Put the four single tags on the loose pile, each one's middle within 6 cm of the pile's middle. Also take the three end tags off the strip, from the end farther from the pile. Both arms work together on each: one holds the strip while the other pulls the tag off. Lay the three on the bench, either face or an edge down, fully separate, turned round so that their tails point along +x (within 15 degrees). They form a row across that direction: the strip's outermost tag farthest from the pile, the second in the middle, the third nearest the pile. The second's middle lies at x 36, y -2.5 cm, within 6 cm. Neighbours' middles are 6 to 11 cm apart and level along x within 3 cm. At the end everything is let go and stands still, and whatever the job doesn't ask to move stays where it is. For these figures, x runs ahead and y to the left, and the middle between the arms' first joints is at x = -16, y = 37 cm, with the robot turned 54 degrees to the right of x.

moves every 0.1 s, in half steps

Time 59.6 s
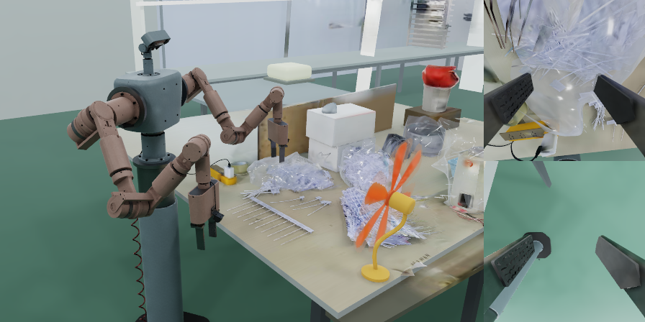C520 R475689573503600496466497406082e425656572 L547689771503600500537499407082e498657764

L505502479500500500460
R501498496 L514500461499500498460
R500498494 L519502429499502498460
R501498496 L524506406500504500470
L526506395500506500487
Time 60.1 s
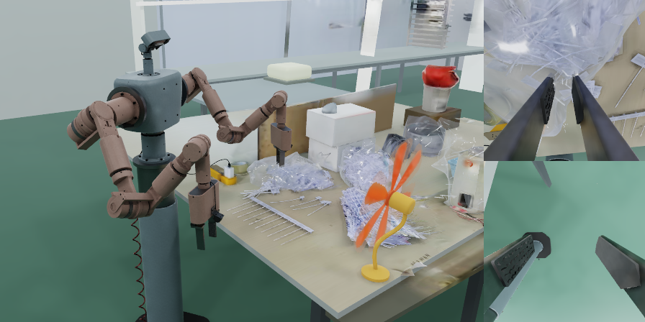C520 R475689573503600496466497406082e425656572 L550692755502600501536500407020e496654757

L526506391500506500500e511472479
L528506390498506501500e521468488
L529506392499510503500
L529506392501506502500
L530502389500506500500
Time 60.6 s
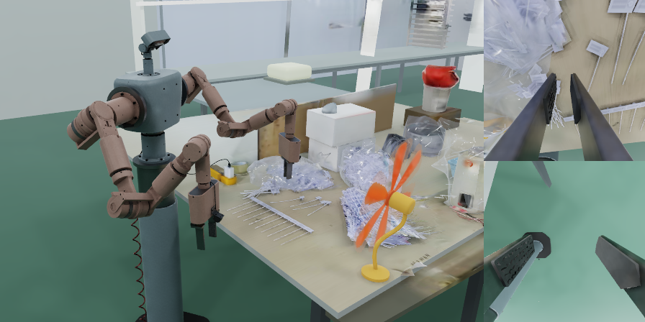C520 R475689573503600496466497406082e425656572 L556695725499600500532501405017e500644751

L528508402500506500500
L527516416499506498500
L520530450
L514540480
L511536494e516504520
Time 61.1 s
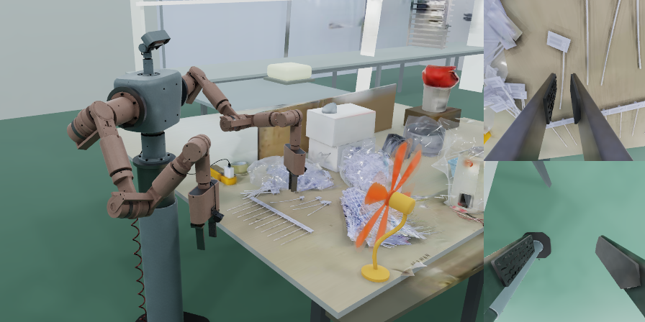C520 R475689573503600496466497406082e425656572 L559703709499600500528500404017e505635749

L506528500e518506525
L508520505
L508512505
L508504504
L507498502e510496509
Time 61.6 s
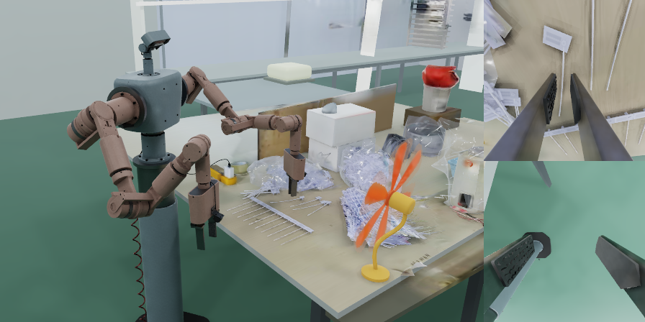C520 R475689573503600496466497406082e425656572 L559708709499600500528500404017e507637752

L507496502e510494509
L510496503
L509494501
L509494501
L504498501
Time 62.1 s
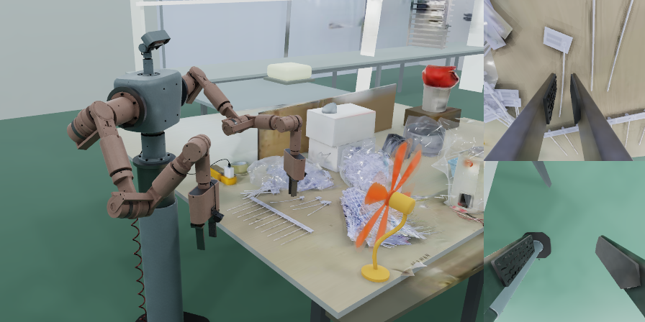C520 R475689573503600496466497406082e425656572 L560708709499600500528501404017e507636753

hold
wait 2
L510510503
L517520505500504500500
L515522505
L512522504500504500500e517486513
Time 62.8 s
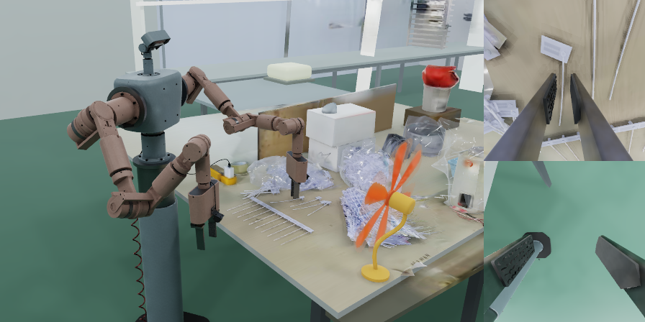C520 R475689573503600496466497406082e425656572 L562711710500600500527500404017e509635754

L507518502e516490515
L504516505
L501512504
L500510500
L500508500
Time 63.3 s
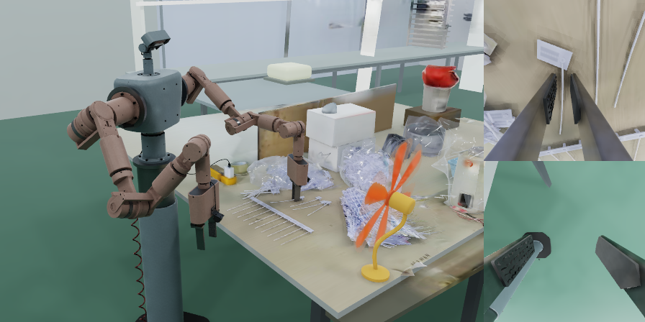C520 R475689573503600496466497406082e425656572 L564715710500600500525500403017e511634756

L498506501e510494511
L498502501500500500495e510494511
L501502504500500500495
L500502500501500502495
L500500500501500502495
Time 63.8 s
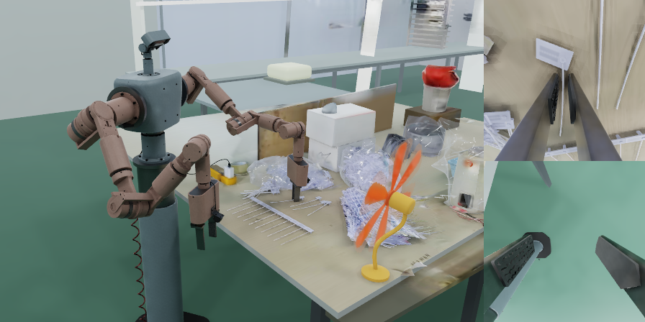C520 R475689573503600496466497406082e425656572 L564715710499600500525500403010e512633757

L502498499500500500495
L500500500500500500495
L498502501500500500495
hold
hold
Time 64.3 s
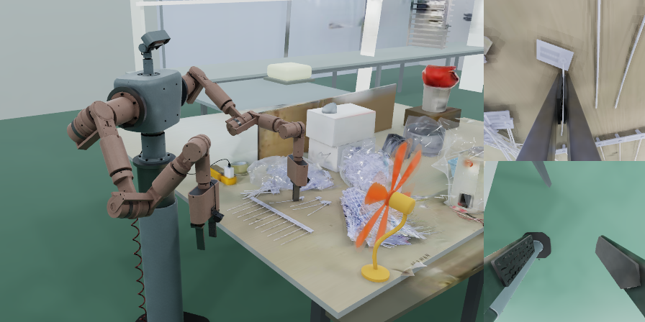C520 R475689573503600496466497406082e425656572 L564715710499600500525500403000e512633757

hold
L500500500500500500507
L500482500
L500466500
L502460499
L502458499
L502476499
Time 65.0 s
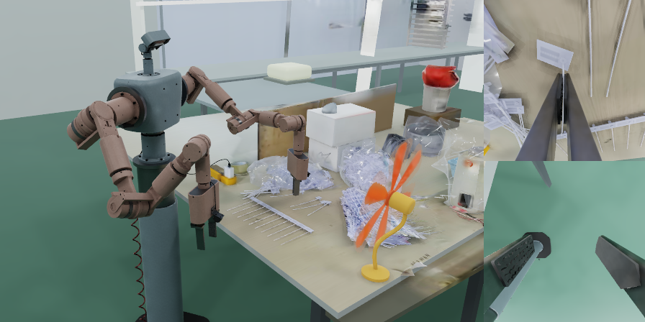C520 R475689573503600496466497406082e425656572 L563708710499600500525500403001e513632757

L500494500e507496508
Le507498508
hold
hold
hold
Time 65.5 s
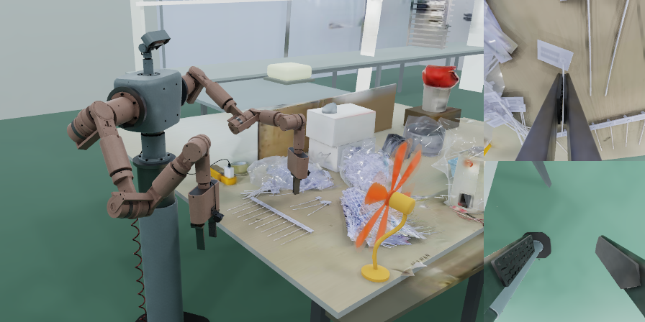C520 R475689573503600496466497406082e425656572 L564707711499600500525500403001e514631758

hold
L490486508500498500500
L481470518500496500500
L459466540499488496500
L441472562499480496500
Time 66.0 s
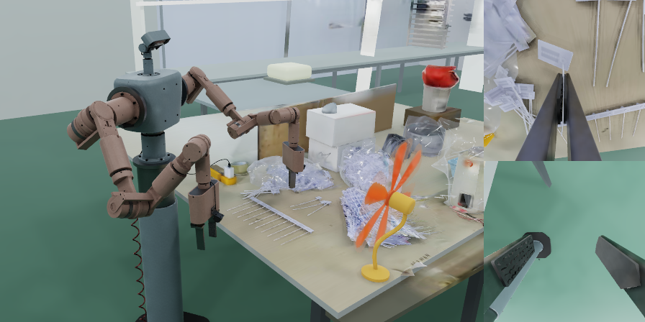C520 R475689573503600496466497406082e425656572 L557700716501600499532499405001e512641764

L428486571499476496500e473590565
L422498577498472494500e466588564
L427510575501476496500
L432514569499478496500
L450534550499484498500
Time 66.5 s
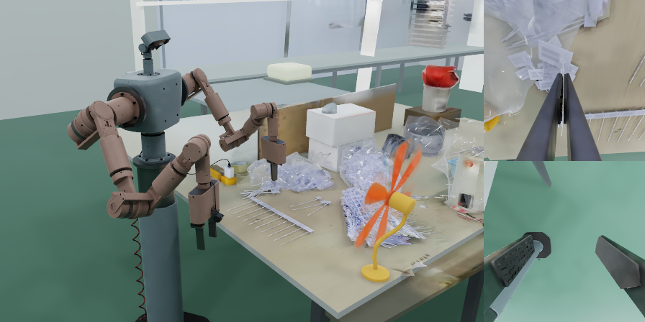C520 R475689573503600496466497406082e425656572 L540701734505600499553496416001e502661777

L469548531501490497500
L484544514
L495534504
L498518501501500502519
L500504500500500500519
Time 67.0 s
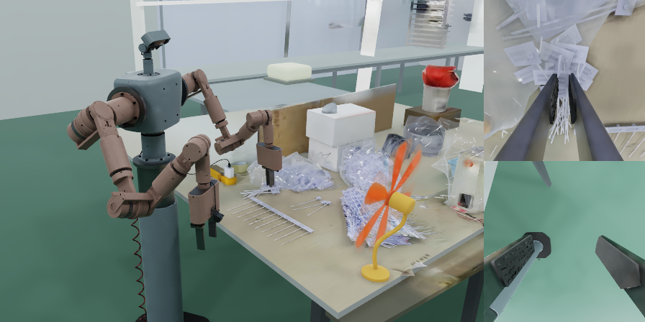C520 R475689573503600496466497406082e425656572 L537709737506600500557496418015e497667781

L500500500500500500506
hold
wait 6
L500480500
L500458500
L522440486497502497500
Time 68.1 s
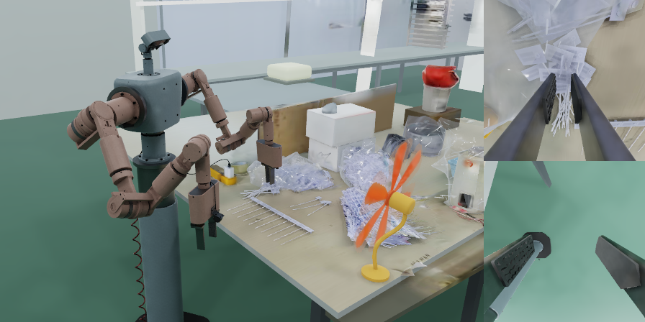C520 R475689573503600496466497406082e425656572 L537704737506600500556497417019e499664779

L542430470494504496500
L571454455492504495500
L592484443492506495500
L600494440492506495500
L598498443492504495500
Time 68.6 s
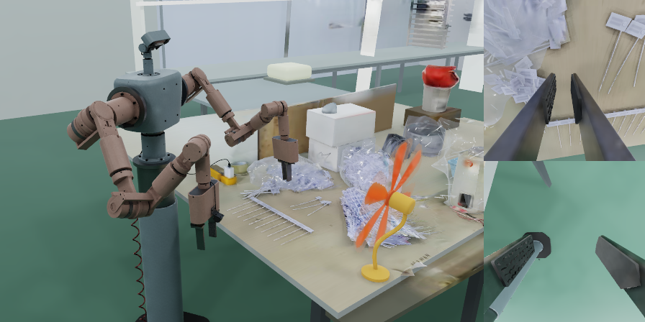C520 R475689573503600496466497406082e425656572 L558697724510599492551488415019e510651774

L597498444492504495500
L597498444494506494500
L587504447494504494500
L577514453495502498500
L550526467e517448481
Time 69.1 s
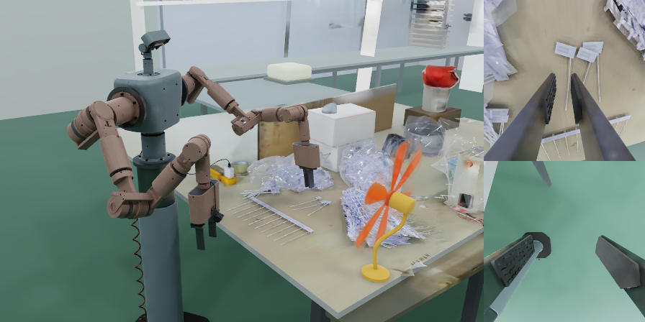C520 R475689573503600496466497406082e425656572 L580700710513598486547481414019e517635767

L526540484497500499500e507476491
L514538491
L504532494
L503522497
L501514497
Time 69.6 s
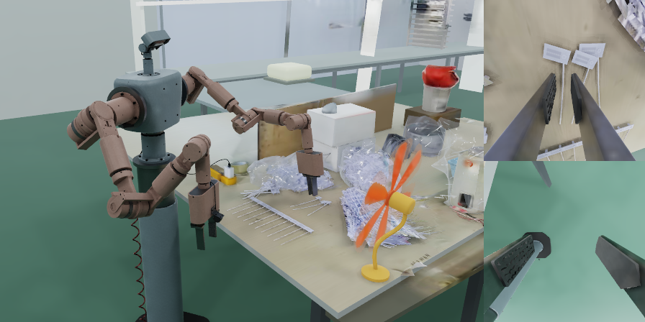C520 R475689573503600496466497406082e425656572 L583708708514598485547480414019e517632765

L502506499
hold
hold
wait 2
L499514496502502499500
L499528492502504499500
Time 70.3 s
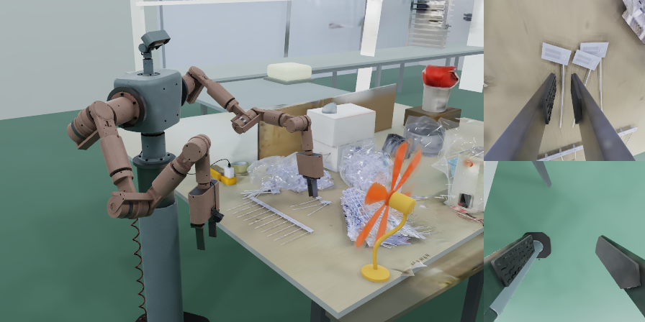C520 R475689573503600496466497406082e425656572 L583710708514598485546480413019e517631764

L502524493
L501518496
L501510497
L501508497
L501506497
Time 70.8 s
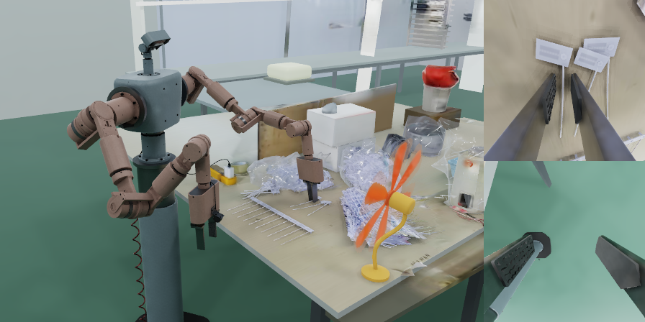C520 R475689573503600496466497406082e425656572 L583714707514598485546481413019e517630763

L502504499e507494508
L500502500500500500495e508496510
L501500502500500500495
L501500502500500500494
L500500500500500500495
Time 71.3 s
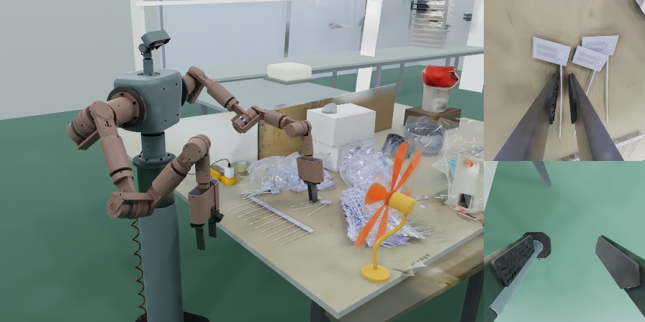C520 R475689573503600496466497406082e425656572 L583714706514598485545480413012e517629763

L500500500500500500495
L500500500500500500495
L500500500500500500495
hold
hold
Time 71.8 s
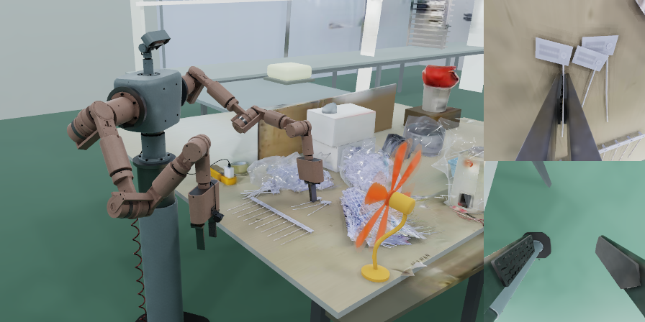C520 R475689573503600496466497406082e425656572 L583714706514598485545480413001e517629763

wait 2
L499484503
L499468503
L499462504
L498460505
L499476503
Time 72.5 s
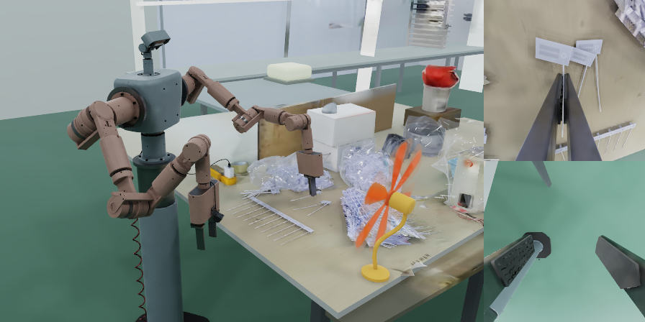C520 R475689573503600496466497406082e425656572 L583707707514598485545480413001e518630766

L500494500
hold
hold
L486486509
L474472516
L450470533505496502500
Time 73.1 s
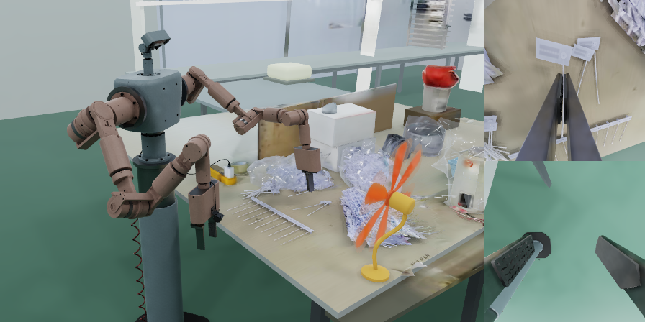C520 R475689573503600496466497406082e425656572 L578702709513598486546481413001e518634770

L430470547510494503500
L415480552511496502500
L408492557513496502500
L405500560514494503500
L404502558514494503500
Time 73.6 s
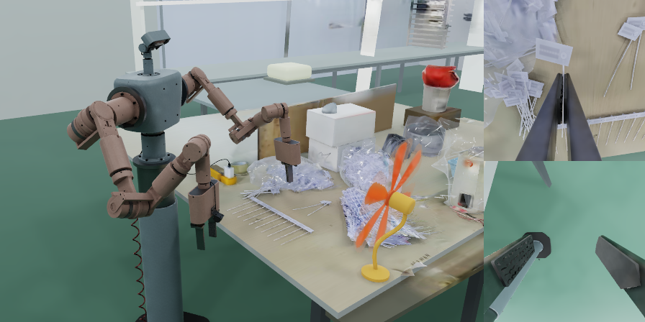C520 R475689573503600496466497406082e425656572 L555697724512599498552492415001e513648777

L411506554512496504500
L418514549510496505500
L442532534507496502500
L463548522505498502500
L483542511
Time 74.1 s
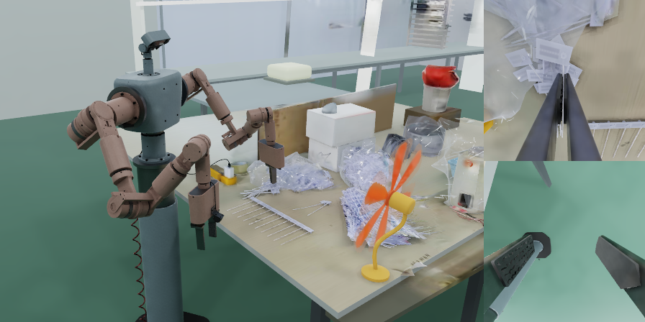C520 R475689573503600496466497406082e425656572 L540703733509599505555500416001e507658781

L494534502
L500518500500500500519
L501506502500500500519
L500500500500500500507
hold
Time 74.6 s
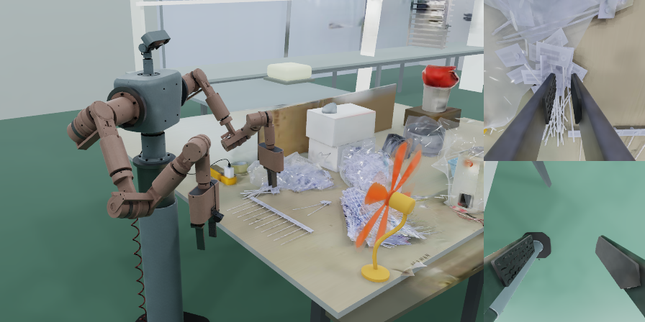C520 R475689573503600496466497406082e425656572 L539708734508599506555500417019e506660782

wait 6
L500480500
L499458498499502498500
L524444479494506496500
L548438461489508493500
L571460444486508490500
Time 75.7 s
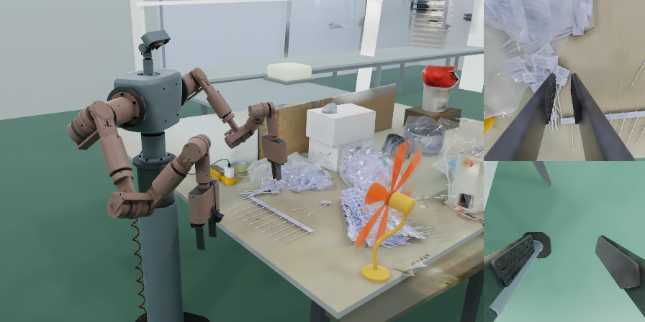C520 R475689573503600496466497406082e425656572 L546697728512599500551494414019e510654779

L587488434485510488500
L594496432485512488500
L594500436484512491500
L594500436484510491500
L591498435484510491500e513462472
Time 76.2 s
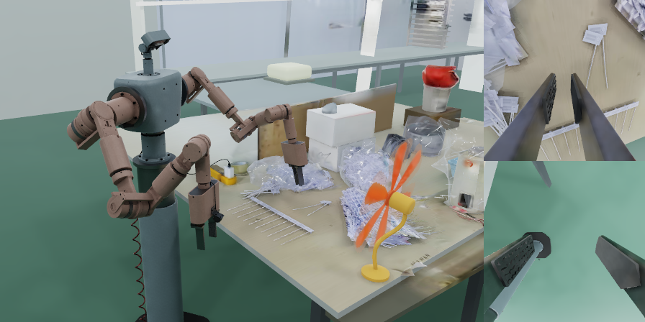C520 R475689573503600496466497406082e425656572 L570697711520597484539477411019e515644776

L581508441487508492500
L573514442487506494500
L547526460492504496500
L528540477
L515536484
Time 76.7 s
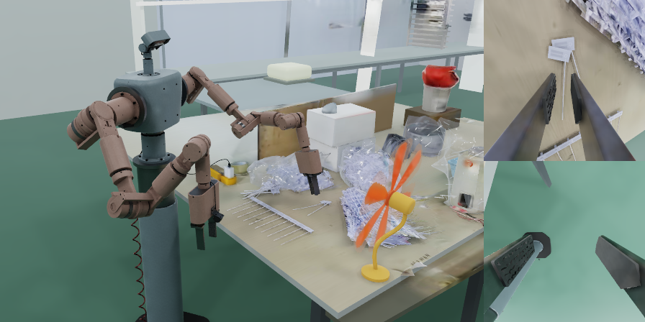C520 R475689573503600496466497406082e425656572 L584704700523594476535469411019e517638769

L507530491
L504520494
L503514497
L501508497e506496506
Le505496509
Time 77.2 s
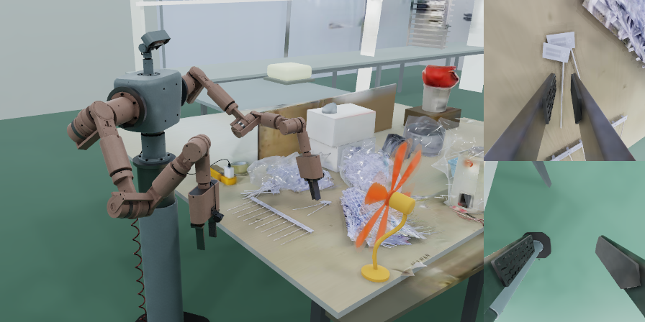C520 R475689573503600496466497406082e425656572 L585708698523594476535469411019e517636768

hold
hold
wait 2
L503512497500504500500
L504526492500506500500
L504524492
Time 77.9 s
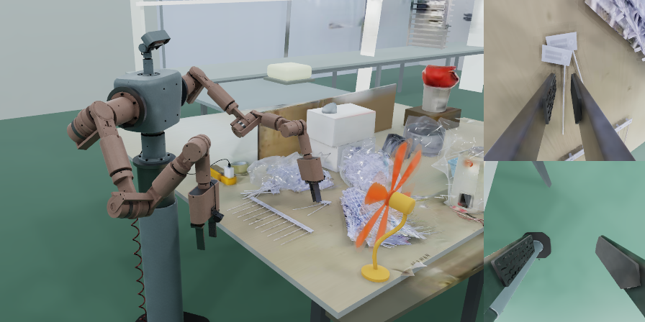C520 R475689573503600496466497406082e425656572 L586711698523594476533469411019e517636768

L502516495
L502510495
L501508497
L501506497
L501506497
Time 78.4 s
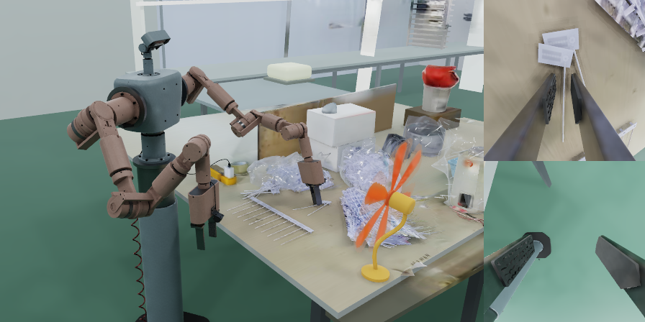C520 R475689573503600496466497406082e425656572 L587714697523594476533469411019e516635766

L499502498500500500495e507496508
L500500500500500500495e508496510
L501500502499502498494
L501500502499500498495
L500500500500500500495
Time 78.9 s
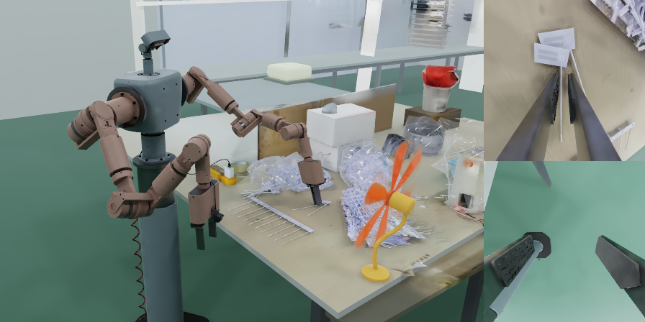C520 R475689573503600496466497406082e425656572 L587714697523594475532468411009e517634767

L500502500500500500495
L500500500500500500495
hold
hold
hold
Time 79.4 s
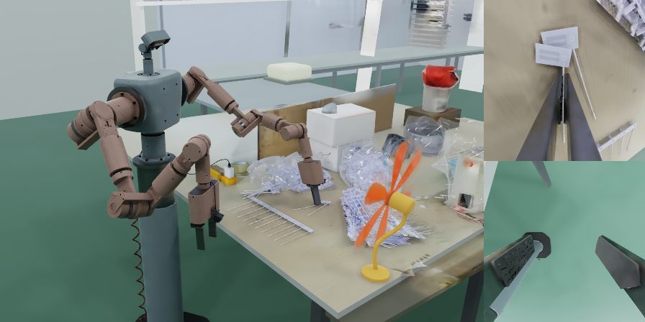C520 R475689573503600496466497406082e425656572 L586714697523594475532469411001e517634767

hold
L499484503
L498468505
L496462506
L496462506
L499478503
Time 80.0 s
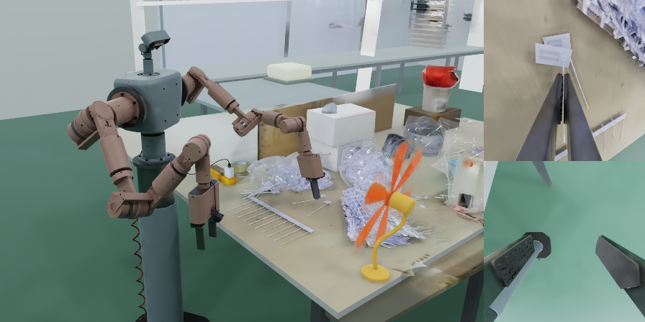C520 R475689573503600496466497406082e425656572 L585707698523594475532469411001e518634769

L501492502
hold
hold
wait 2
L486488507
L472476517502498499500
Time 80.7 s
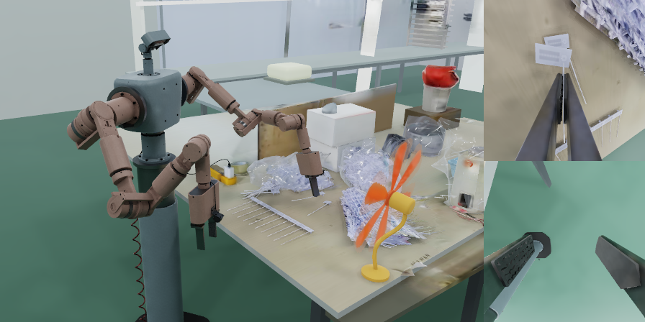C520 R475689573503600496466497406082e425656572 L583703698523594475532468411001e518636772

L450468533504496501500
L430466549509494501500
L417476553511492500500
L411492560511490502500
L405498562511490502500
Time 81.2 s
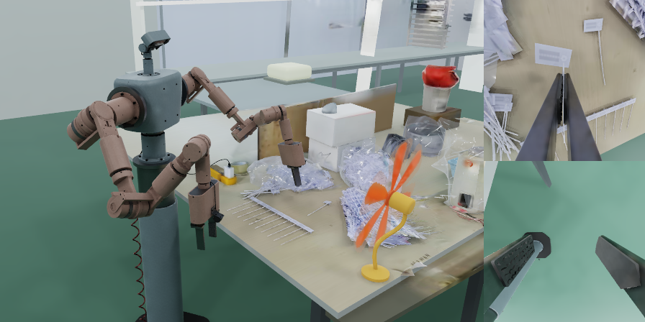C520 R475689573503600496466497406082e425656572 L564697712523596485541476412001e516646780

L405500560511490502500e465554510
L404500558511490502500e462554501
L403504561512488504500
L412508555510490505500
L418514551510492503500
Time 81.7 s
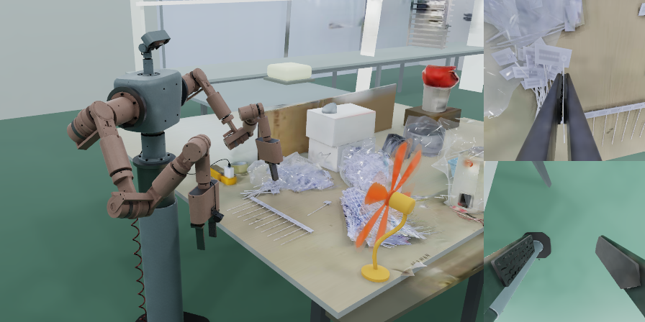C520 R475689573503600496466497406082e425656572 L540697728522598498551487415001e507658783

L442530534508494504500
L463546520508496505500e464536500
L483542511503498501500e470532505
L494534502
L498518501499502498519
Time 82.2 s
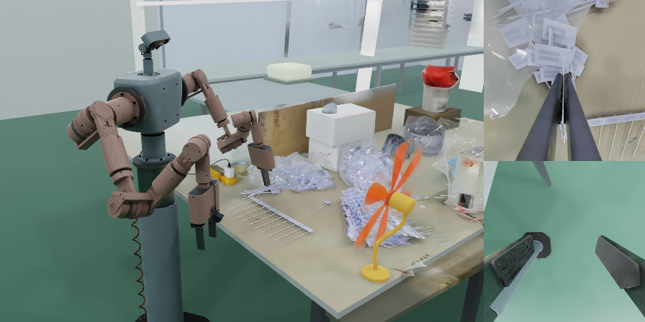C520 R475689573503600496466497406082e425656572 L533706732521598502553490416006e501666785

L498506501499502498519
L500502500500500500507
hold
hold
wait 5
L498478501501500504500
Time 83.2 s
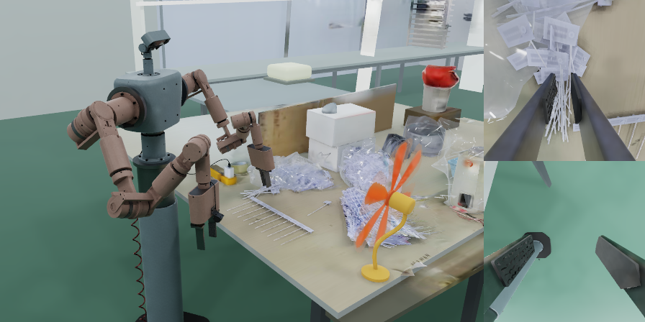C520 R475689573503600496466497406082e425656572 L533706732520598502553491416019e501665785

L496458501504498505500
L523444481494496500500
L549440465485496495500
L577464453483492495500
L593490445482490498500
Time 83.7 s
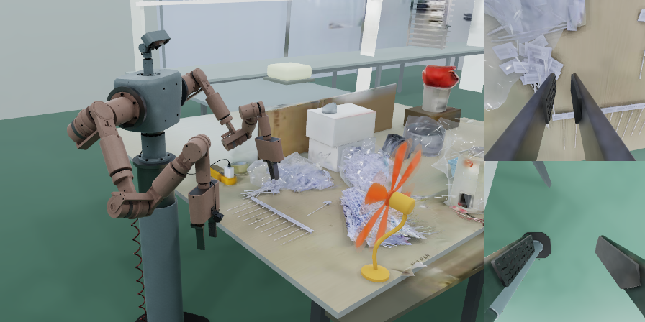C520 R475689573503600496466497406082e425656572 L544696725521598495557483419019e507658780

L599498445480490499500
L598500443480490499500
L599500445482490498500e515470477
L598500443482490496500e515468476
L597502444482490496500
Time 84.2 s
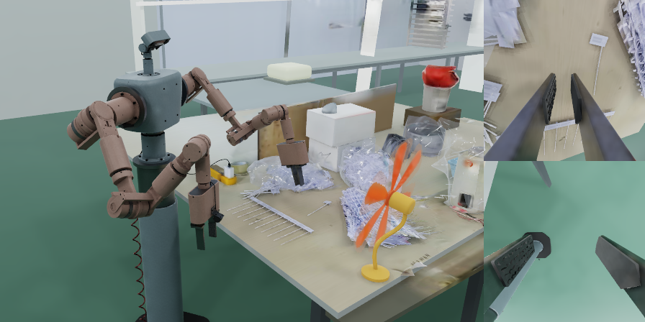C520 R475689573503600496466497406082e425656572 L568697711524595481562470428019e511650776

L599502445482492498500
L588506449486494497500
L578512451488494496500
L553526464493496498500
L529540479496498499500
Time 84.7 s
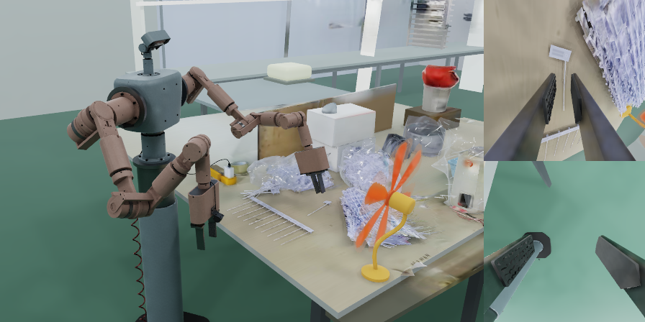C520 R475689573503600496466497406082e425656572 L590701698528592471565460435019e516638769

L515534484
L509530488
L505520492e506482494
L504512494e508484499
L501504497
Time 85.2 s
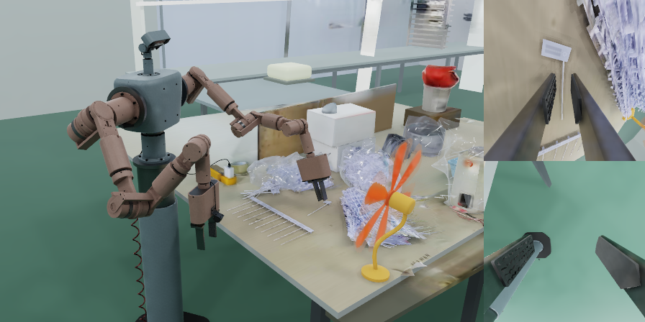C520 R475689573503600496466497406082e425656572 L591708696527591470565459436019e516636767

L500502500
hold
hold
L505512496
L509526490502502499500
L507524491
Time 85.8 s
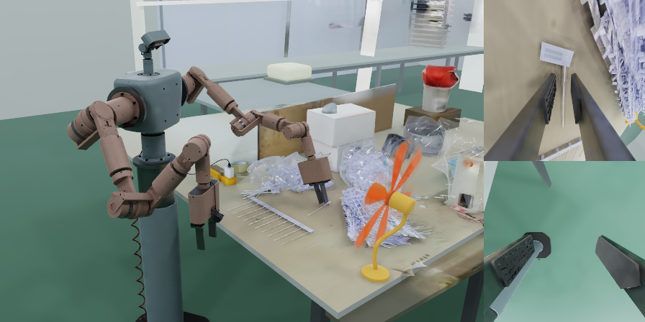C520 R475689573503600496466497406082e425656572 L593711696528592471565460435019e516635766

L504514492
L502510495
L503508497
L501506497
L501504497
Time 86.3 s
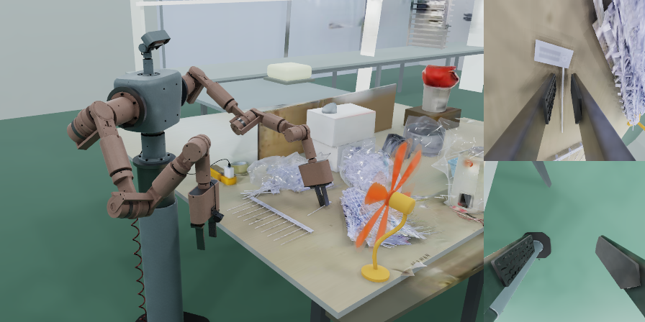C520 R475689573503600496466497406082e425656572 L594714694528592471564460435019e516632763

L501504497500500500495e507486502
L501504497500500500495e507486502
L500502500502500499494
L501500502500500500495
L500500500500500500495
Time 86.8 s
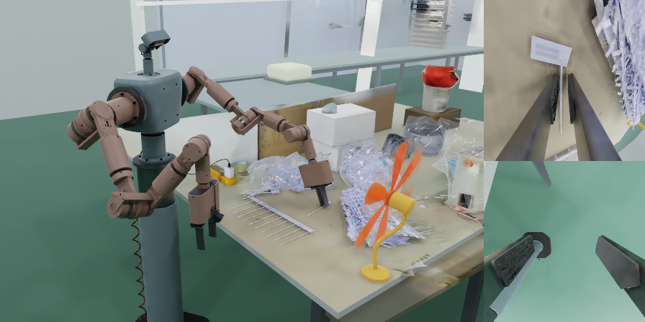C520 R475689573503600496466497406082e425656572 L594714693528591471564460435009e517630763

L500500500500500500495
L500500500500500500495
hold
hold
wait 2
L499484503
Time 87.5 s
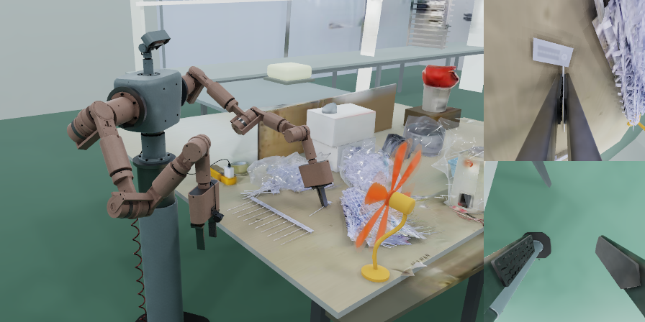C520 R475689573503600496466497406082e425656572 L593714693528591471564460435001e517631763

L495470504
L494464506
L496462508
L498478507
L501494502
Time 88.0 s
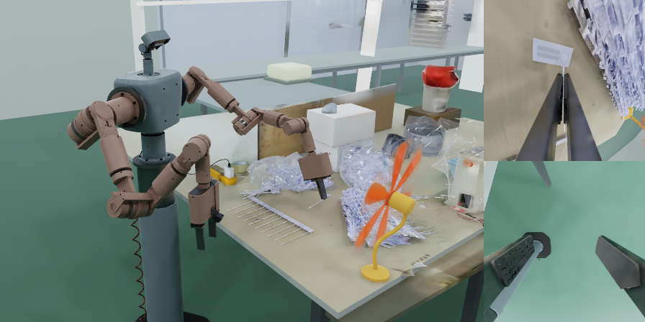C520 R475689573503600496466497406082e425656572 L592706694528591470564459435001e518632767

hold
hold
hold
hold
L484486510
L469474520501502502500
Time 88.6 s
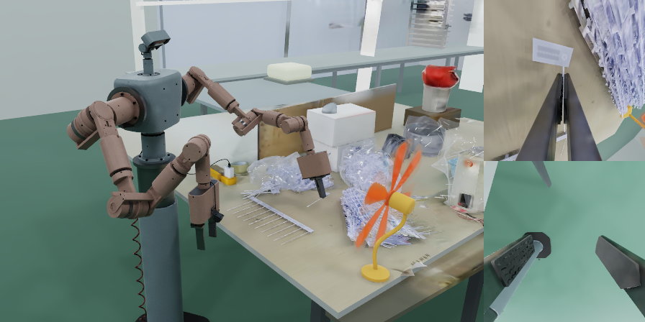C520 R475689573503600496466497406082e425656572 L590704695528591470564460435001e518635770

L445466535506508504500
L422468549508510505500
L408478557511514507500
L402494563513516508500
L399498562515518507500
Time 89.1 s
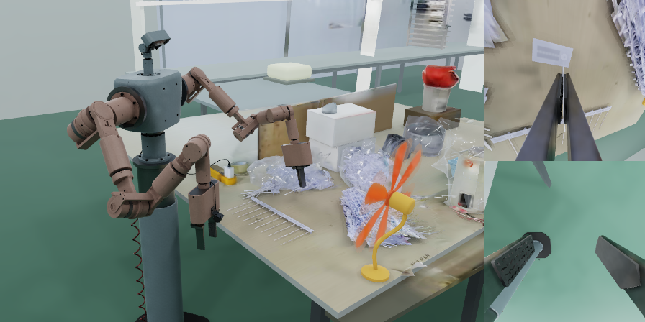C520 R475689573503600496466497406082e425656572 L568697709519595477558470424001e517645782

L401500561515520507500
L399502562515518507500e478542523
L399500562515516507500e474544516
L403506556513516506500
L411512554512514504500
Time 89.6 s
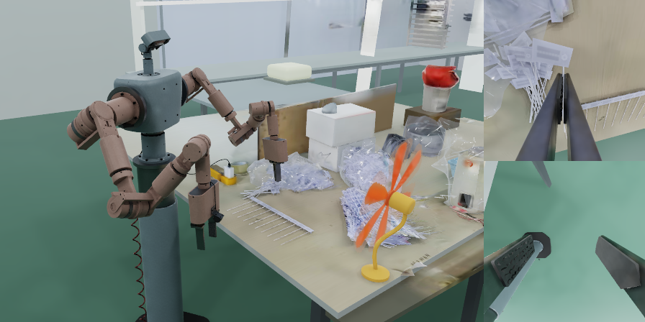C520 R475689573503600496466497406082e425656572 L542697725511599487546484413001e512654789

L433530539510510503500
L456546526507508502500
L479544514e474532511
L493538505e477526506
L498520501500498500519
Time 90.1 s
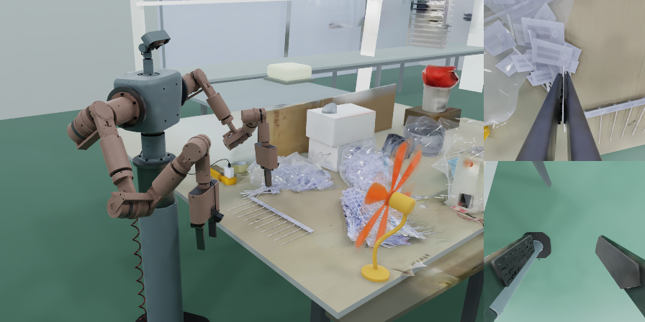C520 R475689573503600496466497406082e425656572 L534707730509599492542488410006e507661793

L498506501500500500519
L500500500500500500507
hold
hold
hold
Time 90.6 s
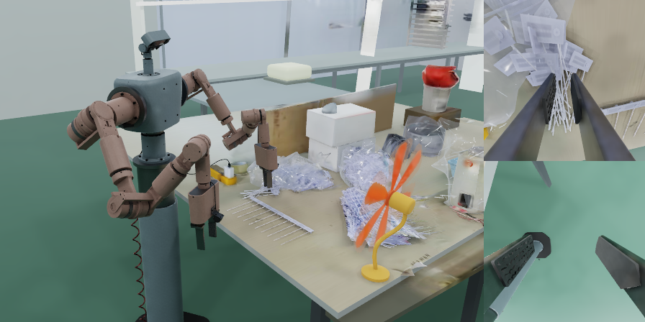C520 R475689573503600496466497406082e425656572 L534707730509599492542488410019e507661792

hold
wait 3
L501484496501502502495
L500468489501502502495
L504472469519512512500
L505482454536522523500
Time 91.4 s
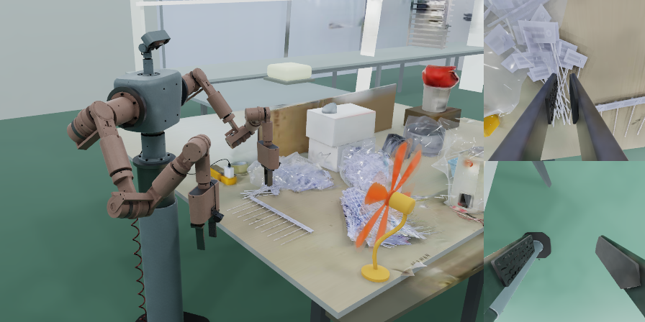C520 R475689573503600496466497406082e425656572 L534704728504600498539496408015e510656786

L506492451530516519500
L504502452519510510500
L501516474508506504500
L501524496
L499522503
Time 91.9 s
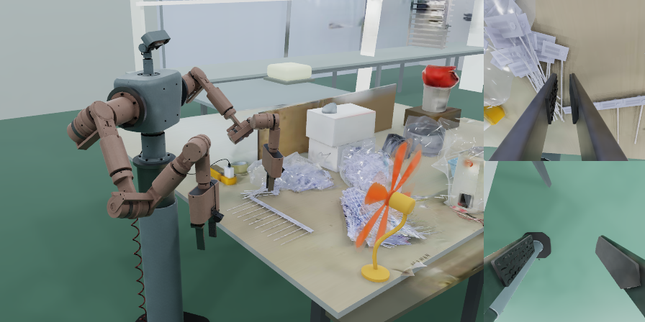C520 R475689573503600496466497406082e425656572 L535705719495599513530514405015e513645769

L499516503
L499508503
hold
hold
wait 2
L499514503
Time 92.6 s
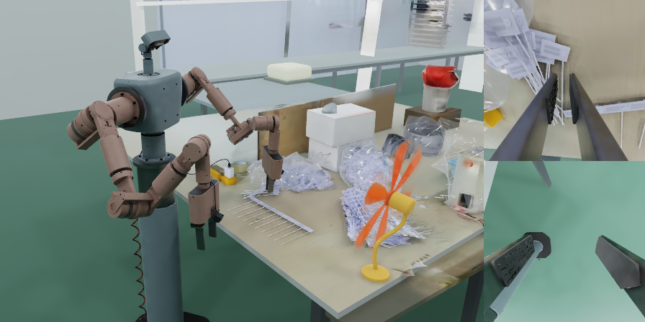C520 R475689573503600496466497406082e425656572 L535708720495599513530514405015e512646770

L498528505
L498528505
L499520504
L499512503
L499510503
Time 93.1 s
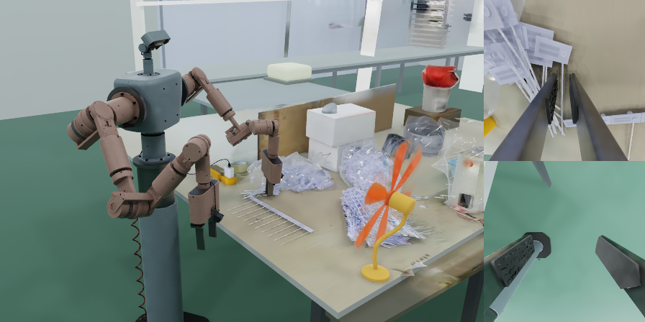C520 R475689573503600496466497406082e425656572 L534713720495599513530514405015e511648771

L501508502
L501506502
L500502500500502500495
L500502500500502500495
L500500500500500500495
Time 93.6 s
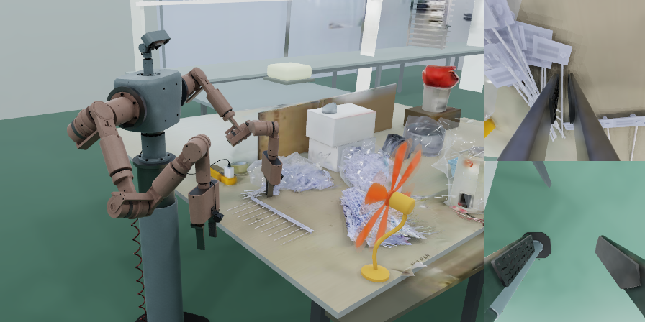C520 R475689573503600496466497406082e425656572 L534714721496599513529514405010e511649772

L500500500500500500495
L500500500500500500495
hold
hold
hold
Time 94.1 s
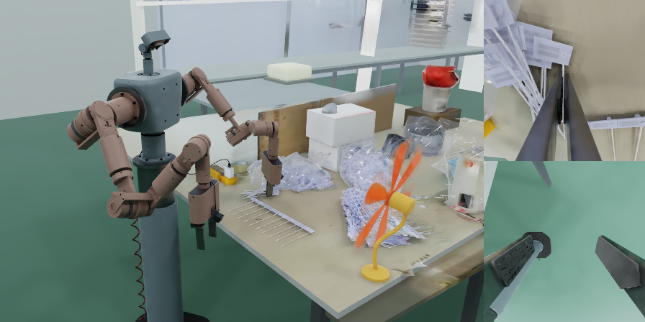C520 R475689573503600496466497406082e425656572 L534714721496599513529514405001e511649772

hold
L499484498
L499468498
L501460497
L502458495
L501476496
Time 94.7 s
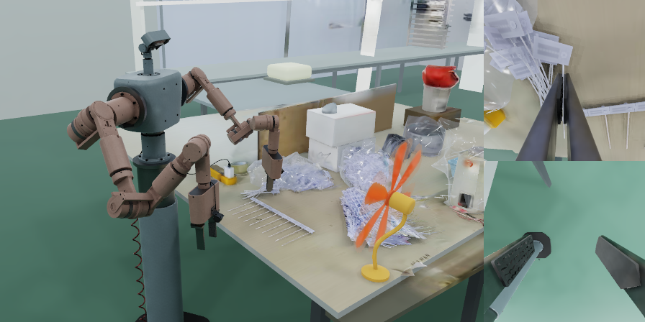C520 R475689573503600496466497406082e425656572 L535707721496599513529514405001e513646771

L501492497
hold
hold
L494490506500498500500
L488480513499496498500
L479482525489482487500
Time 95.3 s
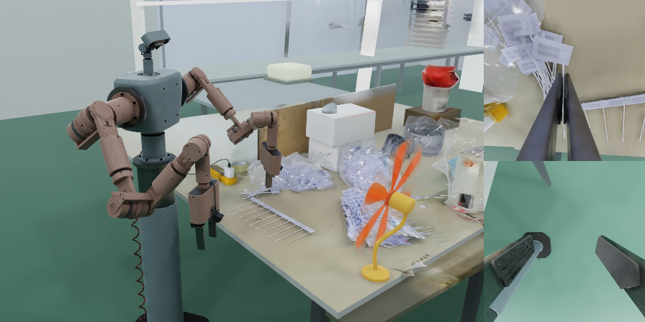C520 R475689573503600496466497406082e425656572 L533703721498599511533511406001e512648772

L470488534481468477500
L469502537482468475500
L470514534485468476500
L478524523493480488500
L488530513501492497500
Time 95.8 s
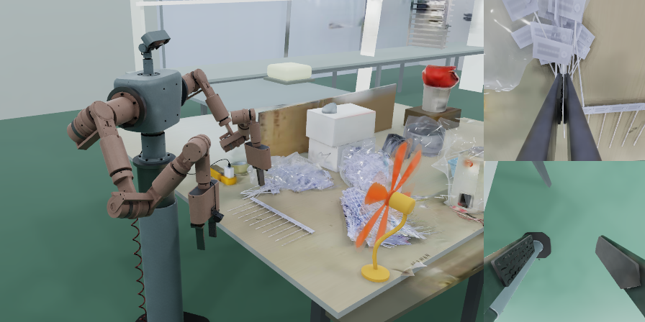C520 R475689573503600496466497406082e425656572 L527705729514599501557493418001e504663784

L495524504499498498500e473526501
L498518501497500497500e471526502
L497510499497500499514
L498504501500500500514
L500500500500500500506
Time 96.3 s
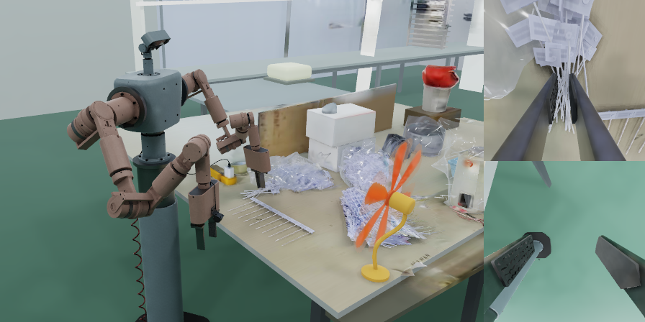C520 R475689573503600496466497406082e425656572 L526708730515599501557492418014e500666784

hold
hold
hold
hold
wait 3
R519500512499496498460 L498480501503500503523
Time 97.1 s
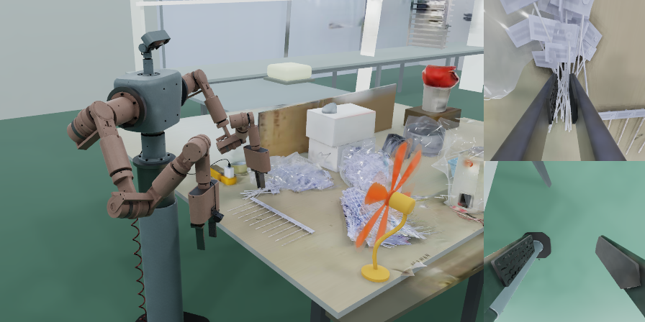C520 R476690573503600496466497406070e425656572 L526708730515599501557493418022e501665784

R538502522498492494460 L496458501506500504523
R564504541498484490462 L509438473503514497507
R584504555497476486474e526488518 L520430448500530489500
R595504561496472482489e525486516 L535454421503540486500
R599502562497468480500 L547484402507544485500
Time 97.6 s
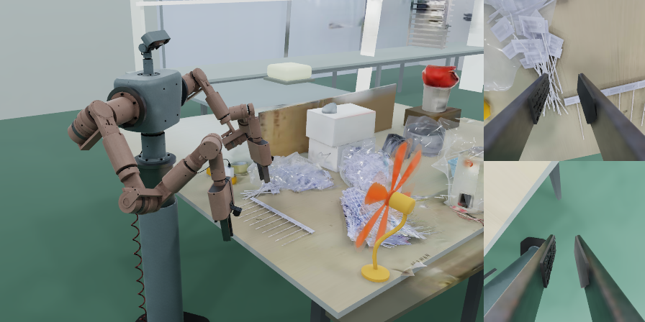C520 R492691583514599495481497402023e430655576 L530696721519598501540493409036e506656775

R600502564498466477500 L550494397507548483500e510456445
R600504564500464477500 L550496397507552483500e502464448
R598504565503464478500 L549496395504554482500
R600504564504464477500 L549494395501556480500
R600504566506464475500 L550496397500556481500e495482470
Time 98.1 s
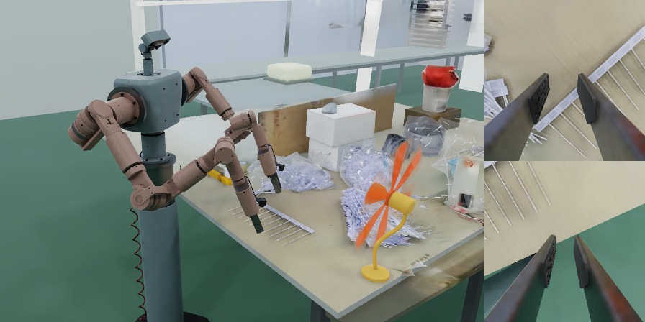C520 R522692602537593505518499402022e435654584 L545695690535593490483496402036e510645763

R599504566506464476500 L550496397499556479500e487494471
R598504565509464478500 L547498396495556481500
R598504565511466479500 L547498396494554483500
R596504565510470481500 L550496397492550484500e494486477
R596504565512472485500 L551500401493548486500e487486471
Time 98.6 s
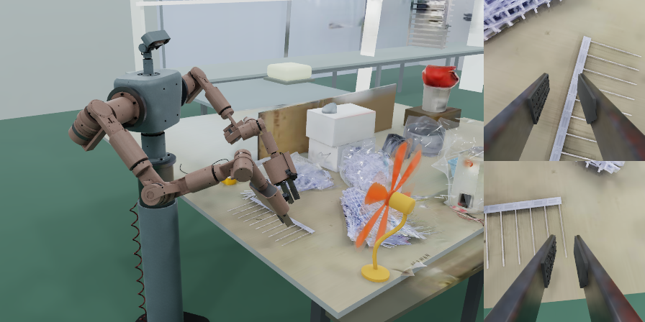C520 R545694617549584525546499411022e441652591 L557695665540586468438499421036e509641758

R589506559512476485500 L541504407491538488500
R579516552511482490500 L536516419493530492500
R549532535506488494500 L528526441494522496500
R522546520504494499500 L518540468497510499500
R507540508 L507536483
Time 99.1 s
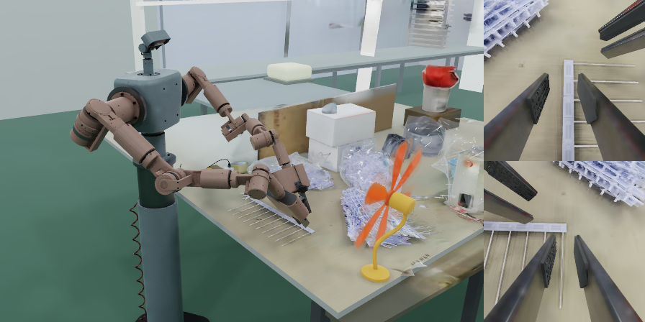C520 R562702627551577538560500420022e450644600 L565702647535582454420500440036e506635749

R501532502 L501530496
R501522502 L500522500
R501516502 L500516500
R500508500 L500508500
hold
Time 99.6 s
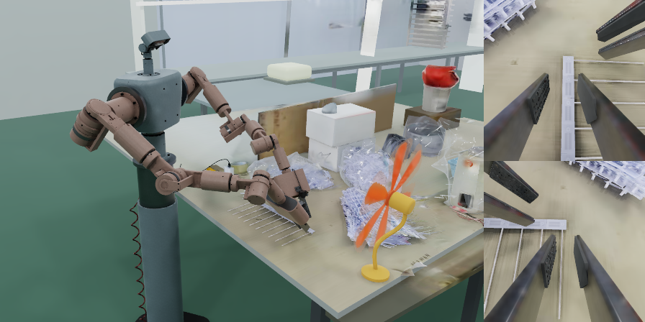C520 R562705628551577538560500420022e450644601 L565706646535581453420500440036e505636748

hold
hold
R494512500499500503500 L495510498
R487526500496502506500 L490518495
R488532502495502508500 L489522498
R491532503495500508500 L491522499
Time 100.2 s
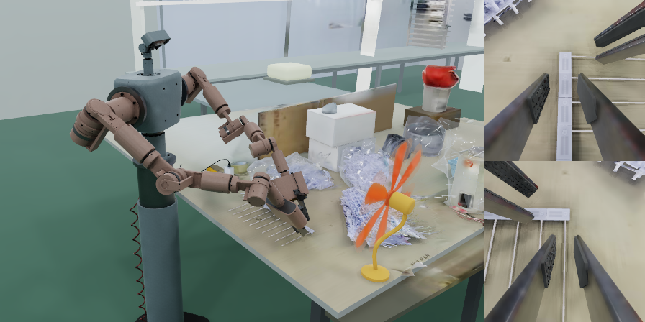C520 R560711628547580536560501420022e450644602 L564709646535581453420500440036e504637748

R496522501 L496520499
R500516500 L497516499
R500512500 L499512498
R500508500 L500510500
R500506500 L500506500e493510498
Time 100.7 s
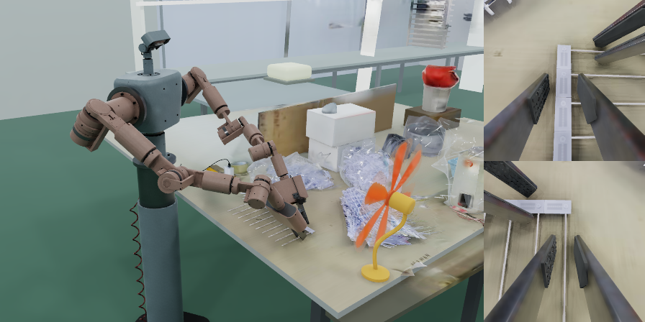C520 R560714628547581535560500420022e451643603 L563712645535581453420500440036e503638747

R500506500 L500506500
R498504501500500500495 L497504499498500501495
R500502500500500500495 L498502501500500500495
R500502500500500500491 L501500502500500500491
R500500500500500500492 L500498500500500500491
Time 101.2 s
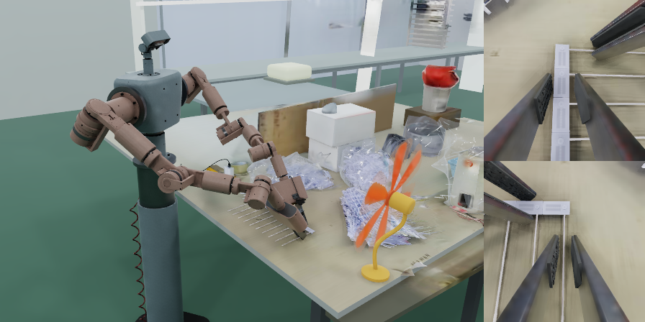C520 R561714628547581535560500420014e451643603 L563713645535581453420500441027e502639747

R498502501500500500493 L500500500500500500491
R498502501500500500494 L500502500500500500491
R500500500500500500495 L500500500500500500491
R500500500500500500495 L500500500500500500491
L500500500500500500492
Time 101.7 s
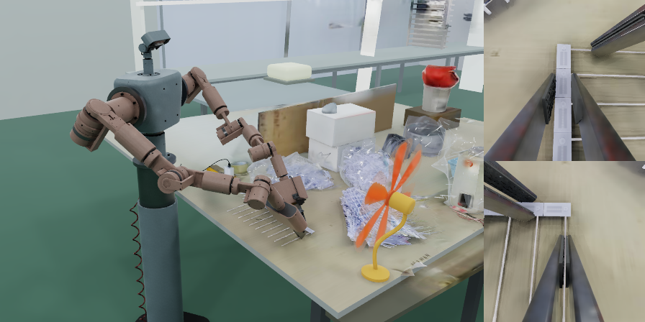C520 R561714628548581535560500420001e451643603 L563713645535581453420500441019e502639747

L500500500500500500495
L500500500500500500495
L500500500500500500506
R503498497500500500506
R505496492
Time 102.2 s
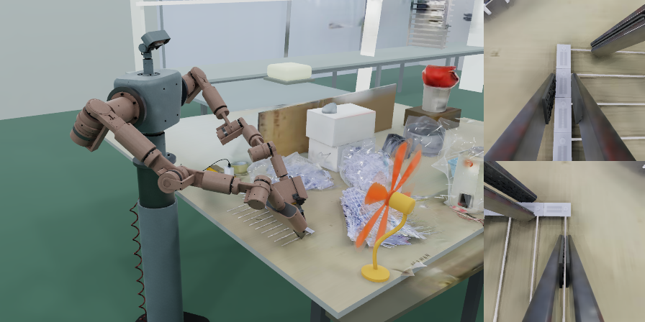C520 R561714628547581536560500420001e452642603 L563713645535581453420500441019e502639747

R509496488
R512496485
R514492484
R515492482
R514486484
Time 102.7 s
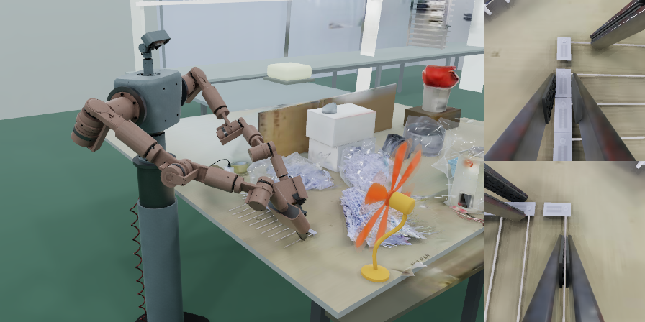C520 R563714625547581536560501420001e455636603 L563713645535581453420500441019e502639747

R512478487
R508474493
R505472496
R503484497
R502494499
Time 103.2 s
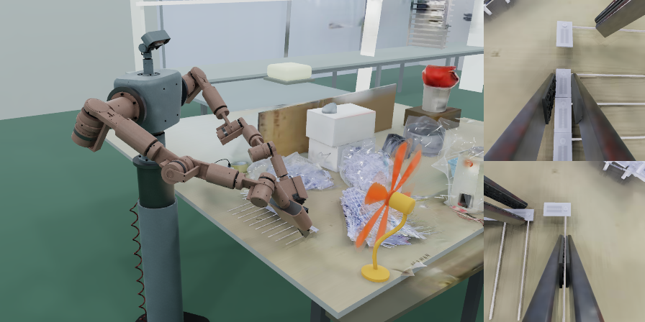C520 R564710623547581536560501420001e456634602 L563713645535581453420500441019e502639747

hold
hold
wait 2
L500500500500500500516
L500500500500500500516
L500500500500500500506
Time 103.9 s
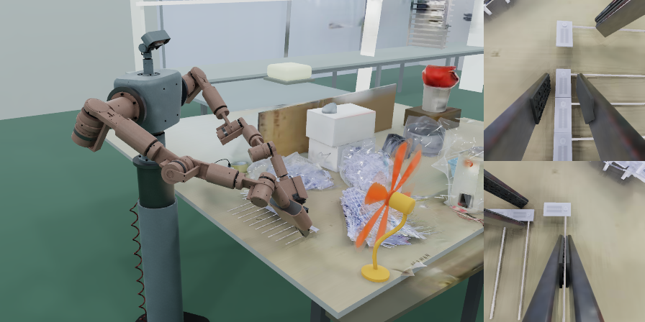C520 R564710623547581536560501420001e456634602 L563713645535581453420500441034e502639747

hold
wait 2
R493480498500498500500 L496476506
R486460497499494503500 L493452511
R468448512497480503500 L473434531504514499524
R453438530496470506500 L456422550506526500524
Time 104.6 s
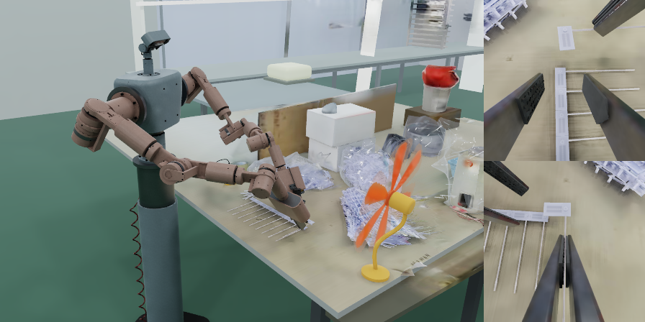C520 R559701625541582539567502426001e455634600 L558702649531582452415501447054e505642754

R444456550494464506500 L435436566506532500507
R438476565494460506500 L420456580509536497500
R437486572494456506500 L414468584509540497500e509542571
R435490574492454507500 L414470586509540497500e501540561
R436490576491454505500 L414472580508536497500
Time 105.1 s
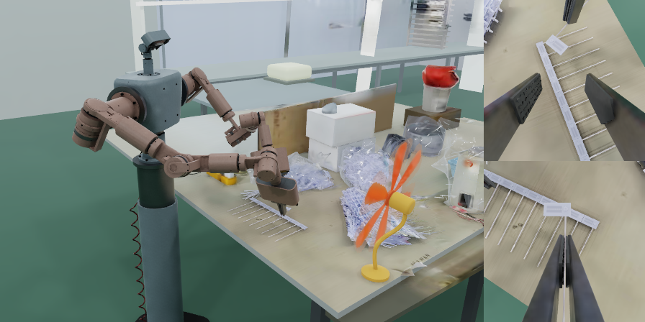C520 R542696641519587545591502458001e457631603 L537690669516585450402507480057e510650772

R438490576491454505500 L417472577507534495500
R437490574491456505500 L429482562507526495500e489528527
R439490573491460503500 L435488545506518498500e475536507
R447492566492468501500 L446500522503508501500
R455494557494474500500 L461504504500504500500
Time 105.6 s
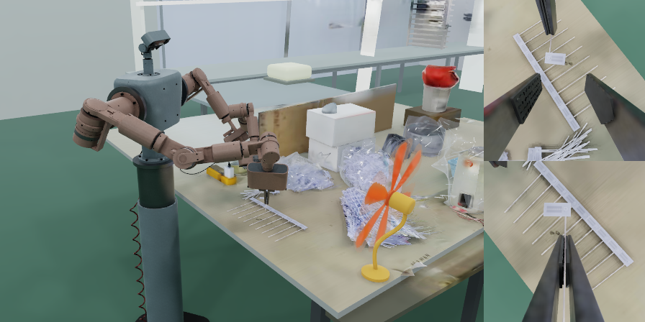C520 R527692659501591542600503492001e459629612 L520687682509587452400510498057e508656778

R466496540496482501500 L478504499
R475498530498490501500 L494502500e481518488
R488500515 Le481516488
R496500506
R498500501
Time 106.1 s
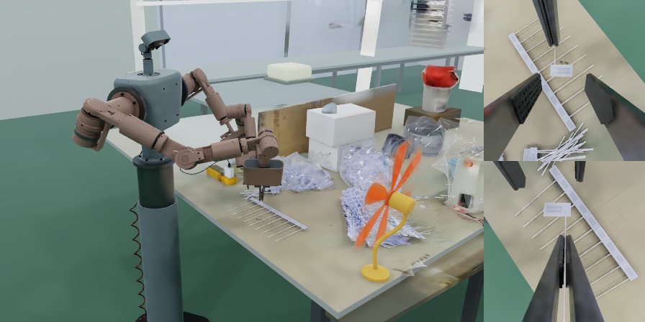C520 R523692664498592540600503499001e458630614 L518688682509587452400509498057e505658776

hold
hold
hold
L504510488
L507520478
L506526476502502499500
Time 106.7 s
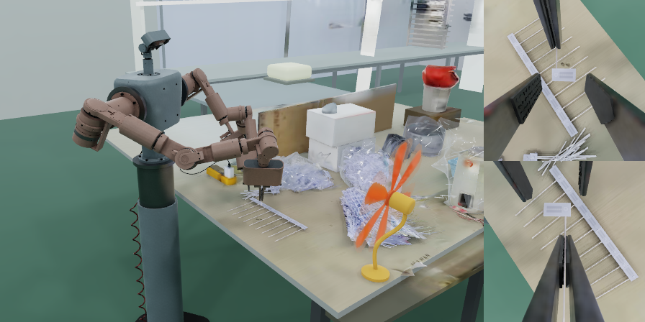C520 R523692664498592540600503499001e458631614 L519689680509587452400510498057e505658776

L507528478
L505524483e482512485
L502522487e478516487
L497512492500500500495
L499502498500500500495
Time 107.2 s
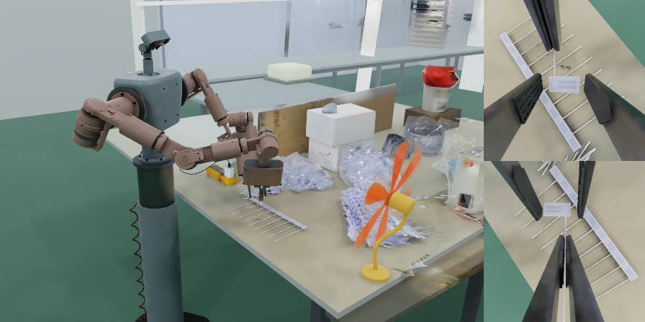C520 R522692664498592540600503499001e458631614 L520695676509588453401510499054e502660773

L500500500500500500494
L500500500500500500494
L500500500500500500494
L500500500500500500494
L500502500500500500494
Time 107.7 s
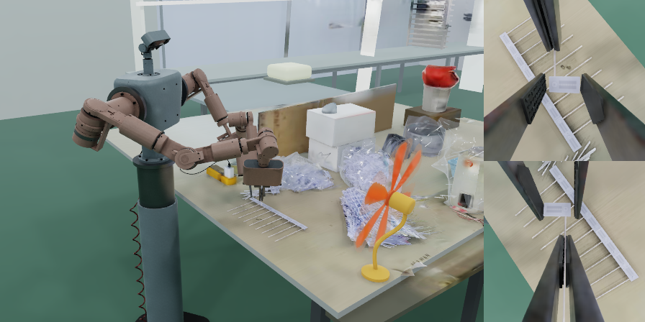C520 R522692665498592540600503499001e458631614 L520695676509588453401510499044e502660773

L500500500500500500494
L500500500500500500494
L500500500500500500494
L500500500500500500494
L500500500500500500494
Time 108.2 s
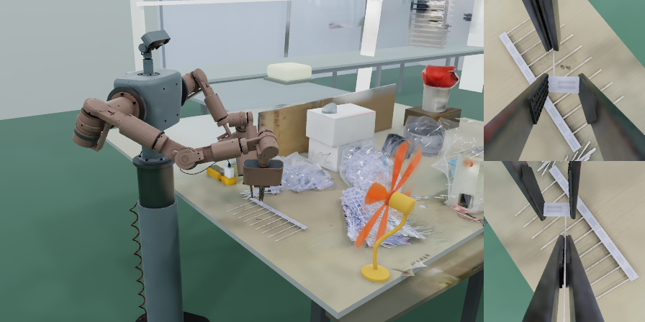C520 R523692665498592540600503499001e458631614 L520695676509588453401510499037e502660773

L500500500500500500494
L500500500500500500495
L500500500500500500507
hold
hold
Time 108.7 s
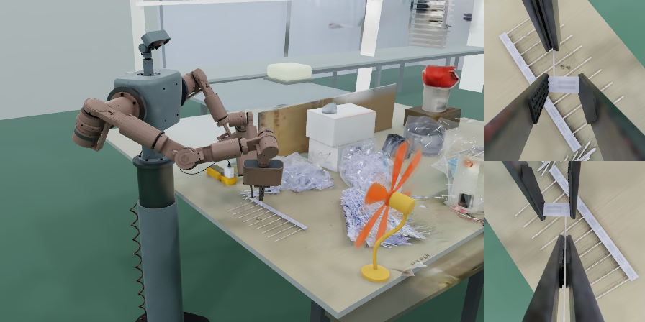C520 R523692665498592540600503499001e458631614 L520695676509588453401510500037e502660773

hold
hold
R502500499500500500520
R500500500500500500520
R500500500500500500508
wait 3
R500488494
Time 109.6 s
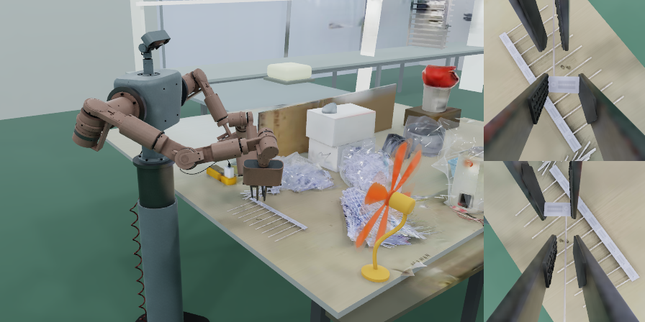C520 R522692665497592540600503499020e458630614 L520695676509588453401510500037e502660772

R500476489
R503464480500502500500 L521502499501480504500
R504454475502506499500 L542502498503462509500
R514458467504516499500 L551502499502450512500
R522468460506526498500 L554500497500440513500
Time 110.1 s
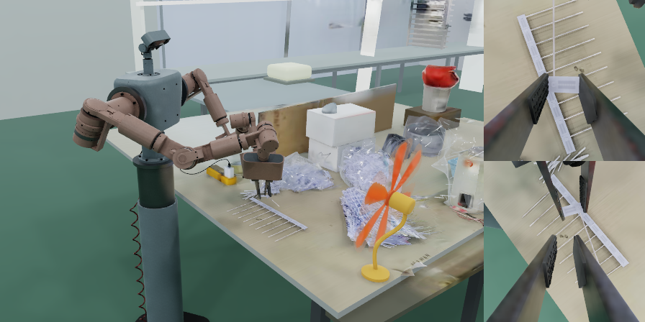C520 R524682659501591542600503491020e458629610 L529696676517589458405503469037e500659768

R528486460506530498500 L552500496500438513500
R533500462505530496500 L547500496498438513500
R532510465506530498500 L545500496497438514500e509472471
R533512467506530498500 L543500495497438514500e518466479
R531512469505532496500 L546498498494440513500
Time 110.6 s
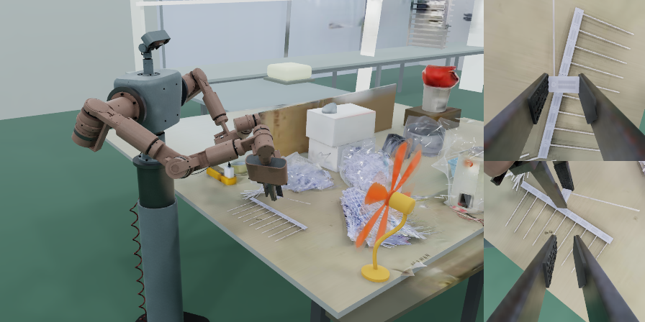C520 R532682650516588544593502463020e455635604 L542697676526592470441491420037e499654758

R530514470505532496500 L544500499493440511500
R530514470505530496500 L544500497491438510500
R530514470505530496500 L541498496488438509500e512470481
R530514470503530497500 L543500495488440509500e519466487
R531514469503530497500 L548500497489442506500
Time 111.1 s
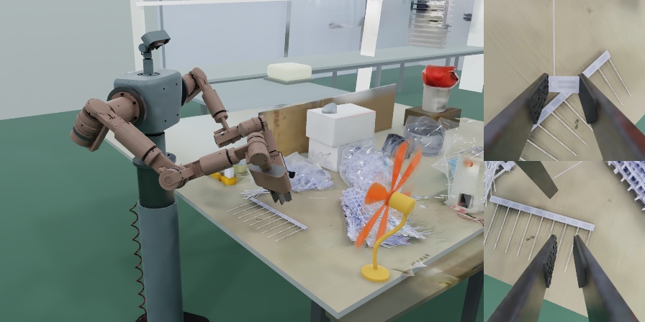C520 R541685642531586541578501437020e451642602 L553697675533592479498479402037e500647752

R533514467504530494500 L549504501489440504500
R533514467504530494500 L547506496486440503500
R530514470503524497500 L549518495485440501500e524454489
R525512474501518497500 L551526494487442498500
R520508480501514497500 L538540493493462498500
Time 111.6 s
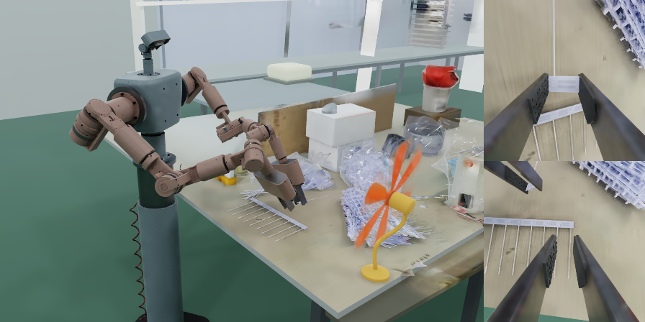C520 R549688635543583535562500422020e449646601 L566703674541591488550467420037e502638747

R514506486499510498500 L528550494497480499500
R506504494 L518542496497490499500
L510530498
L504516499500500500514
L501504502500500500510
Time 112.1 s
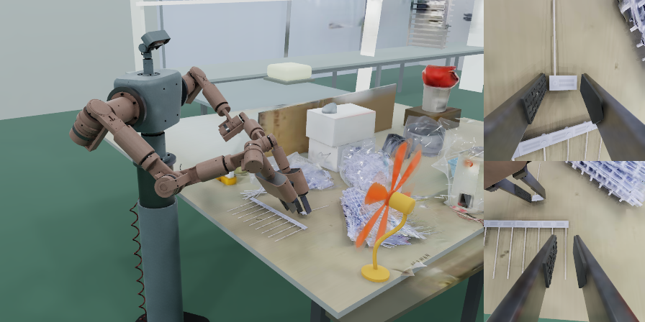C520 R550689633545583533559500419020e448647601 L569711673542590490555466424046e504632745

hold
hold
hold
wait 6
L496478499502502499495
L492458501502502499495
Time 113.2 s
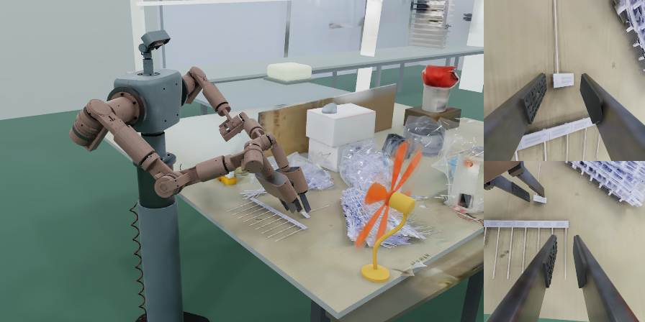C520 R550689633545583533559500419020e448647601 L568708673542590490555466423044e505632745

L488452496506528500494
L484454491513554500494
L484464486515556499500e511498513
L487472481516556496500e503496501
L482480475513558495500
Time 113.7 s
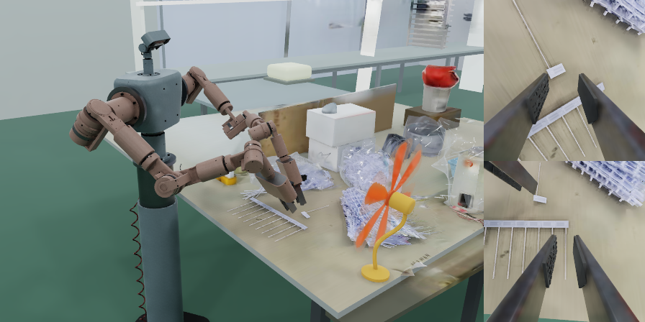C520 R550689633545583533559500419020e448647601 L564699670537591483510477403038e508631749

L481484471512558493500
L485490471512558491500
L485492469511560490500
R508512505 L485496469510558488500e495510498
R516524514 L484500468509558488500e490514495
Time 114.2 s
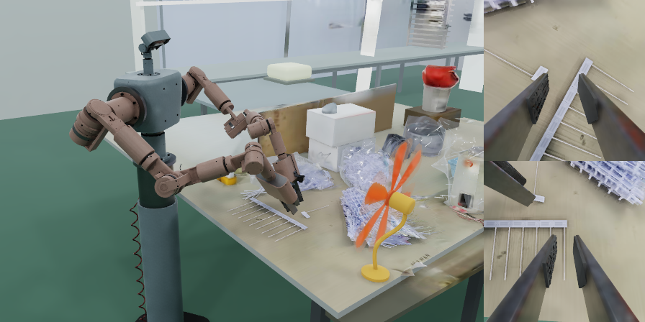C520 R551691633545583532558500419020e448647602 L560696662533590473453491412038e509630750

R518542515 L483506464506558487500
R519554517 L484510461505560485500
R510552511 L492524467502546489500
R502548506 L501538474502532493500
R499540503 L502538487501516497500e483516487
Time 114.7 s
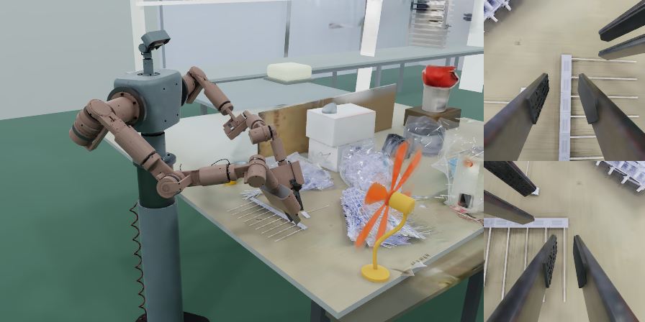C520 R555702635545583532559500419020e448648605 L558701654528589463421500439038e509632750

R498532501 L501534497e481522490
R500522500 L497524499
R500516500 L498516501
R498508501 L499508498
hold
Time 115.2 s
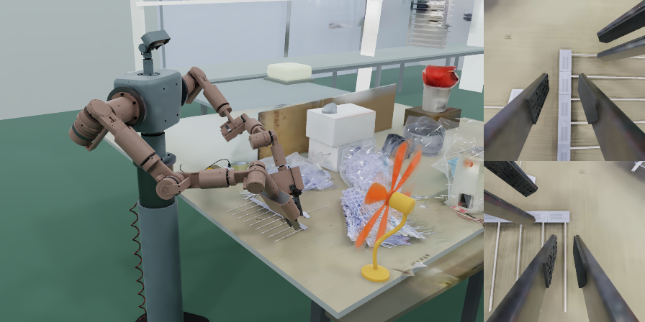C520 R554708636545583532559500419020e448650606 L558707653528589463420499440038e506635748

hold
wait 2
R499518498500498500500 L497514499
R499534496500496500500 L497530497
R497530499 L497528499
R498518501 L497518499
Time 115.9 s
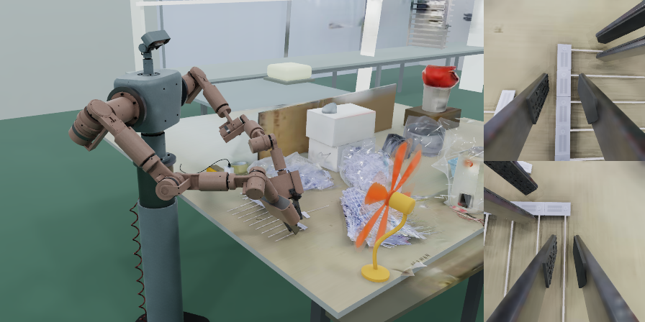C520 R554713635545583533560499420020e447650606 L557711653527589463420499440038e505636748

R500512500 L500512500
R500510500 L500510500
R500506500 L500508500
R500504500 L498506501
R501504502500500500495 L500502500500500500495
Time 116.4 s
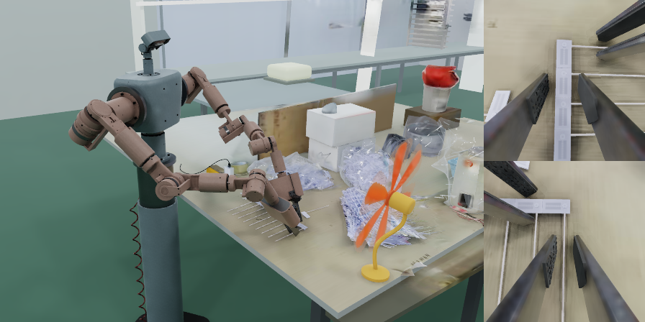C520 R554714635545583533560500420020e447650606 L557713653527589463420499440038e504636747

R500502500500500500495 L500500500500500500495
R498502501500500500492 L500500500500500500491
R498502501500500500492 L500500500500500500491
R500502500500500500494 L500500500500500500491
R499500498500500500495 L500500500500500500491
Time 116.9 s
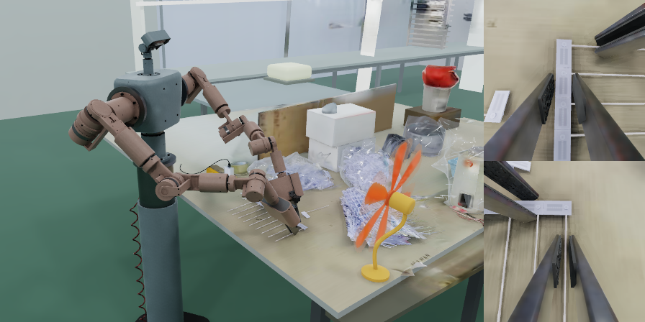C520 R554714636545583534560500420009e447651607 L557714653527589463420499440024e504636747

R499500498500500500495 L500500500500500500491
R500502500500500500495 L500500500500500500491
L500500500500500500491
L500500500500500500495
L500500500500500500495
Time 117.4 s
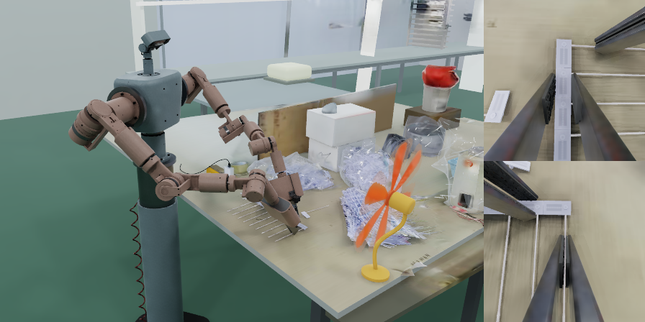C520 R555714636545583534560500420001e447650607 L557714653527589463420499440019e504636747

R502500495500500500506 L500500500500500500495
R505498492 L500500500500500500506
R508496487
R509496484
R514494484
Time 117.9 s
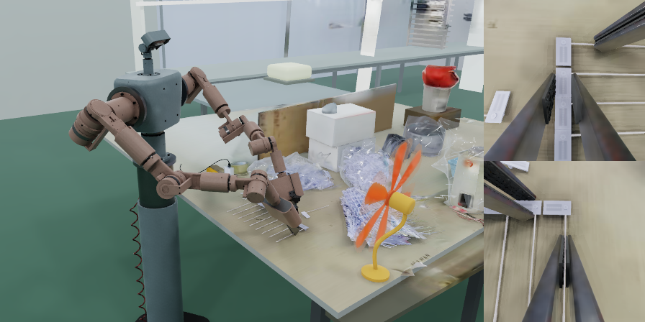C520 R556714634545583534561500420001e448648606 L557714653528588462420499440019e504636747

R513494483
R511486483
R510480488
R507478491
R505474496
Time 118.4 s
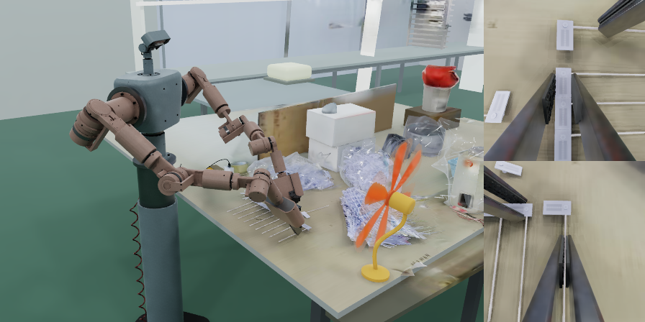C520 R558712631544583534560500420001e450645605 L557714653528588462420499440019e504636747

R501486497
R501494497
hold
hold
hold
L500500500500500500516
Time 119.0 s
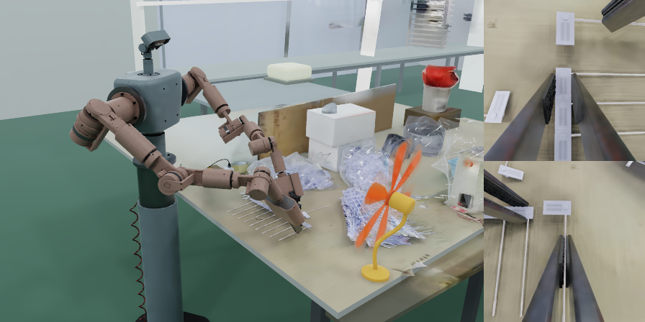C520 R558710631545583534560500420001e451644605 L557714653528589462420499440023e504636747

L500500500500500500516
L500500500500500500506
hold
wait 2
R493478498501496502500 L497480503
R484456497499492503500 L495458508
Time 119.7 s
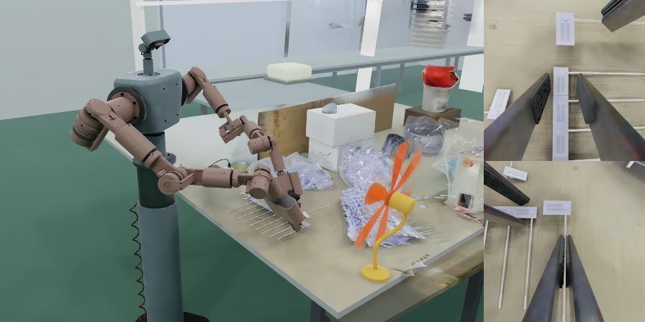C520 R556707631543583535562501421001e451643604 L556711653527589462420499440034e505637749

R466442517495476504500 L478436523501514497524
R448436534494460506500 L467424538502526495524
R441454553495454508500 L447434553500534494507
R440474564492452507500 L430450566502538493500e513554578
R441486566490450508500 L422462573502542493500e501558572
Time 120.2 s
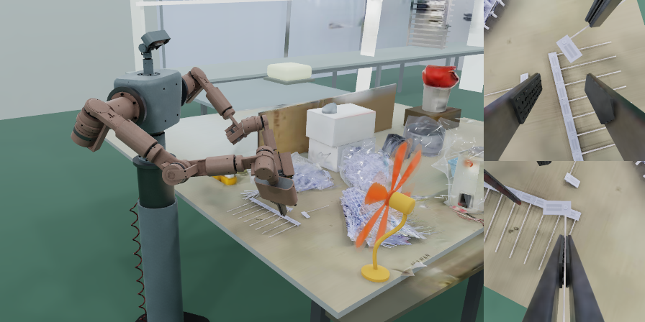C520 R544696640526587541584501446001e454637603 L545695664522588458408504462057e511643763

R440492570490450508500 L419472576502542495500
R441486572491452505500 L423470568501538496500
R437488574491450505500 L431476568501532496500e493536551
R444490567491458503500 L437480548499524496500e480540526
R452490560492468503500 L439490533499518498500
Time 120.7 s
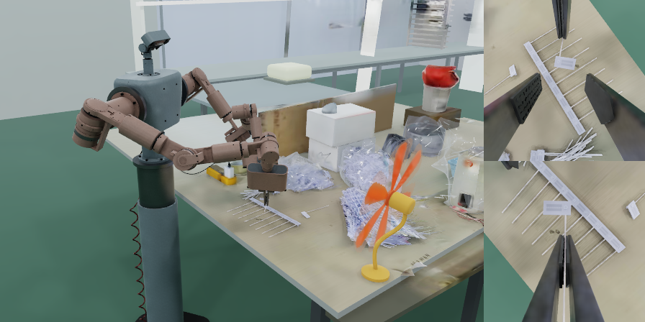C520 R527694659501592539599504490001e458630613 L524687680510587452401509495057e510654778

R465494545496480501500 L455500516499510498500
R475496530498488501500 L467504503e473526489
R486498516498492501500 L483504500e477520485
R496502506 L493502498
hold
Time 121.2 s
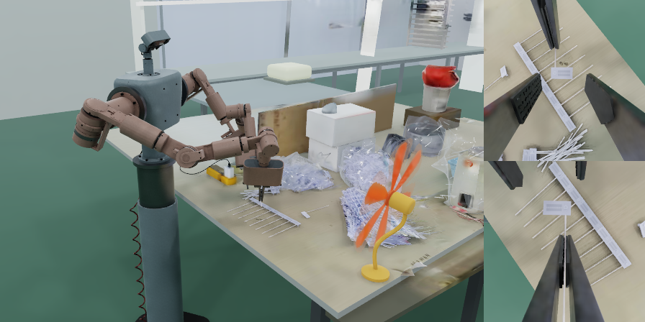C520 R522692665497593537600504499001e459630617 L518687681509587451400509498057e506658777

hold
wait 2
L504512492
L507524483502502499500
L506532481
L505532479e476516481
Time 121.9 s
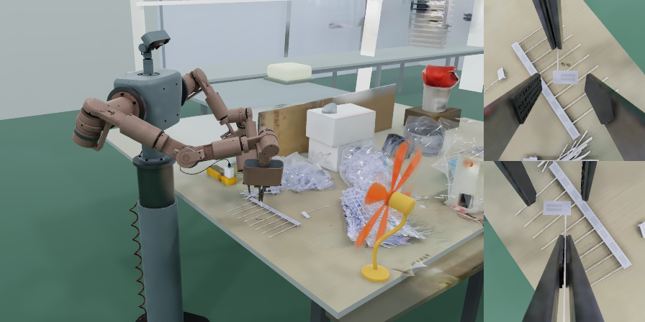C520 R522693665497593537600504499001e459630617 L520692679510587452401510499057e505658776

L505528483e474518482
L499522485
L499512492501500502495
L499504498501500502495
L500500500500500500494
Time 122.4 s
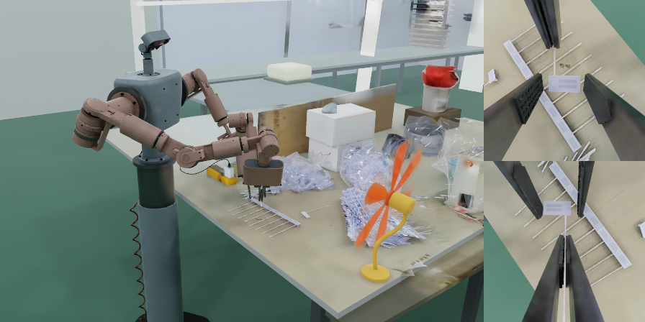C520 R522693665497593537600504499001e459630617 L520696676509588453400509499053e502661774

L500500500500500500494
L500500500500500500494
L500500500500500500494
L500500500500500500494
L500500500500500500494
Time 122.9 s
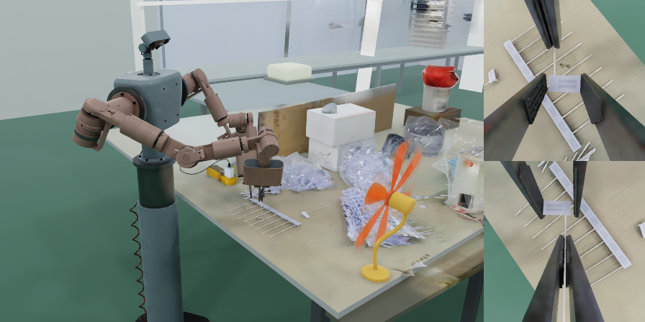C520 R522693665497593537600504499001e459630617 L520696676509588453400509499042e502661774

L500500500500500500494
L500500500500500500494
L500500500500500500494
L500500500500500500494
L500500500500500500494
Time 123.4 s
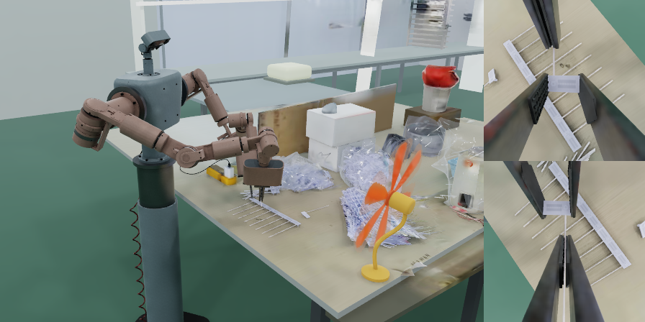C520 R522693665497593537600504499001e459630617 L520696676509588453400509499036e502661774

L500500500500500500495
L500500500500500500507
hold
hold
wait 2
R500500500500500500520
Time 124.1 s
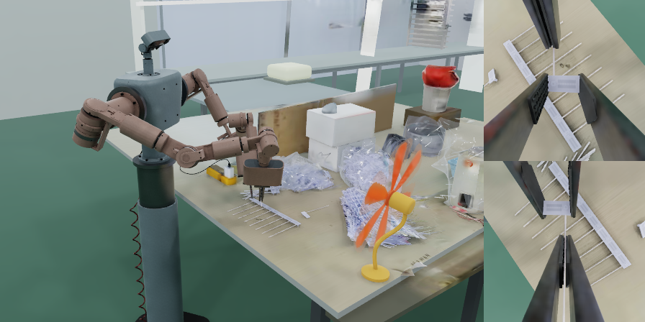C520 R522693665497593537600504499007e459630617 L520696676509588453400509499037e502661774

R500500500500500500520
R500500500500500500508
hold
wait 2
R500486494
R502474487
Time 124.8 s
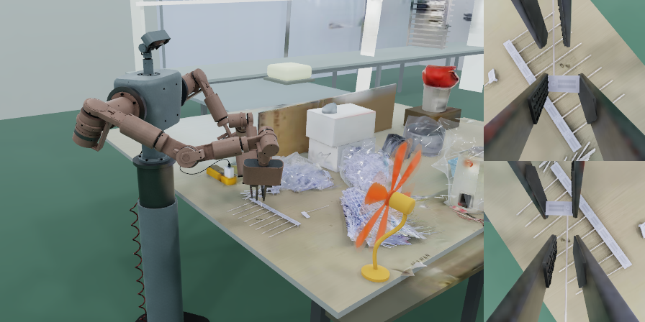C520 R522691664496593537600504500020e459630616 L520696676509588453400509499037e502661773

R504462477501506497500 L520502508503476501500
R504452471502510499500 L540502515503454503500
R512462468504520499500 L547502517504442505500
R520474467508530497500 L545504518505434507500
R524492468508532497500 L540504515503432508500
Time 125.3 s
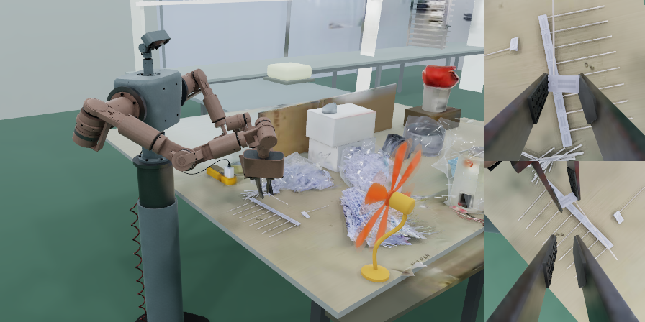C520 R526681657505591541598502482020e458631610 L531697681526590464413506451037e498661767

R527504469508534497500 L537502514503432508500
R525510474508532497500 L535502515503434508500
R525514474507532495500 L534500513501434508500
R525514476507532495500 L534502513498432507500e505468462
R523514477505532496500e478534480 L534500513498432507500e514460467
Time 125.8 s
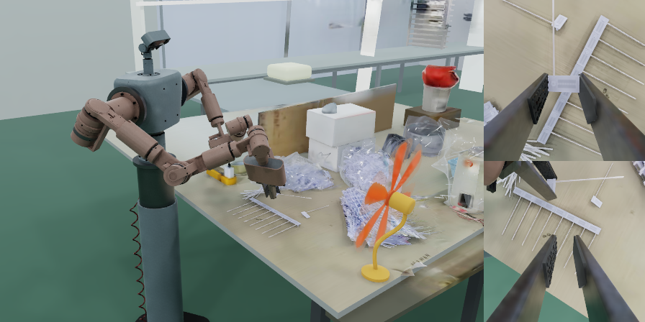C520 R533683651521588543588502453020e453640606 L540698685535593486461500408037e494657755

R523514477505532496500 L539500514498434507500
R525514474504532494500 L538500512496434508500
R527516473504532494500 L536504512494434506500
R527516475506532494500 L539506514493432505500
R527516475504530494500 L541516513495434504500e543430489
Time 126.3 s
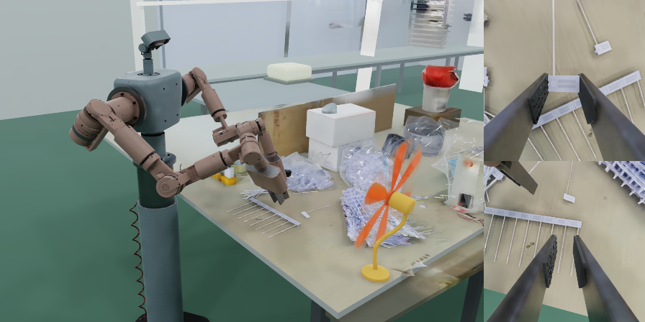C520 R540686645538584538570501428020e448648604 L550701689532595504526495404037e499644748

R525516474502526495500 L545522512495434504500e541422485
R520512480503518497500 L537536508494452502500
R516510486501512497500 L532550506498470501500
R508504493499506498500 L516546498498484501500
L511534502
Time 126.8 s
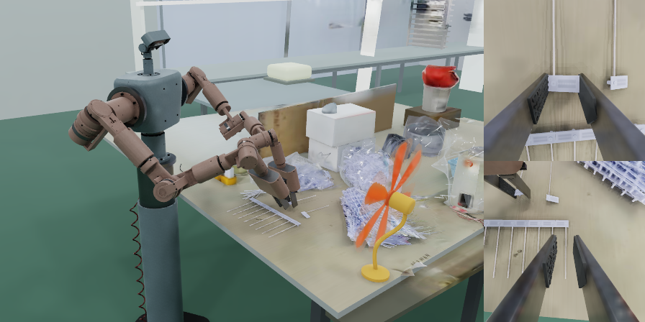C520 R544689641545583533560500420020e446652604 L557712690527596511557493418037e505631745

L504518499502500499514
L500504500502500499510
hold
hold
hold
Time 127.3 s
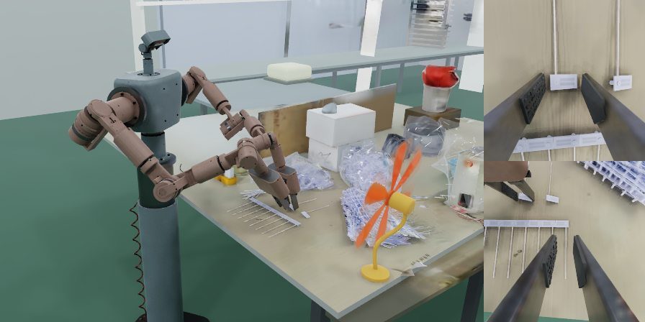C520 R544689641545583533560500420020e446652604 L557713690528595512557493418047e505629744

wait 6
L497480499500502500495
L495460498500502500495
L491448488502528499494
L491444480504554499494
L492458471504560499500e504528522
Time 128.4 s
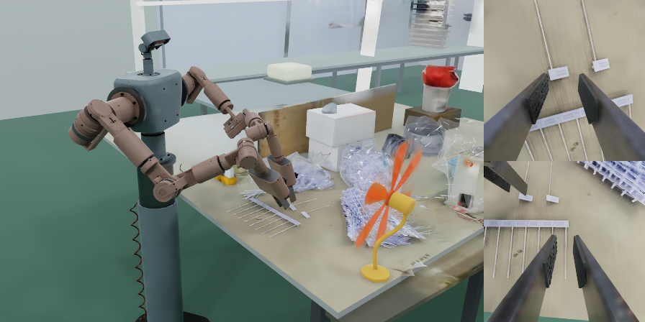C520 R544689641545583533560500420020e445652604 L556702686531595505532495405039e508629748

L492470467503560497500e496528512
L488484462501558497500
L489490457501560497500
L491492458503560497500
L491494458502560495500e498514505
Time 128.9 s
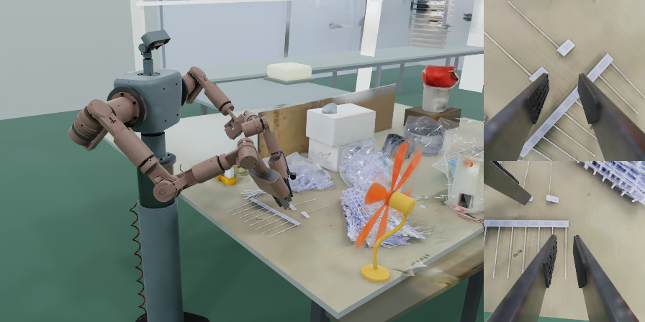C520 R544689641545583533560500420020e445652604 L553698676532594489474498404038e510632751

R506514506 L493494458501560496500e494518506
R515526512 L488498455499560498500
R516544514 L491502452499560496500
R515556518 L492508450501560496500
R509554512 L500524460499544498500e488500485
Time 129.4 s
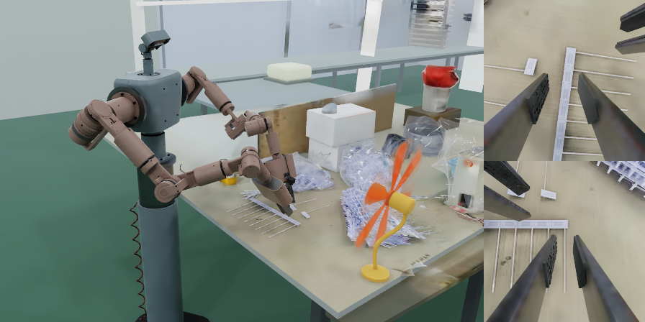C520 R548698643545583533559499419020e445653607 L551699663524593473426500433038e510633752

R502548506 L507540472499526498500e483510483
R501540502 L500538481500512500500
R498532501 L499532496
R500522500 L497522499
R500516500 L498516501
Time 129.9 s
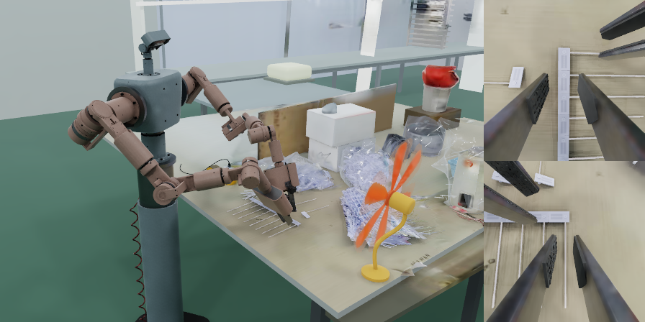C520 R548707643545583533559500419020e443655608 L552706660522593471420500440038e507634750

R500508500 L500508500
hold
hold
hold
R500516500 L500516500
R502532499500496500500 L499532498
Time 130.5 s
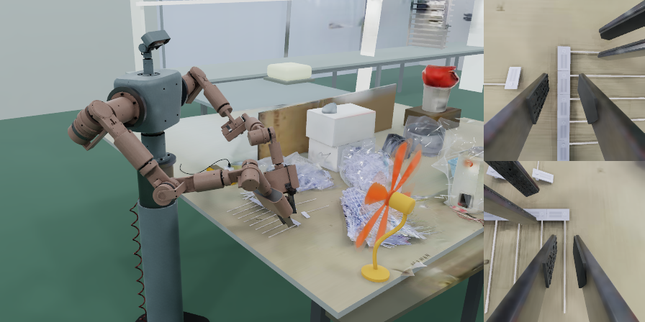C520 R549708643545583533559499420020e443656608 L552708660522593471420500440038e507635750

R500530500 L500530500
R500520500 L500518500
R501512502 L500512500
R498508501 L498510501e492514501
R500506500 L498508501e492512501
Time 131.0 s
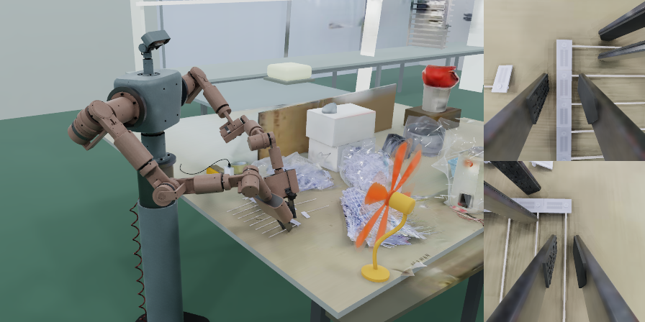C520 R548714643544583533561500421020e443656609 L552713660522593471420500440038e505637749

R500506500 L497506499
R500504500500500500495 L500502500498500501495
R500502500500500500495 L500502500500500500495
R500502500501500502492 L500502500500500500491
R499502498500500500492 L500500500500500500491
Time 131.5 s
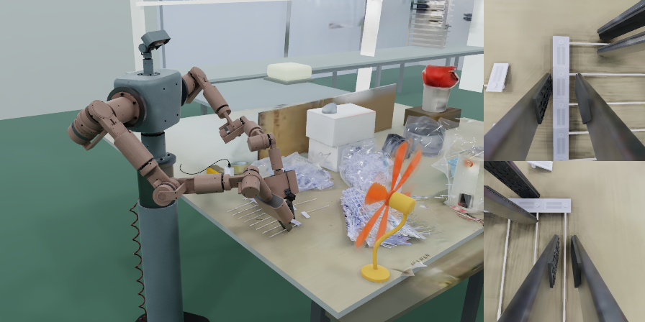C520 R549714643545583534561500420013e443656609 L552714660522593471420500440028e505638749

R499502498500500500494 L501500502500500500491
R498502501500500500495 L499500498500502500491
R500500500500500500495 L499500498500500500491
R500502500500500500495 L500500500500500500491
L500500500500500500491
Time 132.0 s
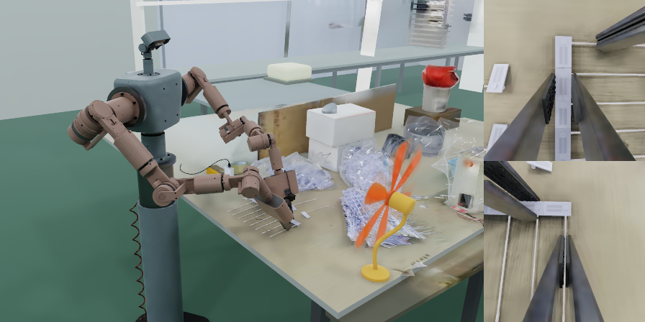C520 R549714643545583534560500420001e443656609 L552714660522593470420500440019e505638749

L500500500500500500495
L500500500500500500495
R502498495500500500506 L500500500500500500495
R505496492 L500500500500500500506
R509496488
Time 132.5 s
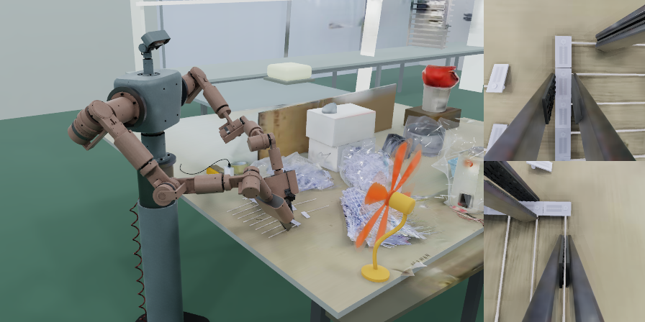C520 R549714643545583534561500421001e443656609 L552714660522593470420500440019e505638749

R512496485
R514494484
R513494483
R511488483
R512482485
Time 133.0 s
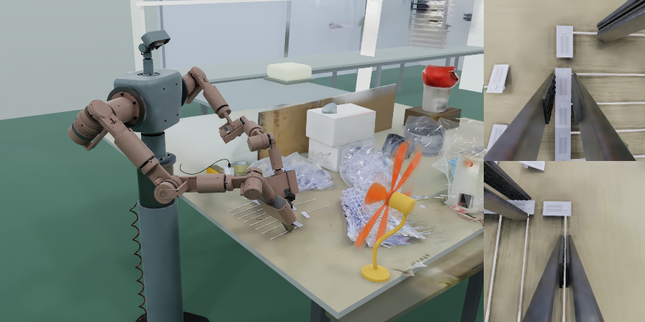C520 R551713640544583535561501421001e445653608 L552714660522593470420500440019e505638749

R507478491
R505472496
R504484499
R504494499
hold
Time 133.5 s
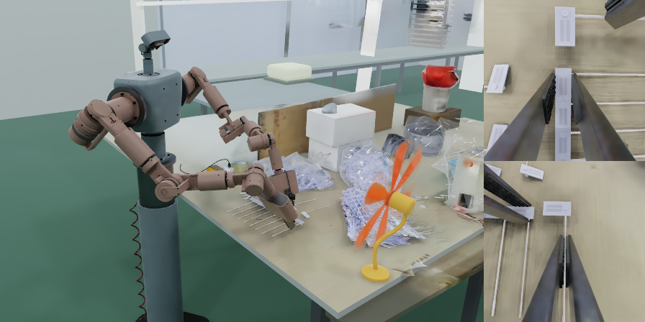C520 R552710639544583534561500421001e446652607 L552714660522593470420500440019e505638749

hold
L500500500500500500516
L500500500500500500516
L500500500500500500506
hold
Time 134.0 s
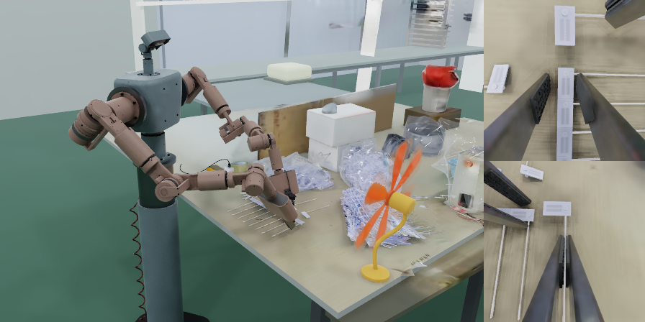C520 R552710639544583534561500421001e447651607 L552714660522593470420500440034e505638750

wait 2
R493480498501496502500 L496478506
R486460497499492503500 L493456511
R472444510495476504500 L477432523498518494524
R458436524494460506500 L462416537497534491524
R452452537495454508500 L440426552494546489507
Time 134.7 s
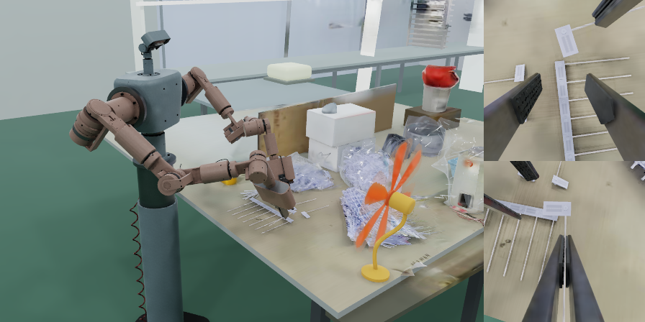C520 R545699641532586540577501436001e450645605 L544698665520591464411502455057e509642759

R451470547493454509500 L425444568494552489500
R452482549492454507500 L418454566494550489500e498558577
R453486553491452505500 L423458564492546490500e485558563
R451488554489454506500 L428474547494534496500
R449488559489454506500 L434482535495524498500
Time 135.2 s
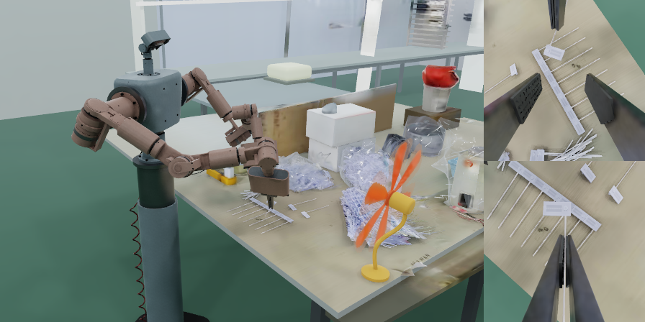C520 R531695654508591542597503475001e456634609 L525687680511587453401509494057e510653777

R452488556492460503500 L454496519497514497500
R457488552492466503500 L463504505499506498500e468534488
R467494539494476502500 L481506500e467530478
R476494528496486501500 L490500495
R488498513498494501500
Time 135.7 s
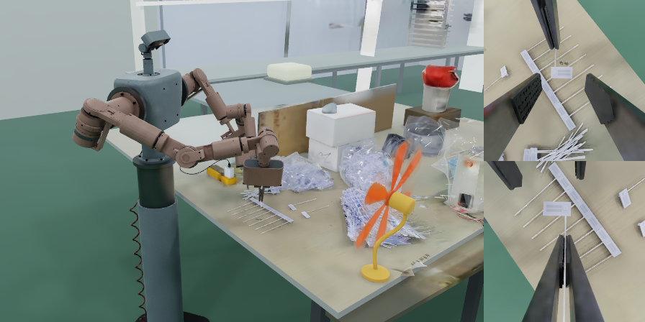C520 R522693665497593538600504498001e459630616 L518687681509587452400510499057e506658777

R498500505
hold
hold
L503512490498500501500
L507526483496502499500
L506532481
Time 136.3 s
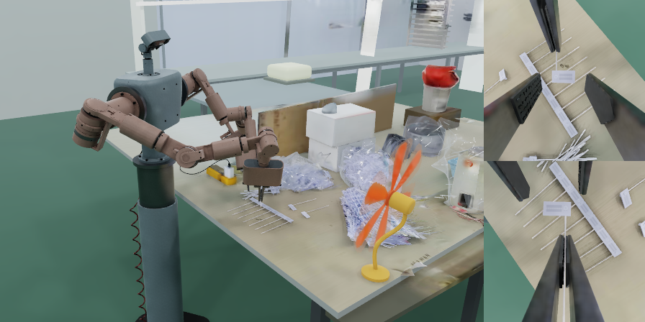C520 R522693665497593537600504498001e459630616 L519690679509586450401510499057e505659777

L505534479498502501500e476522492
L504528482e474522488
L499522485
L499512492500500500495
L499504498500500500495
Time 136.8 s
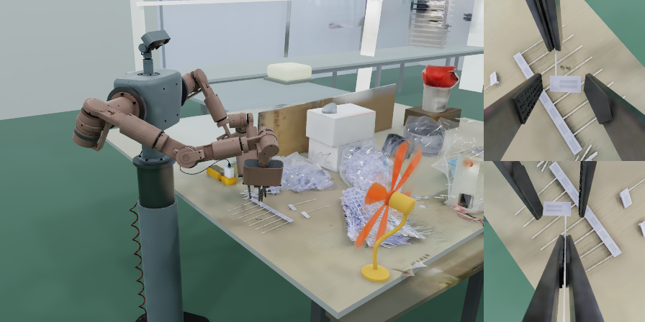C520 R522693665497593537600504498001e459630616 L520696676509586450400510500054e501662775

L500500500500500500494
L500500500500500500494
L500500500500500500494
L500500500500500500494
L500500500500500500494
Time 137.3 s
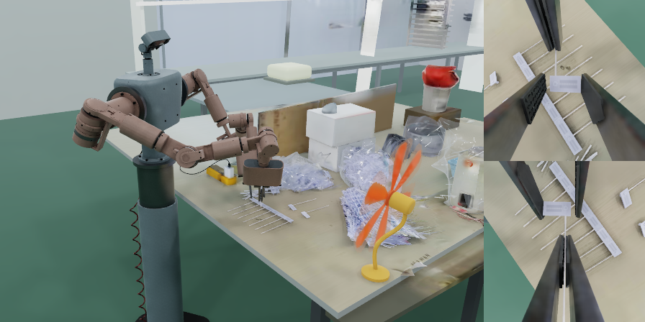C520 R522693665497593537600504498001e459630616 L520696676509586450400510500045e501662775

L500500500500500500494
L500500500500500500494
L500500500500500500494
L500500500500500500494
L500500500500500500494
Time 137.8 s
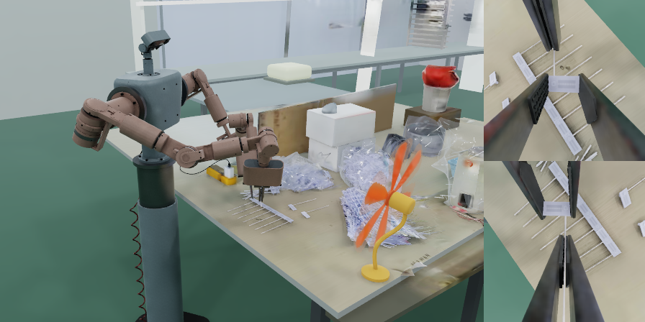C520 R522693664497593537600504498001e459630616 L520696676509586450400510500037e501662775

L500500500500500500494
L500500500500500500495
L500500500500500500507
hold
hold
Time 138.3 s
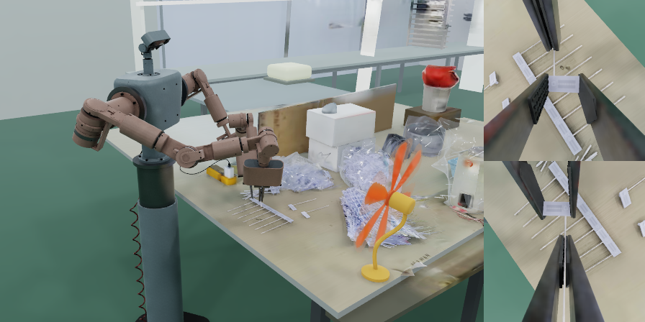C520 R522693664497593537600504498001e459630616 L520696676509586450400510500036e501662775

hold
hold
R500500500500500500520
R500500500500500500520
R500500500500500500508
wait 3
R500480489
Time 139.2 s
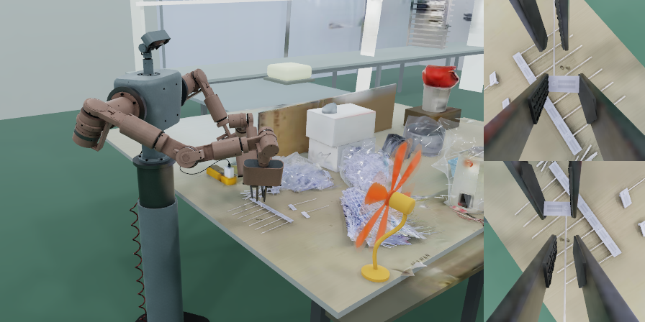C520 R522692665497593537600504499020e458630615 L520696676509586450400510500037e501663775

R501462480
R500450466506512498500 L514502516501476502500
R496444455509526497500 L527504533503454503500
R492462448511534494500 L530506540505442502500
R482488445513540495500 L530506540506434504500e455522463
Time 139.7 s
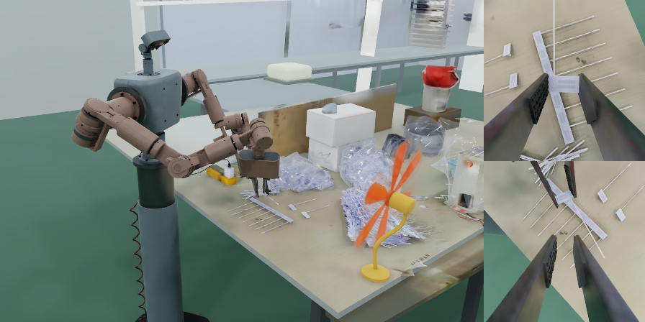C520 R521680655508590543598502479020e454637606 L526697683524588458407508464037e496665773

R480502444515540495500 L526504537504432505500e454516455
R478510444514540491500 L522504532502432506500
R476512445512540491500 L524504532503434508500
R476514445510538492500 L522504530503432508500
R480512456509526495500 L522502530500432506500
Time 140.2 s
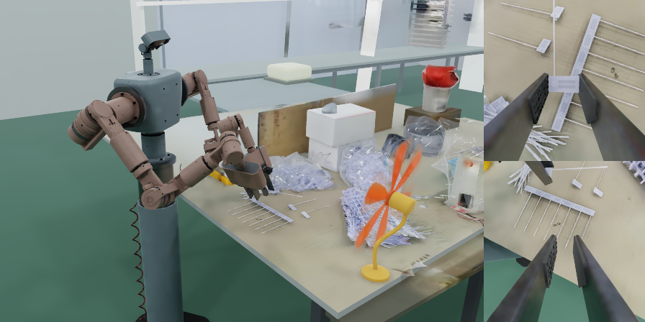C520 R516680643529584547585500447020e440656595 L533698691538590479443505418037e487666761

R483510466505516496500 L521502529500434506500e502476463
R491506482501508497500 L522502530501432508500e514468469
R496502495 L527500533498432507500
L527504533498432505500
L527508533498432505500
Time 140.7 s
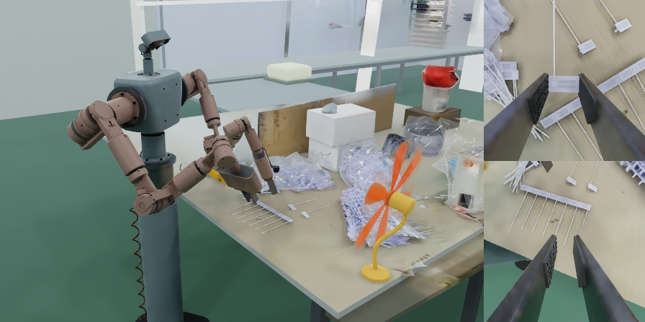C520 R514682639534582547581500442020e435660593 L539700701536593506513502401037e488659752

Re498496490 L531516531496434506500
Re498496488 L531526531496434506500
L526542520497452503500
L522554509498468501500
L514548503498484501500e522492513
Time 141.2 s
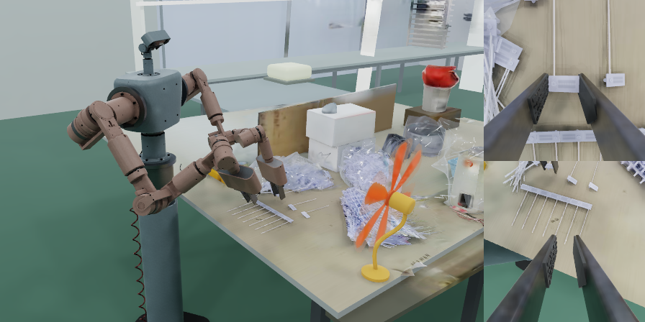C520 R514682639533582547581500442020e434660592 L546709707528594518555500417037e493654751

L507538502e526494518
L507518502500500500514
L503506501501500502510
hold
hold
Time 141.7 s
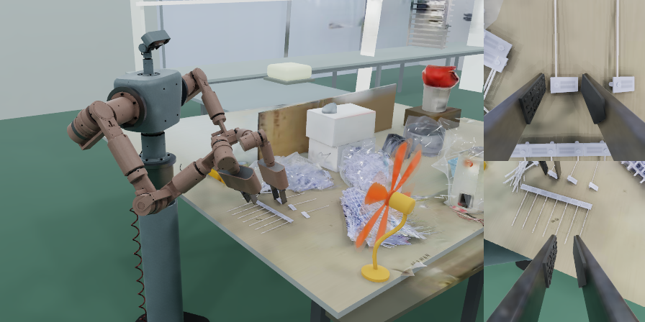C520 R514682639533582547581500442020e434660592 L547714707527595518556500417047e496653753

hold
hold
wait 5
R500500500500500500540 L494478496
R500500500500500500540 L489458493
R500500500500500500537 L485430501
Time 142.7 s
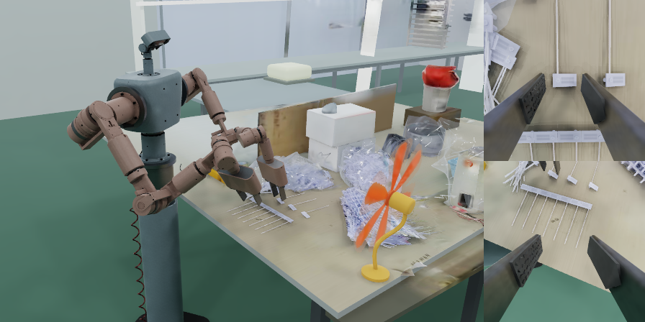C520 R514682639533582547581500442067e434660592 L545708707526595519556501417047e497651753

R500500500500500500522 L483408512e532470507
R500500500500500500507 L499418549499500498535e548482538
L515434584501502497535
L525450604502500499512
L526460608
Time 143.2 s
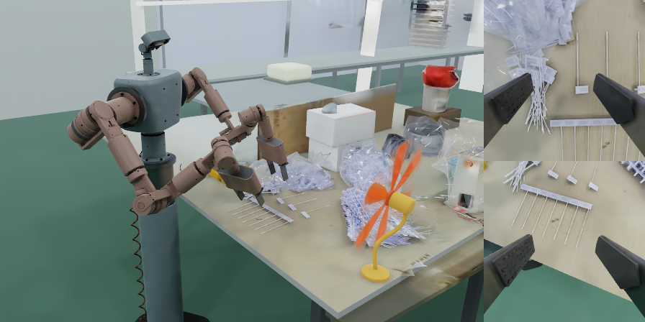C520 R514682639533582547581500442082e434660592 L547689723527595518555500417081e506649763

L527464603e539502579
L525466597e539496577
L523470587
L519476570
L513484548
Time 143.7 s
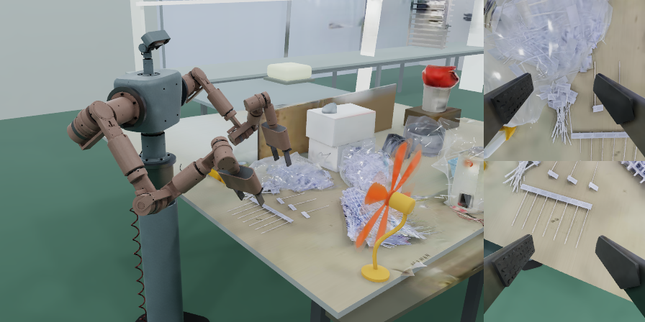C520 R514682639533582547581500442082e434660592 L552682745527595519556501417081e513649778

L508488535
L505494519
L502498506
hold
hold
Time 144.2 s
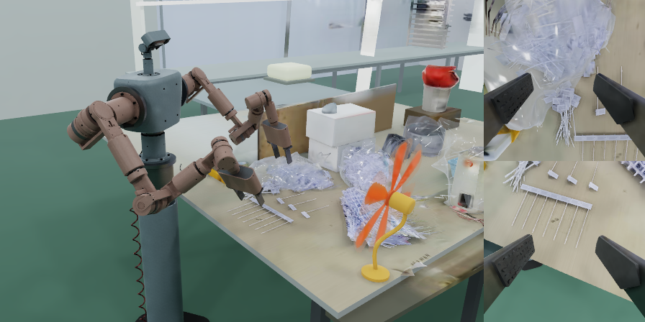C520 R514682639533582547581500442082e434660592 L553681748527595519556501417081e514649781

hold
hold
hold
hold
hold
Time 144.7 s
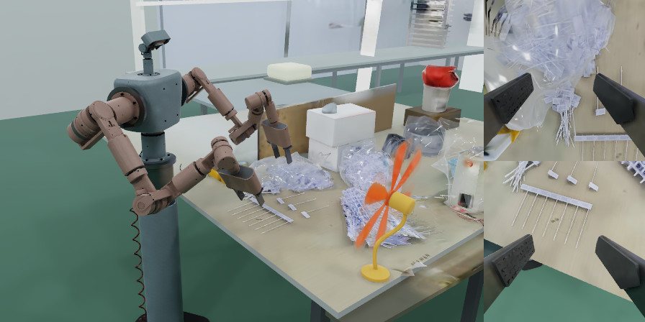C520 R514682639533582547581500442082e434660592 L553681748527595519556501417081e514649781

hold
hold
hold
hold
hold
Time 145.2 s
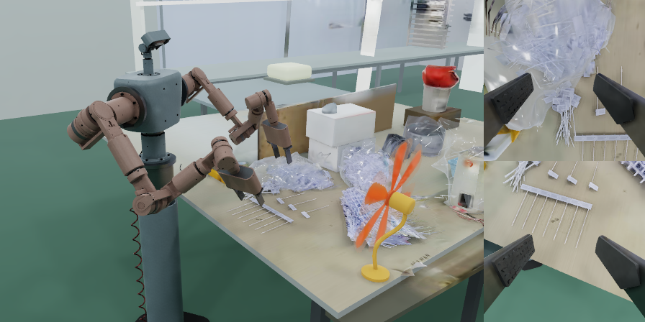C520 R514682639533582547581500442082e434660592 L553681748527595519556501417081e514649781

done
